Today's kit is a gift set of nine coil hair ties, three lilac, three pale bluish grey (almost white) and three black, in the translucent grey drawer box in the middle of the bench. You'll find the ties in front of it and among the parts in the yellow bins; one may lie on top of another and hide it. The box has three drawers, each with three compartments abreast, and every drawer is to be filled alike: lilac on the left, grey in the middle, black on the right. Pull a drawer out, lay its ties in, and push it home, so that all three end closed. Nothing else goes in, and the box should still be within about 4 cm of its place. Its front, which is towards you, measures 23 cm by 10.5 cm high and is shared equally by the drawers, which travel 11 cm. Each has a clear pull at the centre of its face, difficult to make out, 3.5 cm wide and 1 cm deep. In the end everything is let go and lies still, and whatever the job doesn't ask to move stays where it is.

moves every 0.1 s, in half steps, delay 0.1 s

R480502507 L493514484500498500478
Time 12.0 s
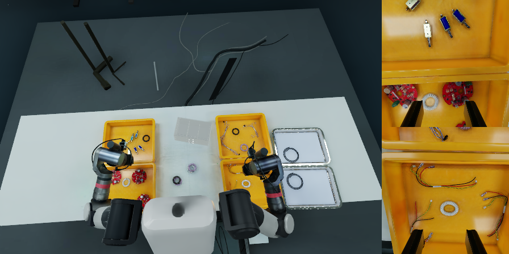C568 R583799305497600506600502510045e595756242 L403805318503599511600497503045e391762249

R461506515 L485528469500498500478
R419510532510502500500 L468558431500490502487e480482409
R388514542521508498500e491514535 L457578404501482504500e486476377
R363518548529508499500e484518540 L448594385499480506500
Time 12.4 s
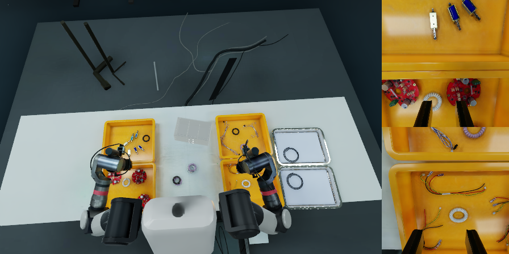C568 R568801311498599514600501504045e592759247 L398815307500599514600498509024e391761236

R365518548529508497500 L452594389499478504500
R356518550531508500500 L466574418498484502500
R354516550531510500500e426550559 L479554447498492500500
R355516548531510500500e416544560 L492526480
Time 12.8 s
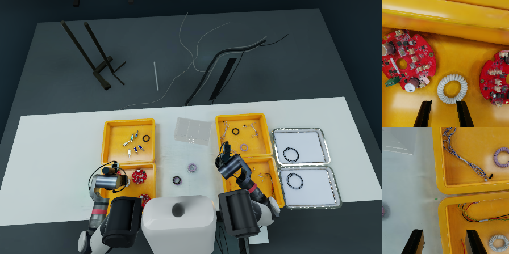C568 R541805322503594535600499495045e581767256 L391830292497599514598500519024e394759219

R357518548531508498500 L496510489
R355518548531510498500
R357518548529510497500
R359516547527508499500
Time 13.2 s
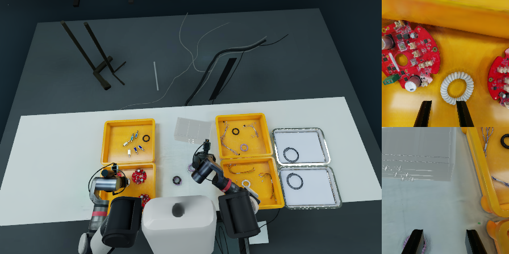C568 R513808333510583555599499485045e560774266 L390831291497599514598500520024e395759218

R366516544523508498500
R403512531513504498500
R433506520
R472502511
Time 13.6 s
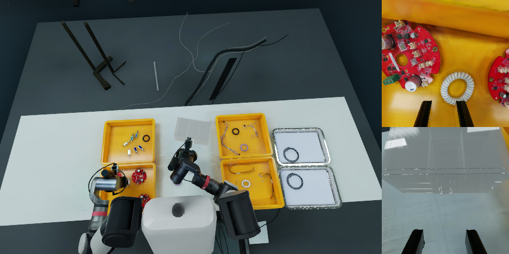C568 R493811340513577563598499481045e543775271 L390831290497599514598500520024e395759218

R489500504e499496514
Re508498510
hold
hold
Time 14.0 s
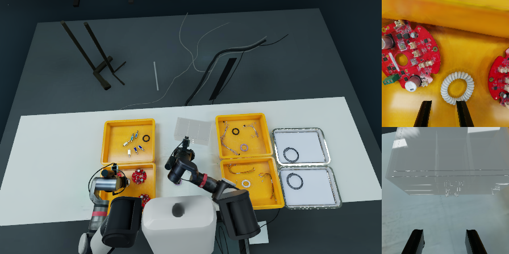C568 R491811340512577563598500481045e541774274 L390831290497599514598500520024e395759218

hold
R506510509 L500516502
R512518521 L499532504
R527536550502500500500 L503538505
R537550572e538484546 L503534507
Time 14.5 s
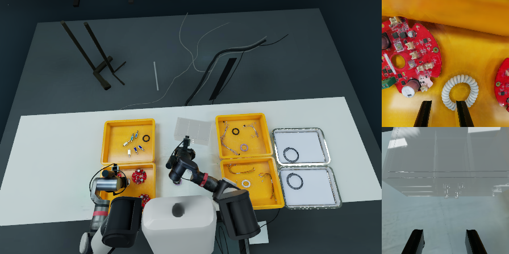C568 R493815345511576564598500483045e543773276 L390837291497599514598500520024e396760219

R538538570e532478555 L503522505500500500493
R523516563500498498500 L501510504500500500493
R506504544 L501504504500500500479
R508502532 L502502502500500500482
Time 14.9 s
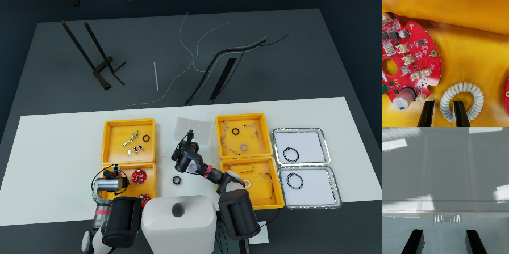C568 R498820357511577563598500483045e547770283 L389839291497599514598501521012e397761220

R503500515502500500481 L506502501500500498489
R503498505500500500481e510490520 L506502501500500498489
R502498502500500500489e512488523 L506484501500500500489
R502500502500500500491 L504468501
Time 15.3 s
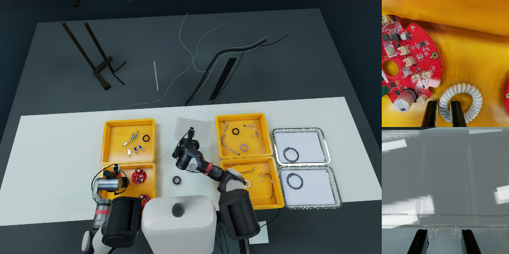C568 R498820359511577563598500483036e548769286 L390839291497599513598500521012e396761219

R497500483500500500491 L505430505
R494502464500500500491 L509402508
R489502437 L510418512
R484502420e509512473 L510446510
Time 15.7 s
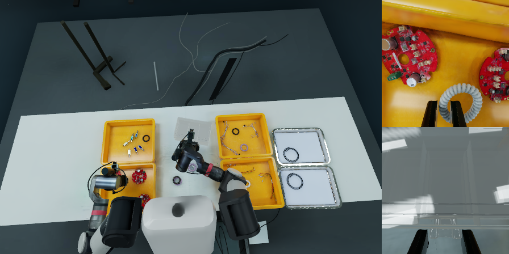C568 R498820352511576564598500482036e549770284 L392823292497599513598500521012e394758219

R482502409e507514471 L507474505
R482502411 L503488507
R485504428 L502496502
R488504445 L502496502
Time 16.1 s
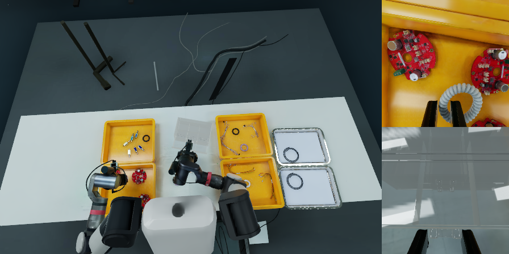C568 R495820336512576564598500482036e550772278 L393820292497599513598500521012e393757219

R494502468500500500514 L500498502e490490500
R497502485500500500510 Le487490502
R498502498500500500508
R498500500
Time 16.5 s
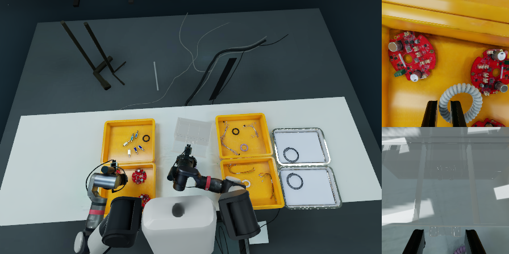C568 R494821332512576564598500482044e549773276 L393820293497599514598500521012e392757220

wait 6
R497484485 L517496509500502500490
R495468473 L533494518
R518454467496496501500 L570486541502516498490
R546446470492496500500 L598482555502528498490
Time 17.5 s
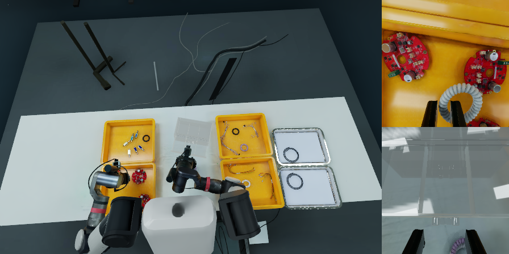C568 R494815327510577563599500484044e553773275 L399819296497599513599500517012e391758226

R596462498486496499478 L616478566502546498490e485516593
R623478519479492502478e610480480 L621478571502556498490e483508611
R646494537478492500487e622468478 L621480571504560501490
R645504541477494502500 L621482571504560501490
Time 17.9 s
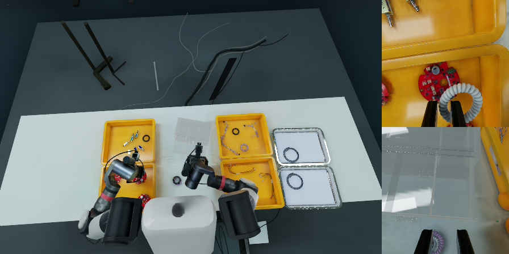C568 R516810329506585552600499491023e570768273 L423816308503599514598500480011e391761245

R648512546478492500500 L623482572502558498490e524502631
R646518546476492500500 L625484572502558498490e530490634
R646526546476492500500 L621484573504560501490
R644530545476494500500 L625484572504560499490
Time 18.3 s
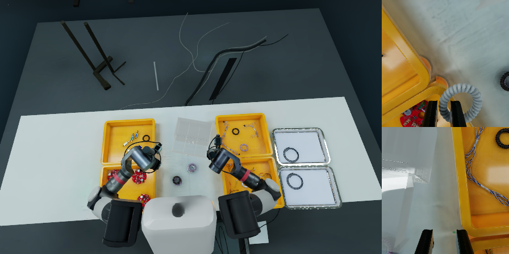C568 R544814338501593536600499499023e590757273 L448813322509599512581499442011e398761269

R643538543476494500500 L625484570502558498490
R642542545476492500500 L627484571502558498490e579464610
R632550543480494498500e503482527 L627486573502558498490e586454606
R622554543484496499500e485496536 L623488572504558499490
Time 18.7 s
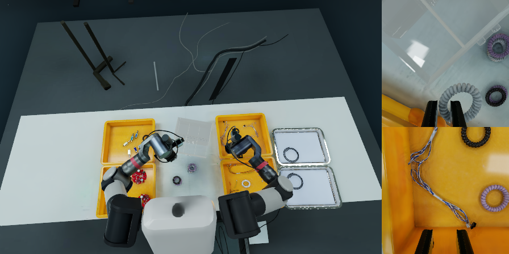C568 R572823346500598519600499507023e597748276 L473811336515599507550499413011e415757289

R576550528489500502500 L616498564502542498490
R543540520 L609506559502528500490
R511524506 L570526538502516500490
R504508501 L537542519502506500490
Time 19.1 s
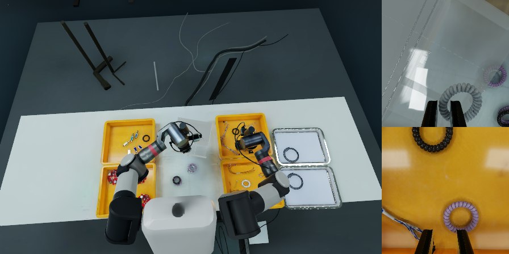C568 R583831350499599514600500507023e595749280 L494813347518598505528500404012e432751300

L507546505
L504536501
L500520500500500500514
L500508498498500502511e499490508
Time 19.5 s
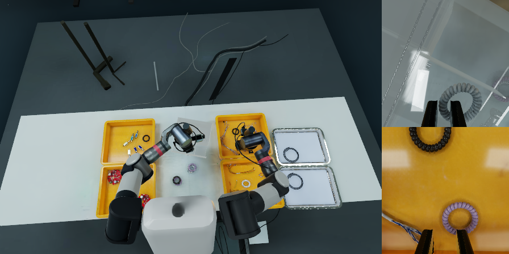C568 R583831351499599515600500507023e594749280 L494821347517598505528500404013e437751300

L502500500500502500509e498488510
L497496506
hold
hold
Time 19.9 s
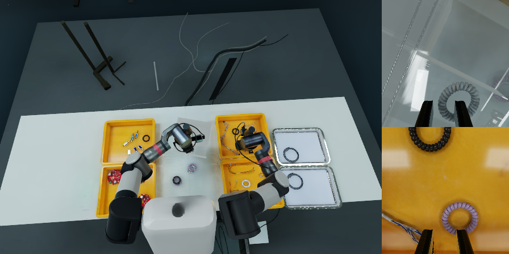C568 R583831351499599515600500507023e594749281 L494821347517598505528500404022e436750301

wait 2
R500516500 L500480500
R500532502 L500462500
R500536502 L495450481
R499532506 L485448459
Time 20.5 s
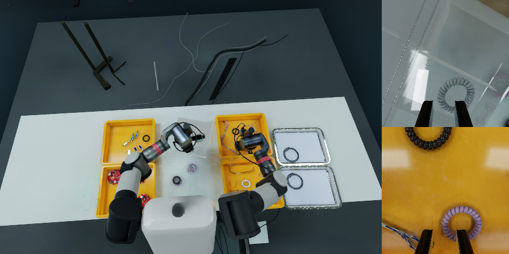C568 R583836351499599515600500507023e592751281 L494815346517598505528500404022e432751300

R499520504500500500494 L469472417501498496500
R500512500500500500494 L458492386501496492500
R500506498500500500479 L450518366499498494500
R498504498498500500482 L450528366501498494500
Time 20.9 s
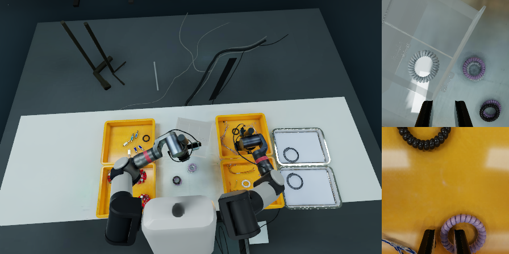C568 R584839352499599515600500507010e591752282 L487811326521598507530501405022e417756292

R497502495498500500491 L453546371501496494500
R499502496500500500491 L456558376499496494500
R499484496500500500491 L459564382499498494500
R501466496 L460564387499498494500
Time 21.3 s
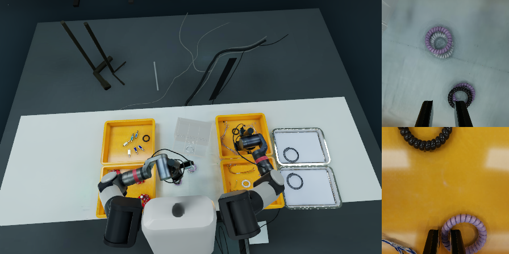C568 R582838351499599514600500507010e592751282 L478822302525596510532501405022e403762275

R498428502 L474554420
R494402501 L487542451
R491416504 L497520485
R492444500 L497510493
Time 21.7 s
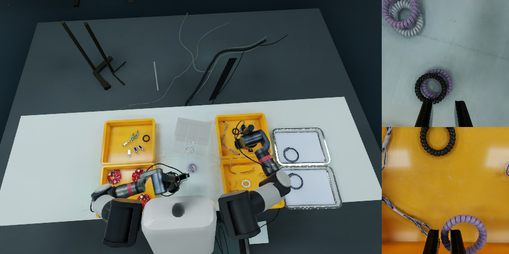C568 R581822351499599515600500507010e596747281 L475830290526596509533500405022e397764264

R494476497
R502490500
hold
hold
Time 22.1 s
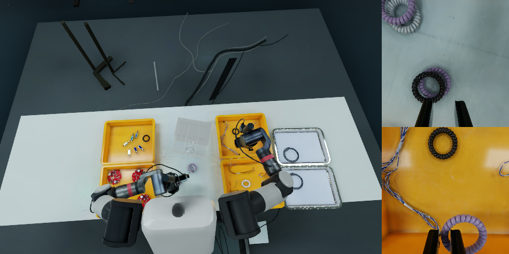C568 R580819351499599514600500507010e598745281 L475830290526596509533500405022e397764264

hold
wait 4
R482496501 L507514503
R464490499500498500491 L515528507
R417480499500488502491 L513534505
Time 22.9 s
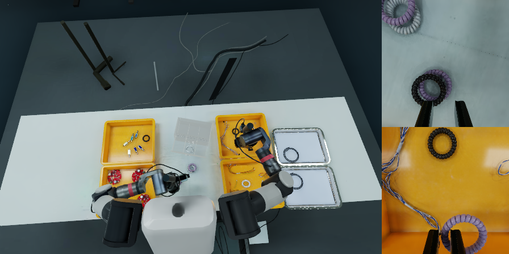C568 R577818351499599515600500507010e597745282 L476833291526596509533500406022e398765263

R385474497500480502491 L511532506
R362470497502470502491 L506522503500500500495
R360470496502466500491 L502510500500500500495
R358472496502466500491 L500504500500500500480
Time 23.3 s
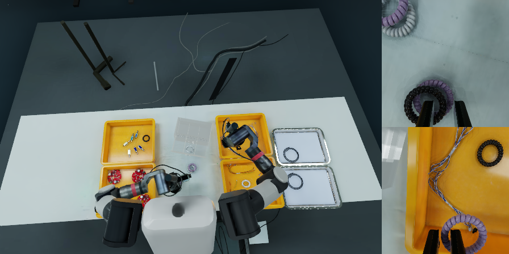C568 R552812350497599514597500524010e590748288 L477837292526596509533500406018e401766263

R356472496502466502491 L500500500500500500482
R356478496502464502491 L498500500500500500490
R354482497502464500491 L498502500500500500490
R354490495502464500491 L500476500500500500490
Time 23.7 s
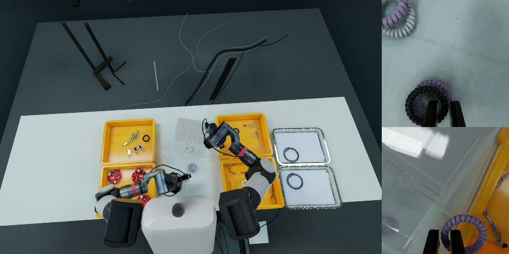C568 R524808349493599514588500547010e576751297 L478837292527596509533500406010e400766264

R354492495502464502491 L500452502
R357500494502466500491 L510440514
R355504493502466500491 L514442523
R361516492502470500491 L511464516
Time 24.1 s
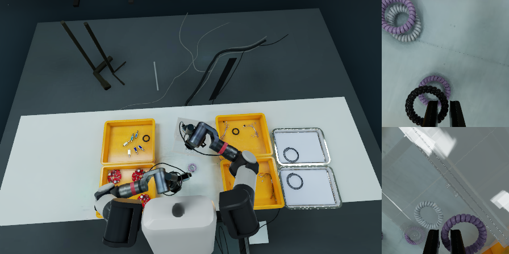C568 R495807348489599513574500567010e557751305 L478828293526596508533499406010e400765266

R369522496502476500491 L507486507
R415542496500486500491
R454552495
R490552498
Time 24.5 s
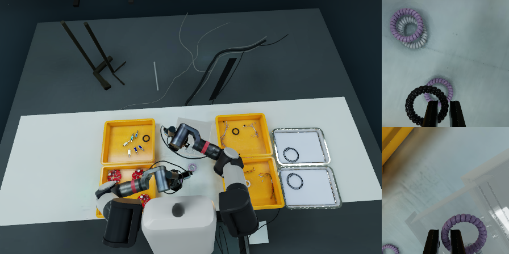C568 R477815348487598512567500574010e541751307 L479826294527596509533500406010e401765267

R495542495
R500522498500500500514
R498508498500500500513e501492506
R496500499500500500510e502488509
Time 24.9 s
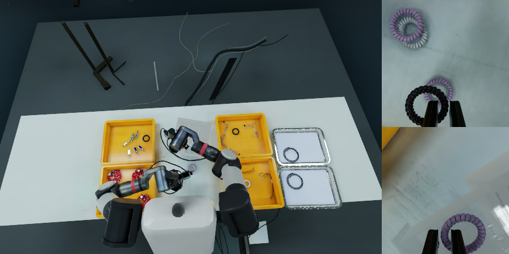C568 R476820347486598511567501574021e539752306 L479826294526596509533500406010e401765267

hold
hold
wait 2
R500482500
R500462500
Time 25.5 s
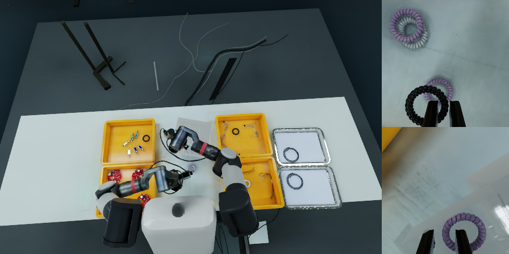C568 R476819347487599511567500574021e541751307 L479826294527596509533500406010e401765268

R523442506
R548432513504502503500
R593448524507508505500
R622470525509512508500
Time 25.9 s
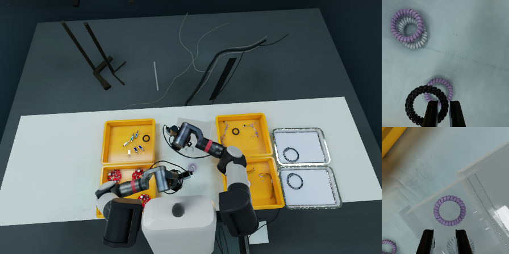C568 R485807349485598514568500573021e552749307 L479826294527596509533500406010e401765268

R643490529511516506500
R639496528513516508500
R640506526511516508500 L511494516
R640510526511516508500 L523486531
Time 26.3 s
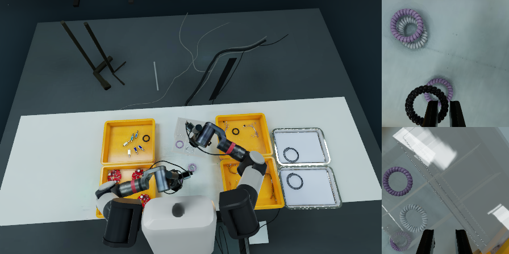C568 R514806355481595524576498565021e575748300 L480826294526596508533499405010e404765270

R640518526511516508500 L547468566
R640522526511516508500e574496430 L565454587502498500491
R640530526511516508500e558500431 L578438604504496499491
R638534526511518508500 L579432602502496498491
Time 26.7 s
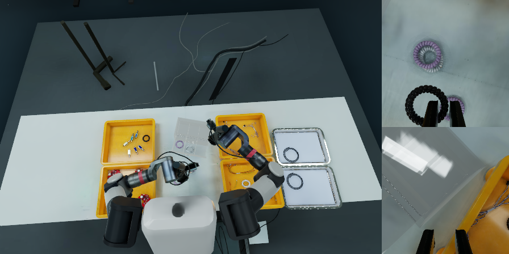C568 R541810361478591534582499557021e591746288 L492818309526596509534499406010e416764281

R637544528509518506500 L583438609502496498491
R633550531511518508500 L585450612502496498491
R607566536509514508500 L583480609502496498491
R586576541505512505500 L582504607502496498491
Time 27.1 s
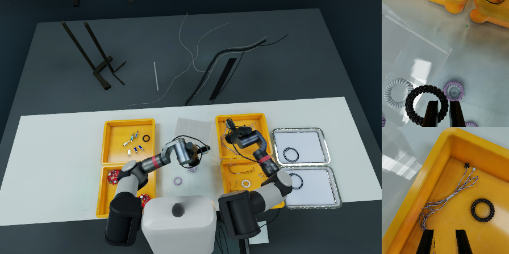C568 R567821368478587543588499548021e595747281 L509809331527596511536500407010e433758294

R537562533503508505500 L552538569
R508548524 L528556536e537480511
R492524513 L504560511e511490506
R495508505 L499542506
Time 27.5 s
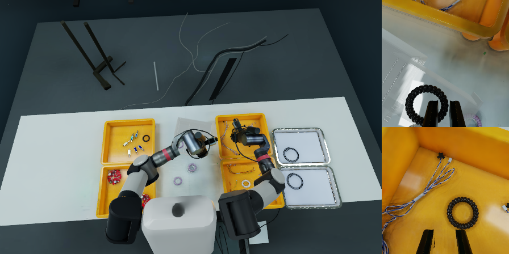C568 R572831373478586545590500544021e591750284 L517818340527596511537500407010e445753298

L498522502500498500514
L498508502500498500513
R496502499 L498504502500500500510
Le495492507
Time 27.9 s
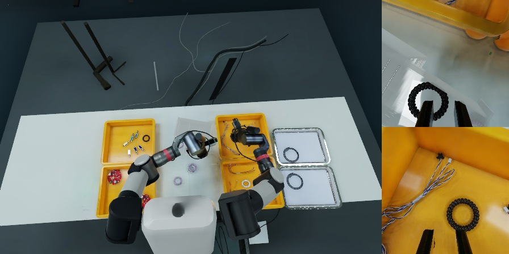C568 R572830374478586545590500544021e590751285 L517820341527596511538500407022e445752298

Le495492507
L495500503
L495500503
L495500503
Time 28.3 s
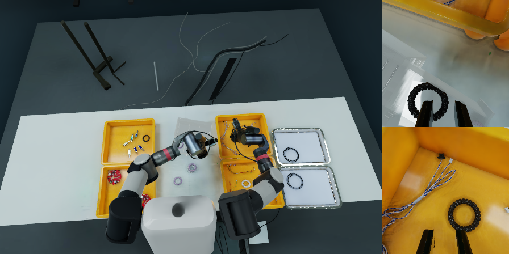C568 R572831374477586545590500545021e590751285 L517820340527596511538500407022e444751299

L496502501
hold
hold
L498502502
L498502502
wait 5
L498480502
L500460500
L489446494507482495500
L474444485512464490500
L453464471517448485524e413532474
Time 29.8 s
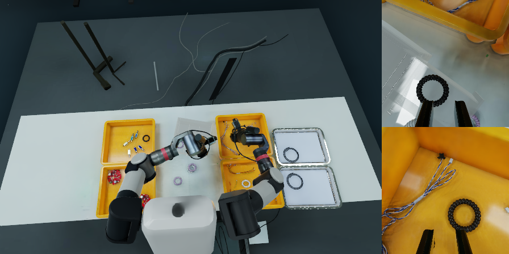C568 R572831374477586545590500545021e590751285 L514811339528594519550503414022e438753298

L442476465522436482524e417546454
L435500455522434482514
L437514454522432480500
L444534453520432481500
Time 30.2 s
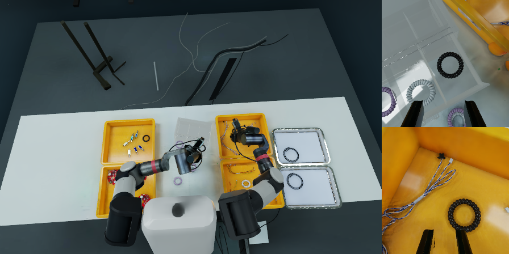C568 R572831374477586545590500545021e590751285 L502809333524584549586505450045e426763287

L451546458519434483500
L466546465512456488500
L477542473505478495500
L488522488502490498500
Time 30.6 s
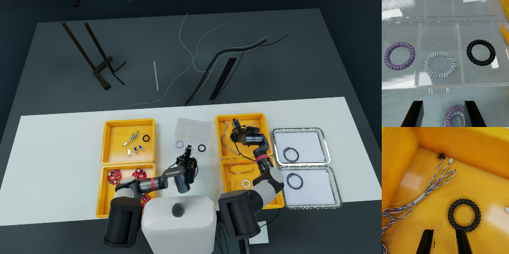C568 R572831374477586545590500545021e590751285 L494817328511577563598500482045e423771274

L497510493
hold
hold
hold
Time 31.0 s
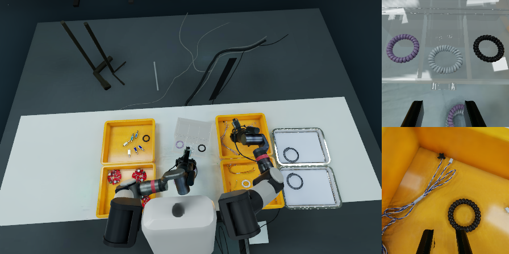C568 R572831374477586545590500545021e588751286 L493818327511576564599500483045e423772272

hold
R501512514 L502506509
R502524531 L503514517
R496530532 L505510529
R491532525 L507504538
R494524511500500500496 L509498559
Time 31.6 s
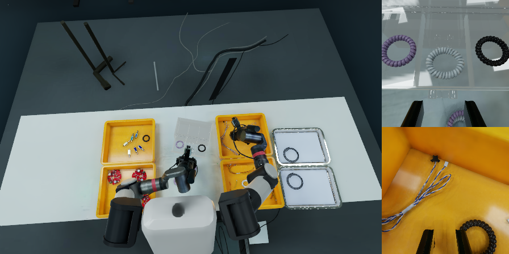C568 R572837379478586545589500545021e583752291 L494821331511577563599500483045e425771274

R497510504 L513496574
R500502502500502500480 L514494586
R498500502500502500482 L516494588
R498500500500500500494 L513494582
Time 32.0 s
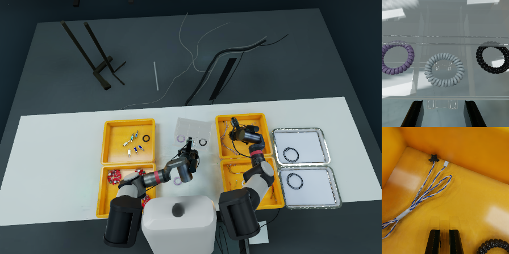C568 R571838379478586545590499544000e580753293 L497821347511577563599500483045e430768281

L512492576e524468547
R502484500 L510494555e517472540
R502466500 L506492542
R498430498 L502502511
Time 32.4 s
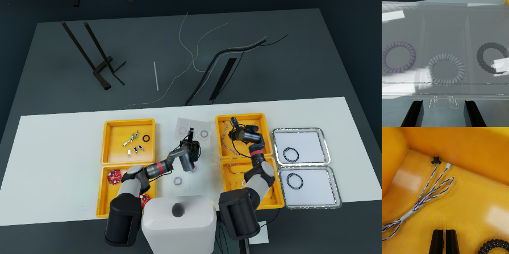C568 R571835380478586545590500544000e583751291 L499821358511577563599500483045e434764288

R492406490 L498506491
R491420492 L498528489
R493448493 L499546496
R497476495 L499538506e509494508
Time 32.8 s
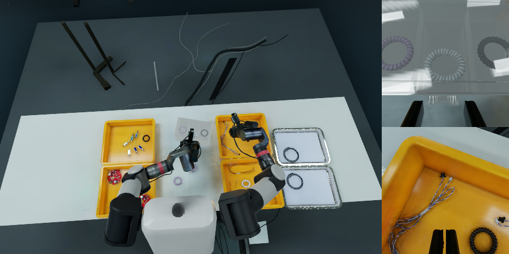C568 R568820378478586545589500545000e591747288 L499826357511576564599500483045e435764288

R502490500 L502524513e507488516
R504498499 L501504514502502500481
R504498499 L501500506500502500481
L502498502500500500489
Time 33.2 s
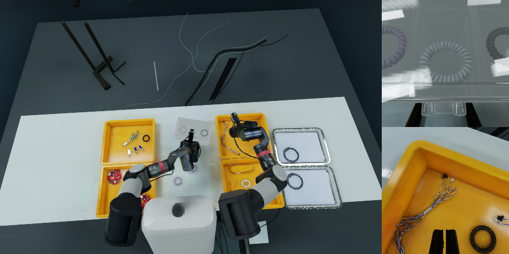C568 R568819378478586545589500545000e592746287 L499829358511577563599500483035e436763289

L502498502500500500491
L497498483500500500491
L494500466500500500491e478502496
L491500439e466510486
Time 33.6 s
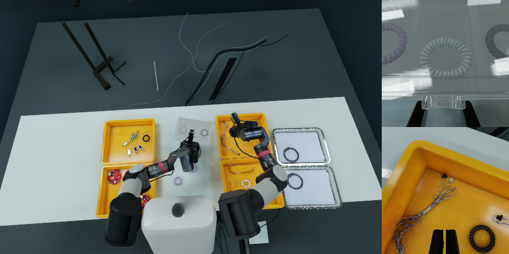C568 R569819378478586545589499545000e592746287 L498829355511577563599500483036e434764287

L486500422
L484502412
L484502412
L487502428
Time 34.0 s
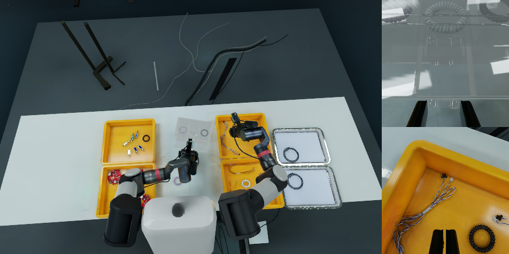C568 R569819378478586545589499545000e592746287 L495829339511576564599500483036e427767282

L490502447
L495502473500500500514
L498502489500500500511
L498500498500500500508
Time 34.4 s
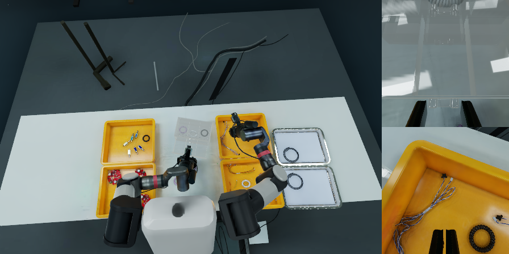C568 R569819378478586545589499545000e592746287 L494829332511576564599500483044e424769279

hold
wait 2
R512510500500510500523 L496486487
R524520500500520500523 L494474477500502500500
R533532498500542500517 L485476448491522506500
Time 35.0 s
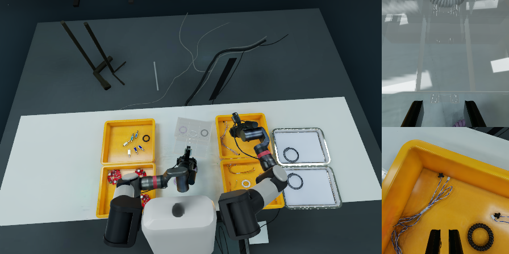C568 R571820378481586547592499538020e592748286 L494826330511576564599500483045e421768279

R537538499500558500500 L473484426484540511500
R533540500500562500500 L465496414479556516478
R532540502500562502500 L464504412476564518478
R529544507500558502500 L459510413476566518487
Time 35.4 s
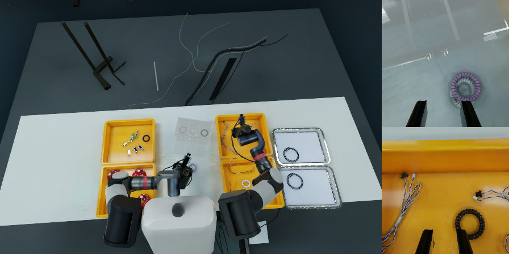C568 R580828378504586550600500493022e587753286 L488826312523587544585505447024e410763280

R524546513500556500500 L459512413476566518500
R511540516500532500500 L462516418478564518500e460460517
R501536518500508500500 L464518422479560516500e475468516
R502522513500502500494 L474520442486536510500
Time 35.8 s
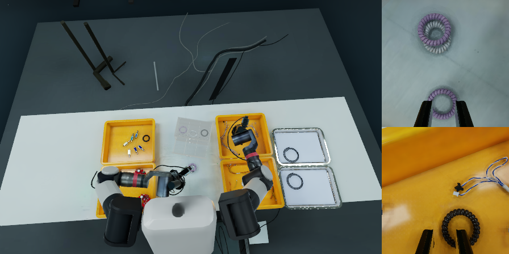C568 R584836381516586548595500468022e579757290 L480830293525595516551501414024e401755284

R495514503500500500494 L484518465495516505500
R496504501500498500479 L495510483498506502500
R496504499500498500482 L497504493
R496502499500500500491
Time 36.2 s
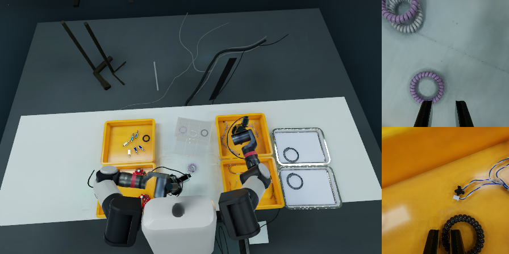C568 R584838382516586548595500468009e577757291 L478832289525596512545500411024e399754284

R496502499500500500492
R496486499498498500492
R496468499
R494432499
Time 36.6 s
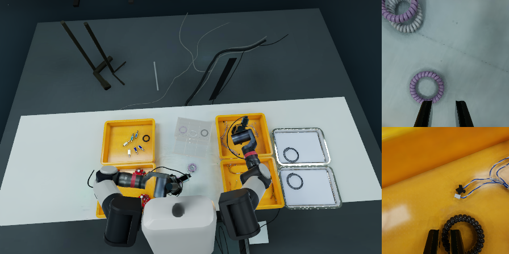C568 R583835381516587547595500469009e579756290 L478832289525596512545500411024e399754284

R489406494
R487420495
R489448496e513500486
R493480495e500506492
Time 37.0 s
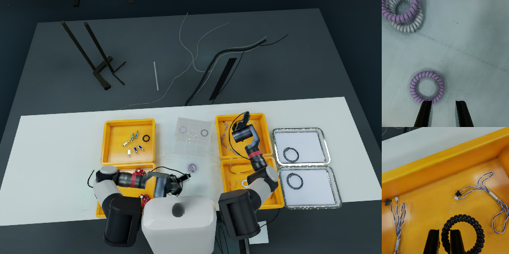C568 R582820380516587547595499469009e585754288 L478832289525596512545500411024e399754284

R496494499
hold
hold
hold
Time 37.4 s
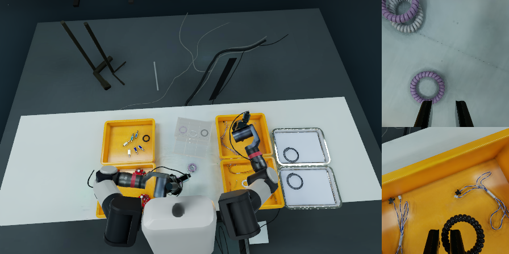C568 R581819380516587547595500469009e585754286 L478832289525596512545500411024e400754284

hold
R481496490 L505516505
R467492482500498500492 L512532510
R434484459500480500492 L513536507
R412480437500462500492 L510534500
R404480413500448500492 L505524497500500500494
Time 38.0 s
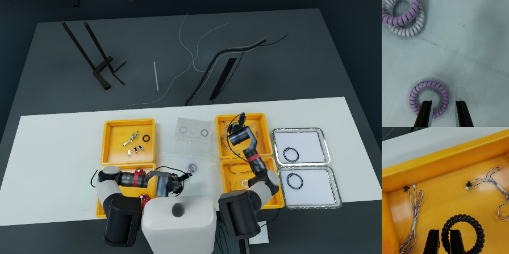C568 R569815373509586550598500482009e588755281 L479838291524596513545500411024e402756284

R409482400500440500492 L503514494500500500494
R413488390498436500492 L503506494500500500479
R417490387498436500492 L503502494498502500482
R404492407498438500492e520488467 L501502494498500500491
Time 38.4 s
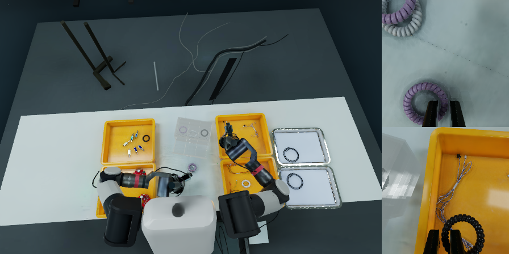C568 R550811352487586549596500527009e595753271 L480840291525596512545500411010e403757284

R388492426500438500492e501502496 L501502496500500500491
R367492459500438502492 L500488498500500500491
R361494484500436500492 L499476496
R378516502500446500492 L501450504
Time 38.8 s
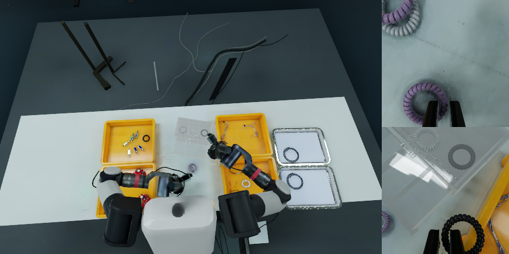C568 R525810342467586538575499567009e594753273 L480838291525596512545500411010e402755285

R400540502500456500492 L502432513
R441570499498474500492 L505442517
R469586500500490502492 L503462517e495490505
R493572497e472528487 L501482506e496498497
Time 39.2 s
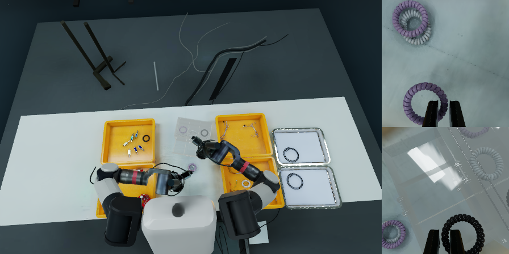C568 R511822343459586531559499581009e586757280 L480827294524596512545500410010e401752287

R497548493 L500494500
R500520500498500500514 L499500494
R502508500498500500514 L499500496
R498500500500500500511 L501500494
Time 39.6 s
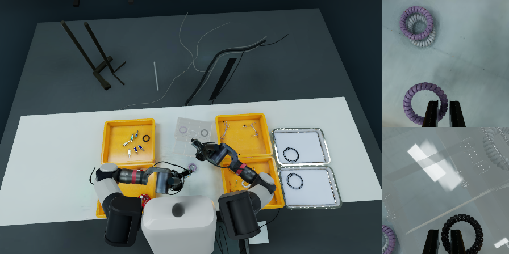C568 R511828342459586530559500581020e583760279 L480826294525596513545500411010e400752287

L501500494
L501500496
L501500496
L501500494
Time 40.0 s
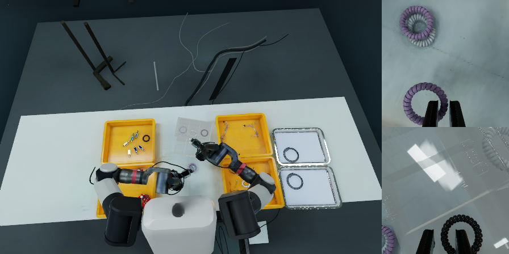C568 R511828342459586530559500581021e583760279 L480826294525596512545500411010e400752287

L501500496
L501500496
L501500496
L501500496
L501500496
L501500496
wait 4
R500484500
R500468500
R520454493
R536448482498502498500
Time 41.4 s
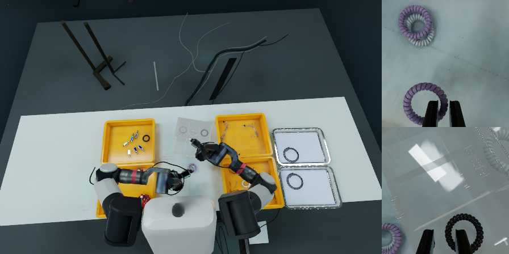C568 R511822341459586530559500581021e586758278 L480826294525596512545500411010e400752287

R571462456491514492500 L501496514
R593474436486522487500 L500492531
R610490425481526484500 L502482578502502498491
R610494425481528484500 L500476608502504498491
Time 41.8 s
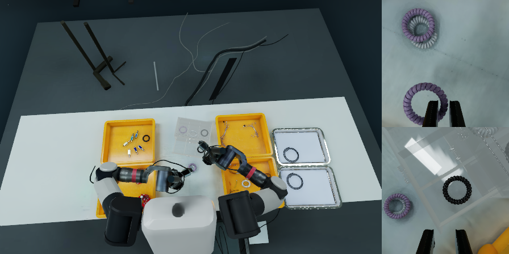C568 R528817329469592526569503572021e596751270 L480825299525596510543498410010e401749290

R612504421481528484500 L499468634504504499491
R610508421479528484500e541458434 L501466636
R612518421479528482500e532460437 L502468643504502499491e526474533
R610522423481528484500 L504474639504506499491e535484529
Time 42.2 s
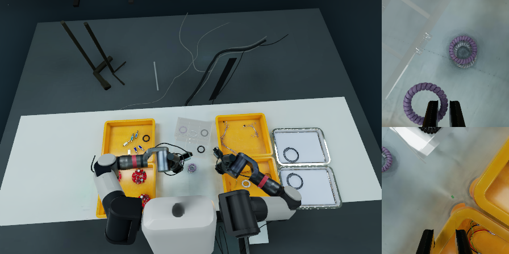C568 R550819313484597516583504555021e605743259 L480819325526596511540499408010e405742298

R608530423479528484500 L504492623
R606534424479530484500 L504506611502502498491
R601538429483526485500 L504534568
R596538434486520487500 L502552535
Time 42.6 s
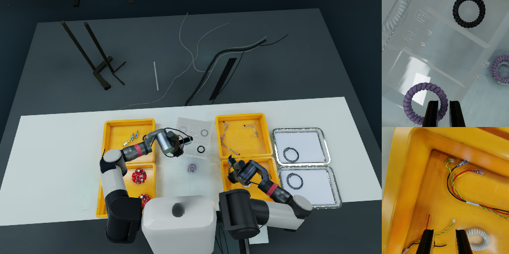C568 R571826297497600504593502538021e609735249 L480821346527596511537500407010e412742302

R565532455491512492500 L501550506
R542526473496504497500e499500475 L498538502
R516514491e497506485 L502518502500500498514
R507504497 L500506502500500500513
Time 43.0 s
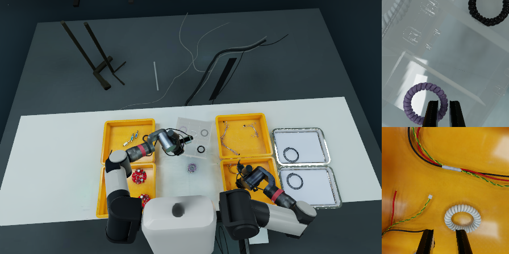C568 R580831290500600500594500533021e610733244 L481829346527596511537500407011e416744302

R501498504 L500500502500500500511
R501498504
R501498504
R501498504
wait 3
R502516500 L502482502
R502532500 L500466502
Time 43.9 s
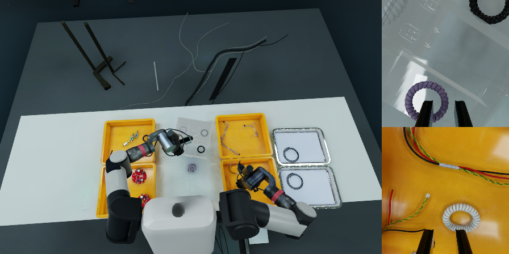C568 R581832291500600501594500533021e609734244 L481828346527596510537500407022e415744302

R501540496 L481454505502498500500
R498536498 L462454507502496500500
R499524496498500500496 L421464512502486498500
R499514496 L389472516503478496500
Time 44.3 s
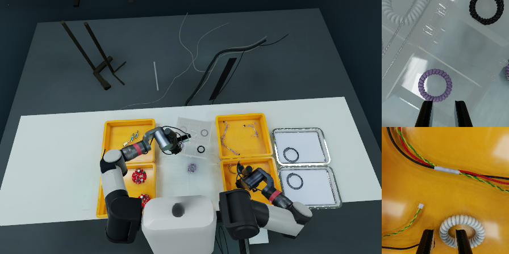C568 R581838291500600501595500533020e608738244 L474819348528595513541501409022e407740300

R498506498500500500480 L367486516503472496500
R499504496500500500482 L367490516503470494500e417490444
R499502496500500500488 L365498515503470494500e427492442
R499502496498500500488 L367504516503470494500
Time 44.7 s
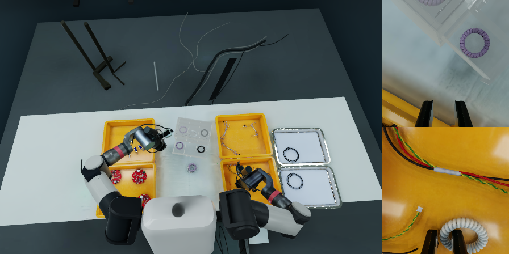C568 R581839291500600501594500533013e608738244 L447817352528594521559501419022e391736291

R499484496498500500488 L374518519503472496500
R499466496 L380530522503474496500
R496430501 L414552525501478496500
R491406504 L440566527500480498500
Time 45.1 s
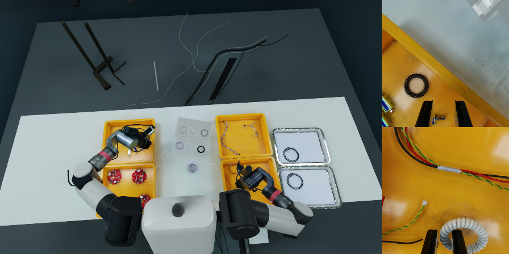C568 R580831291500600500595500532013e609734244 L424822358526592529572501431022e386737285

R490422508 L482560519498488498500
R493448505 L498546512
R496476499 L505524505
R500494500e499502494 L502508502e507512497
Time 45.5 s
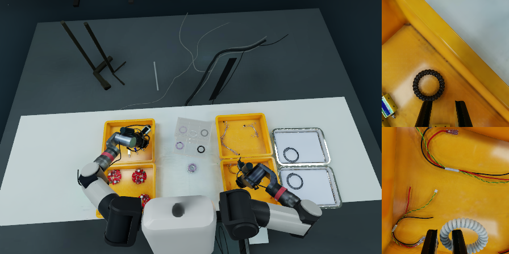C568 R578819292500600501594500533013e612727246 L422831361526592529576500435022e390742286

Re498508491 Le501508494
hold
L499502496
L499502496
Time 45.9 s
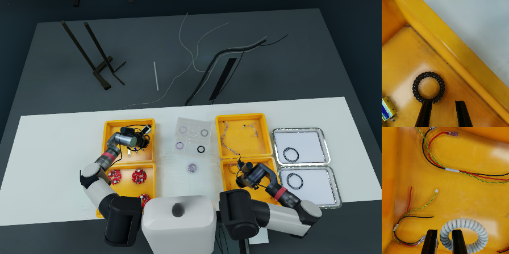C568 R578819292500600500594500533013e612728246 L422831361526592529576500434022e390743286

L499502496
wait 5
R484498509
R470498519
R431496540504492503490
R404496555505486505490
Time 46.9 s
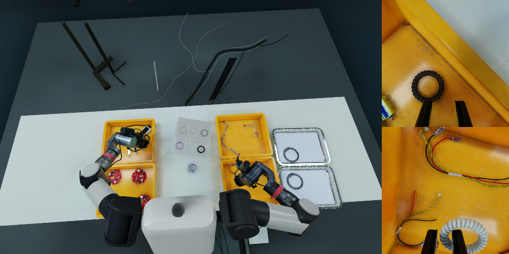C568 R572819296501600500594499534013e610734251 L422832361526592529576500435022e390743286

R383494570507480507490
R380494573507478505490
R378492575507478505490
R377492573507478505490
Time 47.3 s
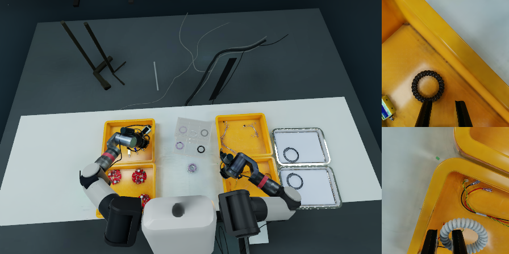C568 R549818310497600504588501547013e600748266 L422832361526592529576500435022e390743286

R379494573507476505490
R379494571507476505490
R381492571507476505490
R379492569507476505490
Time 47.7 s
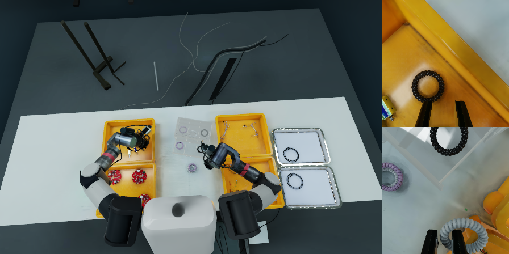C568 R525817324493599508579501561013e583757283 L422832361526592529576500435022e390743286

R381496571507476505490
R381500569507476505490
R390508565506482503490
R398514558504488503490e409486552
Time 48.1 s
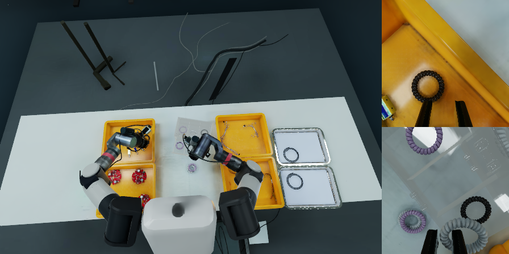C568 R502818338488599511569500572013e565759295 L422832361526592529576500435022e390743286

R436532537504494503490e440494527
R470546517
R496548501
R496538497
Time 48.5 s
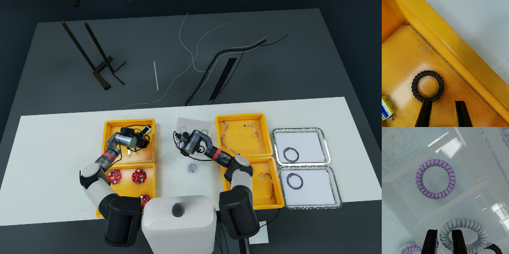C568 R493825344486598512567500574013e555759299 L422832361526592529576500435022e390743286

R500520498498498498514
R500506498498498498510
R498498500500500500507
hold
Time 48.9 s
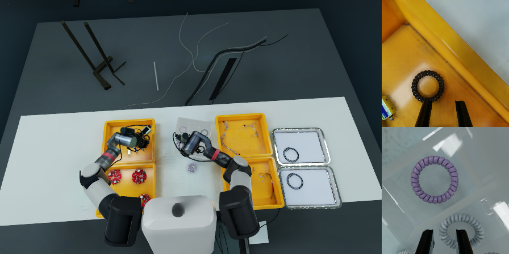C568 R494828344487598512567500574022e554759299 L422832361526592529576500435022e390743286

hold
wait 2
R500482500
R500462500
R500454492509516504500
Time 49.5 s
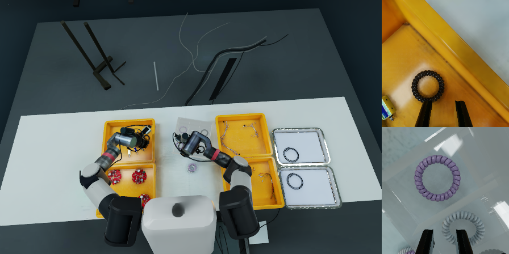C568 R493824343487599511567500574022e555760298 L422832361526592529576500435022e390743286

R499458482519534508500
R499474463527550509523
R500480455535562511523
R496498444534564513514
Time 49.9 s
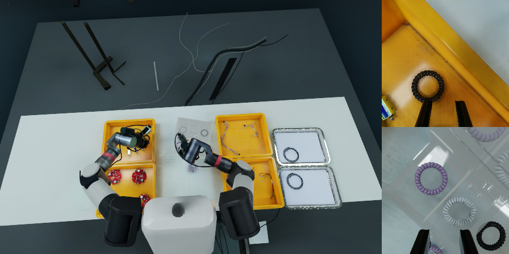C568 R494817338490593535589493544043e558765290 L422832361526592529576500435022e390743286

R494512446534564514500
R496530455532564512500
R495538460532566512500
R498540469523546508500
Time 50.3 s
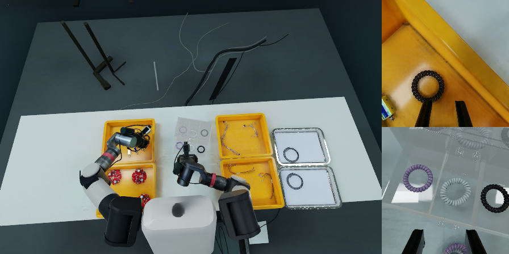C568 R494821330506580560600497494045e553773275 L422832361526592529576500435022e390743286

R497538475513526505500
R502520490506512501500
R497508493
hold
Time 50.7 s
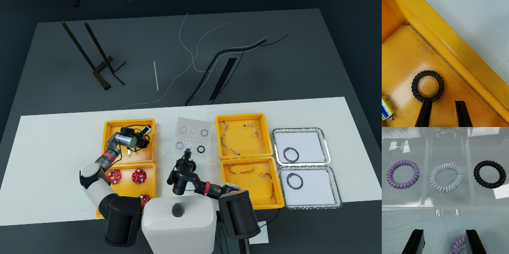C568 R493826327511576563598500482045e548775268 L422832361526592529576500435022e391743286

hold
R500506510 L506514511
R503514519 L512528521
R507512530 L519534520
R509506536 L515532515
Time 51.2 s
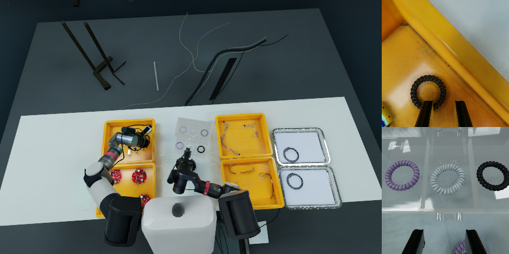C568 R493828330511577563599500483045e548775271 L424836363526592529576500435022e395745288

R514502557e508486546 L509522508500500500495
R515500574e507480558 L505512505502500500495
R518494589 L501504504502500500480
R518496589 L502502500500500500482
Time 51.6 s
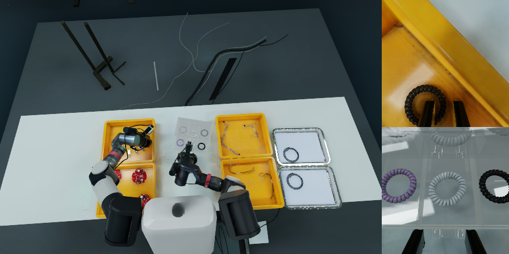C568 R496829343511577563599500483045e548772279 L424839364525592530576500435009e398748290

R517496583 L502502500500500500492
R517498574 L502502500500500500492
R512498555 L502484500500500500492
R511496539e502482531 L502466500
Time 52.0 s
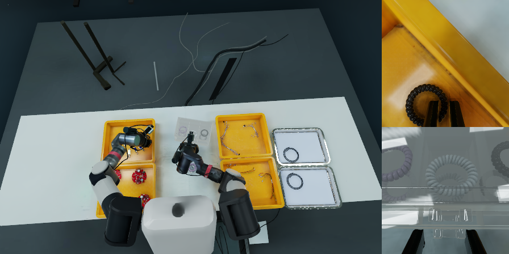C568 R498829357511577563599500483045e548769285 L425838364526592530576500435009e397746289

R504502511e505490517 L504430499
R501508492504500499500 L513404498
R498530487509500498500 L514416501
R497548493511498498500 L514444501
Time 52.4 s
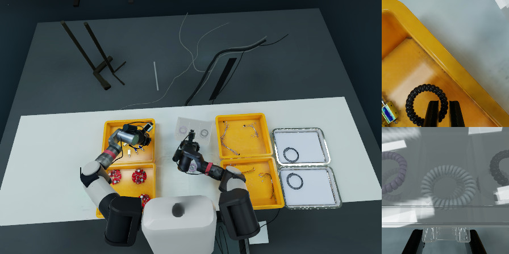C568 R499831358512574566598500482045e547768287 L427823364525592530576500435009e390740288

R501540504507498497500 L508474500
R504524513e491492515 L504490503
R500506512502500500481e497490518
R503500507502500498481
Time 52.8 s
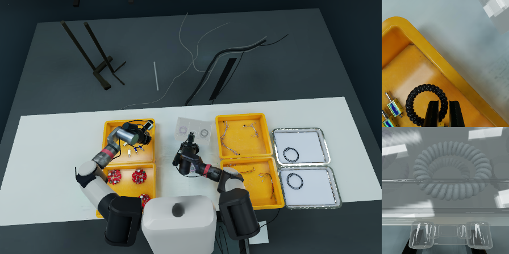C568 R499836359512572568598500483038e545768287 L427820363525592530576500435009e389738288

R502500502502500498489
R500500502500500500491
R497502483500500500491
R494502464500500500491
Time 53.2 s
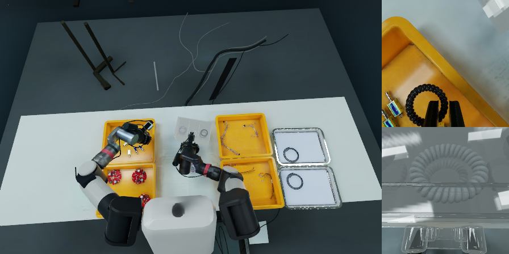C568 R499836358512572569598500482036e546768287 L427820363525592530576500435009e389738288

R489502437e513508484
R486504420e512512478
R486504412
R486504410
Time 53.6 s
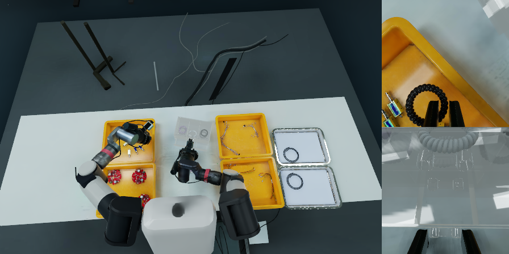C568 R496836344512571569598500482036e547770283 L427820363525592530576500435009e389738288

R487504426
R492504446
R495504471498500500514
R498504487498500500511
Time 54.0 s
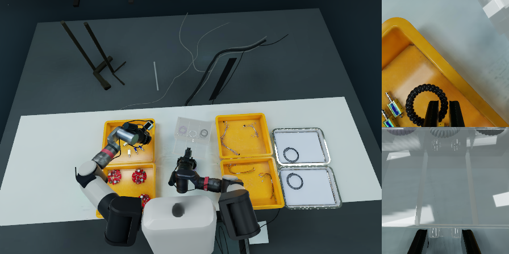C568 R494837333512572569598500482037e548773278 L427820363525592530576500435009e389738288

R500502498500500500508
Re502496511
Re502496511
hold
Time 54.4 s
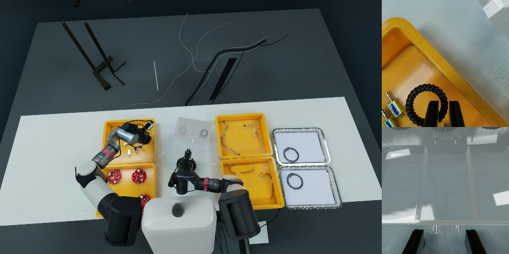C568 R494837332512572569598501482044e548773278 L427820363525592530576500435009e389738288

hold
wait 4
R500490490 L519496495
R500478480 L538492491500502500492
R523464484498494500500 L584486475501510496492
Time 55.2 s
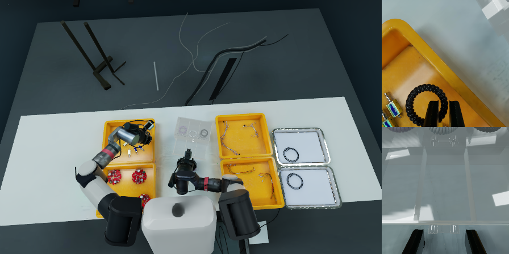C568 R494835331513572569598500482044e551772278 L431819363525592530576501435009e389738288

R554456494498492500500 L619484463503516494492
R595448505496486499500 L639490451506522491492
R612442511494476501500 L638498446506526491492
R629446518494474501500 L636512438504526491492
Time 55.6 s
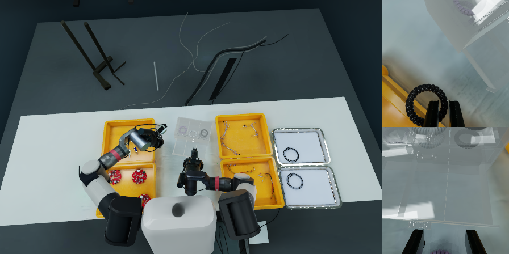C568 R510825331504574567600499494044e570765279 L456817355534589530566500425009e393742289

R629454518494474501500 L634520434504524491492e544556494
R635466519494474499500e642384480 L637526440504524491492e558564495
R637472519494472499500e624370470 L642528449504524489492
R633480517494476497500 L642528470506524491492
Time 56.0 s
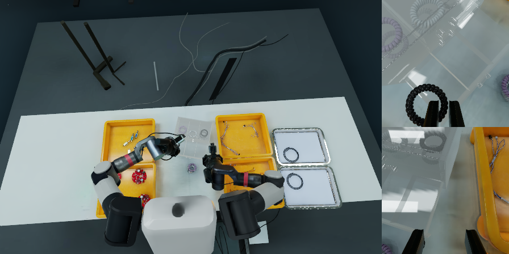C568 R537818334490577563599501515044e598744278 L484821344545585526552499414009e405751290

R629484518496480497500 L642530482504524491492
R593492513498488500500 L637526495503520493492
R565494510 L629528498503514494492
R524496502 L586536498503508496492
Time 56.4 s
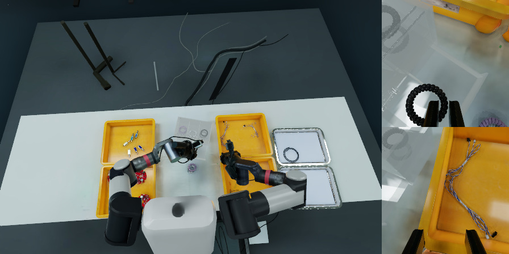C568 R556816337485579560597501524044e610725274 L511827342553582522539500408008e422757293

R510498502 L543546498
L510548500
R498498502 L505540497
R498498502 L499524496498500500514
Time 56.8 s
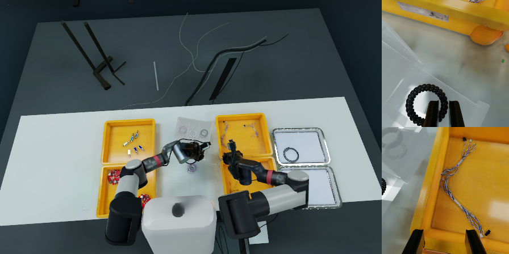C568 R558816337486579560597500523044e610724274 L517835342553582522538501407008e432759293

R498498502 L499512494498500500514
L501504496498500500512
L501504496
hold
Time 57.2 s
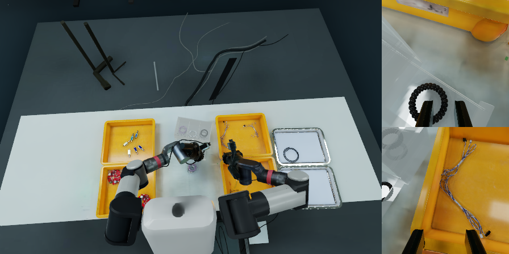C568 R557816337485579560597500524044e610724274 L517836342554582522537500407022e432759293

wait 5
L500482500
L500462500
L486442485
L474434465
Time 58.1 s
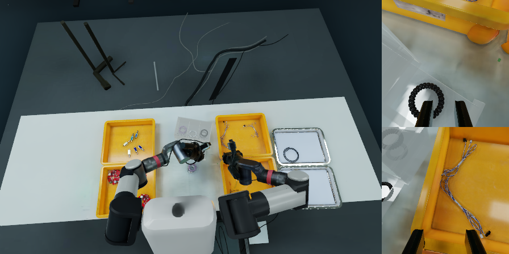C568 R557816337485578560597500524044e610724274 L516830340553582521538499407022e427759292

L449464425502504498500
L432492396502506498500
L422522382498506500500
L430526385498506498500
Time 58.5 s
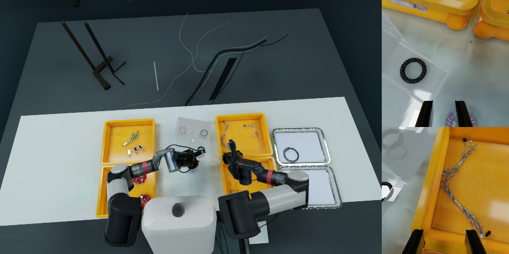C568 R557816337485578560597500524044e610724274 L505826322555581520534500406022e412760285

L452526418
L474524444
L492510478
L496506491
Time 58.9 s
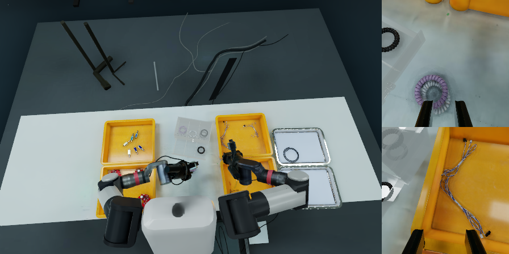C568 R557816337485578560597500524044e610724274 L498830310555581519533499406022e403762277

hold
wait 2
L511512506
L522524510
L529528509
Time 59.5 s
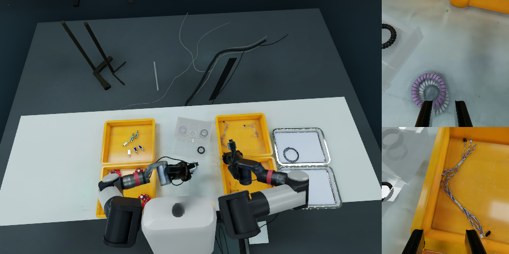C568 R557816337485578560597500524044e610724274 L500833311555581519534499406022e405763276

L525528509
L513518505502502500495
L506510501502502500495
L502504502500500500480
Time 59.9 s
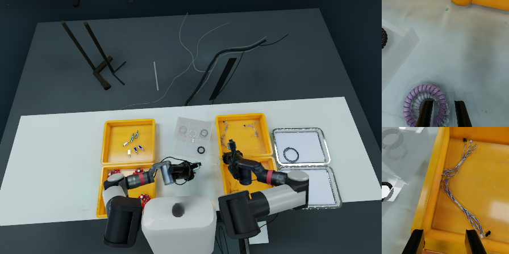C568 R557816337485578560597500524044e610724274 L503837312556581519533500406018e409765277

L502500500500500500482
L502498500500500500491
L502498500500500500492
L500476502500500500492
L499452504
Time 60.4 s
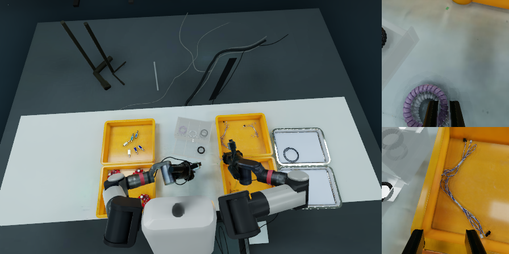C568 R557816337485578560597500524044e610724274 L502836311555581519533499406009e408764278

L495440515
L492442521
L493466517
L499486508
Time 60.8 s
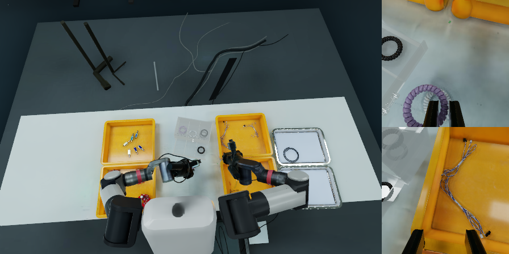C568 R557816337485578560597500524044e610724274 L501826314555581519533500406009e406761280

hold
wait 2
L492498513
L485496528
L464494562
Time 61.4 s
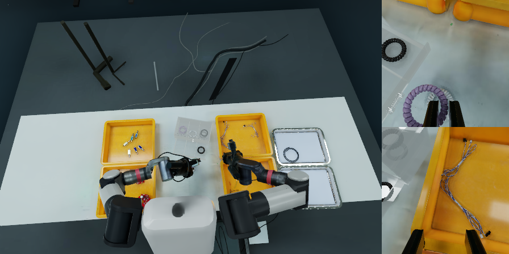C568 R557816337485578560597500524044e610724274 L500826316556581519533499406009e405759282

L449490586502496500492
L435492610502492502492
L434496612500494502492
L439510607502494502492
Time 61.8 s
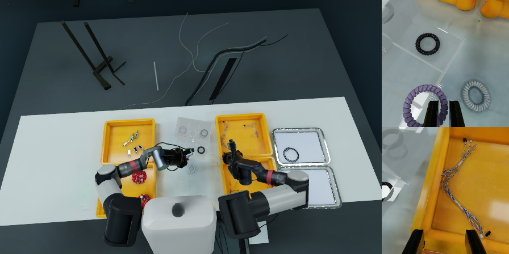C568 R557816337485578560597500524044e610724274 L489825335555581519535499406009e403753288

L448524594502494502492e519496518
L470546553e528518503
L490558522
L498554498
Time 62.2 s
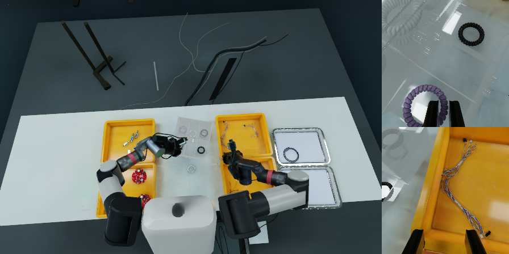C568 R557816337485578560597500524044e610724274 L481832348554582522537500407009e406752291

L499538496
L500518498500498500514
L500508498500498500514
L502502498500500500511
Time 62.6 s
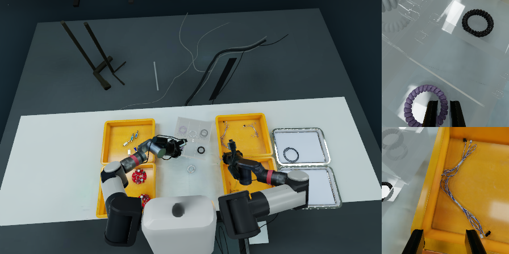C568 R557816337485578560597500524044e610724274 L481837348553582522538500408020e409755290

L503502496
L502502498
hold
hold
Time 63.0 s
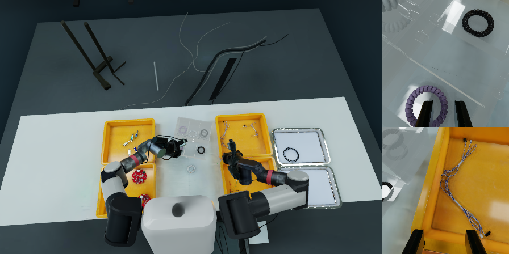C568 R557816337485578560597500524044e610724274 L481837348553582522538500408021e408754290

L500480498
L500458498
L509444473
L519440444502504500500
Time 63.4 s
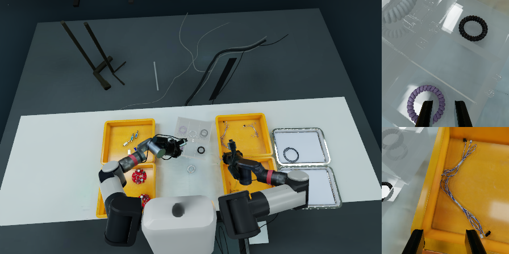C568 R557816337485578560597500524044e610724274 L482830346553582522539500408021e405753289

L534472394500508498500
L541504367500506498500
L546528352498508498500
L546528360498508498500e505560418
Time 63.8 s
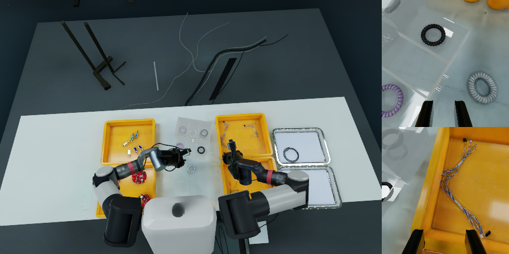C568 R557816337485578560597500524044e610724274 L490828323555581521534501406021e400756281

L539528399e514552434
L532524437
L515512476
L505506487
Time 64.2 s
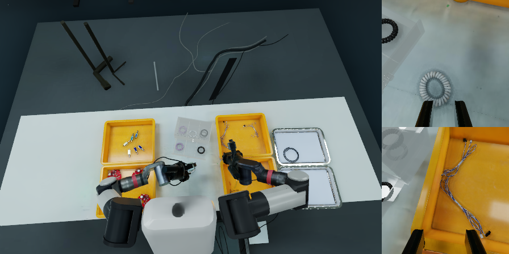C568 R557816337485578560597500524044e610724274 L496832308556581519532500405021e402764272

hold
hold
L511514504
L523528508
L527532509
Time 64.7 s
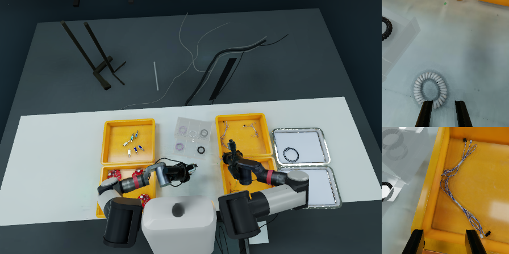C568 R557816337485578560597500524044e610724274 L498835309555581519533499406021e404765272

L522528510
L513520507502500500496
L506512501
L502504498500500500480
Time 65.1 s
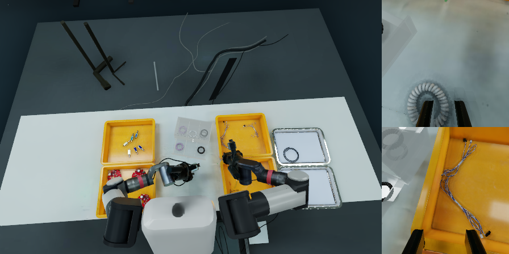C568 R557816337485578560597500524044e610724274 L501839310555581520533500406018e408767272

L500502498500500500482
L500502500500500500488
L500502500500500500488
L500488498500500500488
L500476498
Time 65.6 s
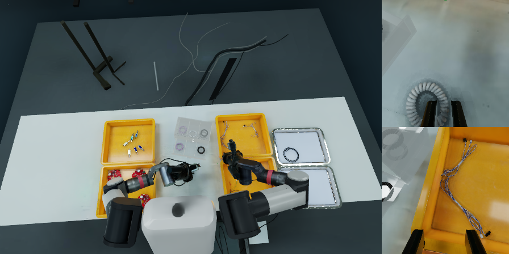C568 R557816337485578560597500524044e610724274 L501839310555581519533500406013e408767273

L500450508
L497434516
L500440520
L501460518
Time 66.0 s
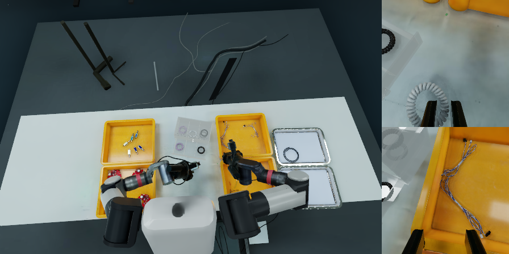C568 R557816337485578560597500524044e610724274 L501828312555581519533500406013e406765275

L500482510
L499494506
hold
hold
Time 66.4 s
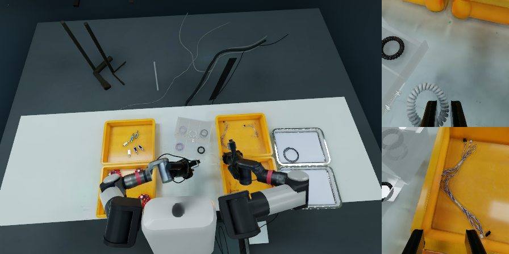C568 R557816337485578560597500524044e610724274 L500826313555581520533500406012e406763277

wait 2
L501496518
L499494536
L497490583503496494490
L497488615503494493490
L494498631505492493490
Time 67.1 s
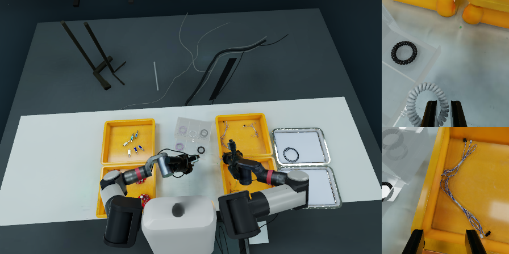C568 R557816337485578560597500524044e610724274 L500825327557579520535499406012e408761282

L497510626505492493490
L497540581503494496490
L501556541
L501556506
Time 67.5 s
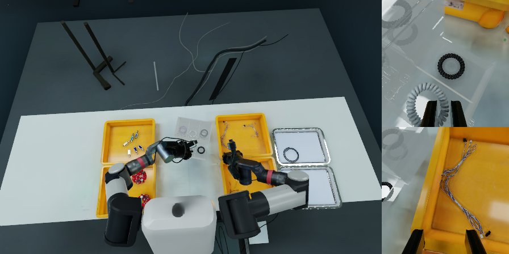C568 R557816337485578560597500524044e610724274 L499832344559577525538500407012e414759289

L502540502
L502520500500500498514
L500506498498500500510e507508493
L500502498498500500508
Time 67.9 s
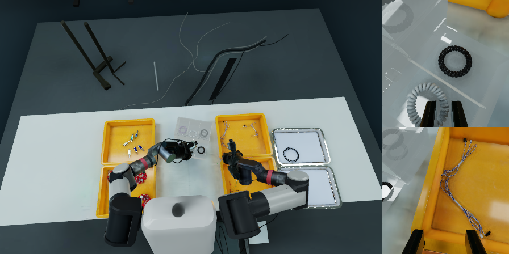C568 R557816337485578560597500524044e610724274 L499837345559577524538500407022e418760289

hold
hold
hold
hold
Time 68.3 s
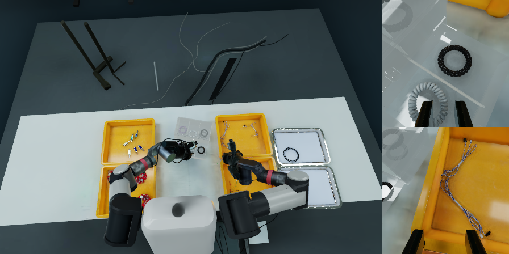C568 R557816337485578560597500524044e610724274 L499837344560576524538500407022e417761288

L500482500
L500464500
L496456491502486500500
L493458482504470499500
L491472462504456499523
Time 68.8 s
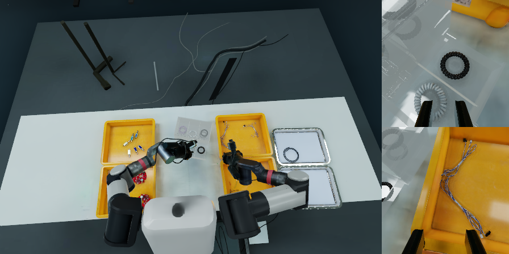C568 R557816337485578560597500524044e610724274 L499829343557576531548500412022e414762284

L491486470502466498523
L495486462501456496514
L485494463503434496500
L491508441503428493500
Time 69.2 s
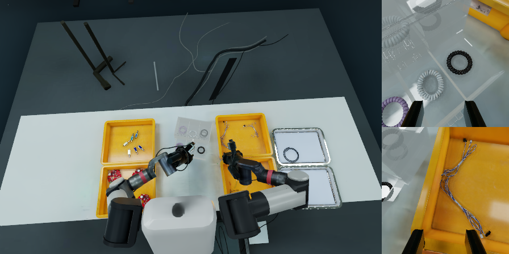C568 R557816337485578560597500524044e610724274 L496826337542574553577502436045e418771266

L490528447501428494500
L492540456501428494500
L494542466501450496500
L497538473498472498500e522500490
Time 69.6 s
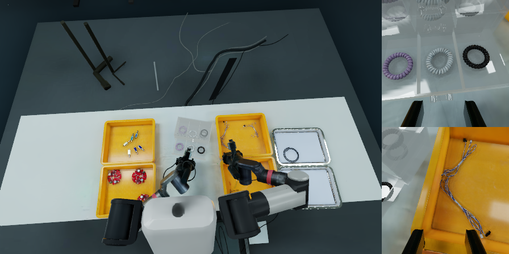C568 R557816337485578560597500524044e610724274 L494832329516572568597500478045e433778245

L496520491498488500500e495500517
hold
hold
hold
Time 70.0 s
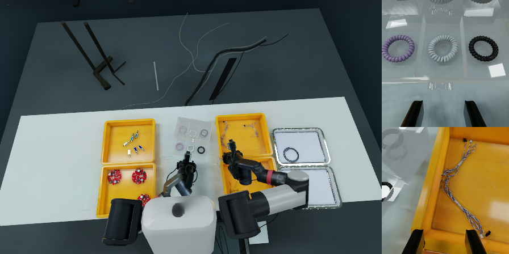C568 R557816337485578560597500524044e610724274 L494835327513572568599499483045e435778245

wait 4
L500506508
L503514517
L507512528
L510506534e493496560
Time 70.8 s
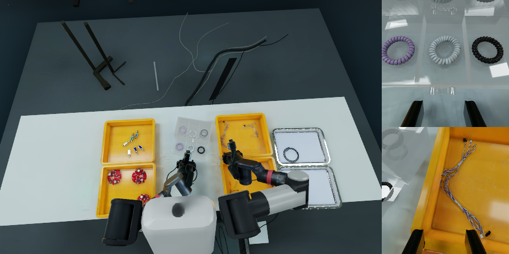C568 R557816337485578560597500524044e610724274 L494837330512572568598500483045e435778249

L512500555e493492582
L512496576
L516494586
L518494587
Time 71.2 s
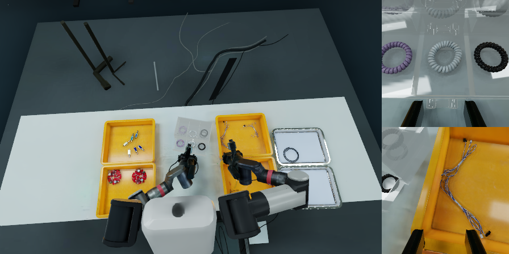C568 R557816337485578560597500524044e610724274 L496838344512573568599500483045e437776263

L518494579e521470583
L517496572e517466583
L510494557
L507496538
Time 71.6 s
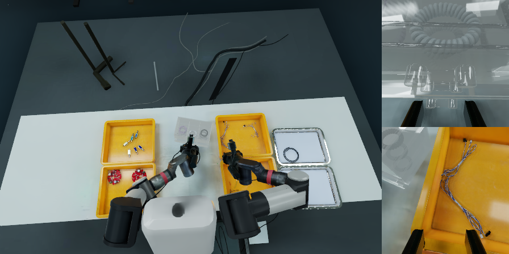C568 R557816337485578560597500524044e610724274 L498837358512572568599500483045e441771275

L507498516
L505498505e496488524
L501496484e479494514
L493492470
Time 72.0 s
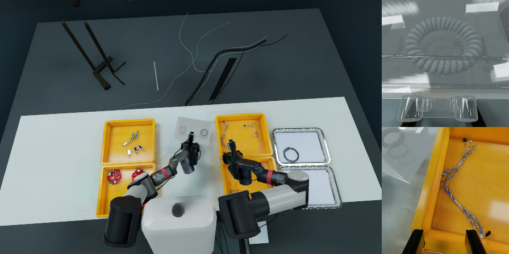C568 R557816337485578560597500524044e610724274 L499837359512572568599500483045e440770278

L491468439
L487446416
L489424417
L491414427e454502487
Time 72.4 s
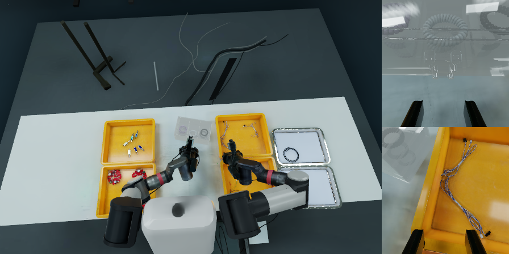C568 R557816337485578560597500524044e610724274 L496826345512572568599500483045e432771275

L495432452e469496502
L499456471
L500480488
L501494492
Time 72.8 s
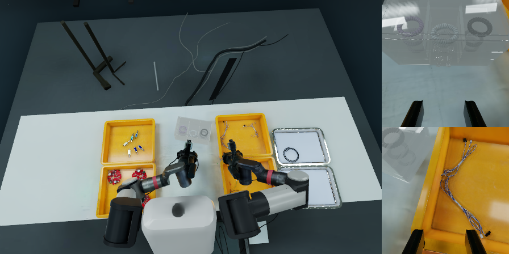C568 R557816337485578560597500524044e610724274 L496816339512572568599499483045e426772273

L501502496
L501502496
hold
hold
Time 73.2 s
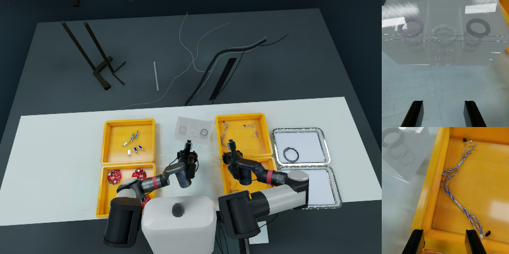C568 R557816337485578560597500524044e610724274 L495816339512572568599499483045e426772273

hold
hold
hold
hold
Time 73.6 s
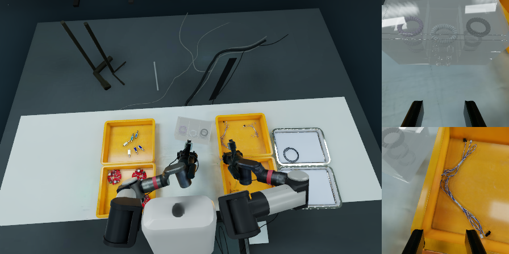C568 R557816337485578560597500524044e610724274 L495816338512572568599499483045e426772273

hold
hold
hold
hold
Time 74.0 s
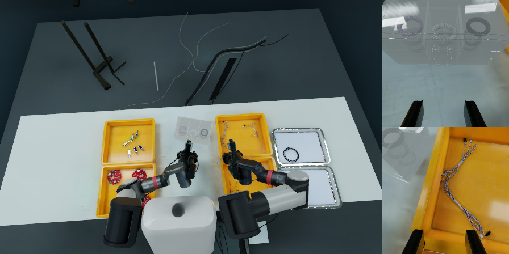C568 R557816337485578560597500524044e610724274 L495816338512572568599499483045e426772273

hold
hold
hold
hold
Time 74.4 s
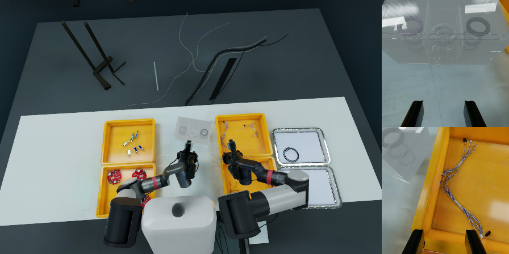C568 R557816337485578560597500524044e610724274 L495816338512572568599499483045e426772273

done
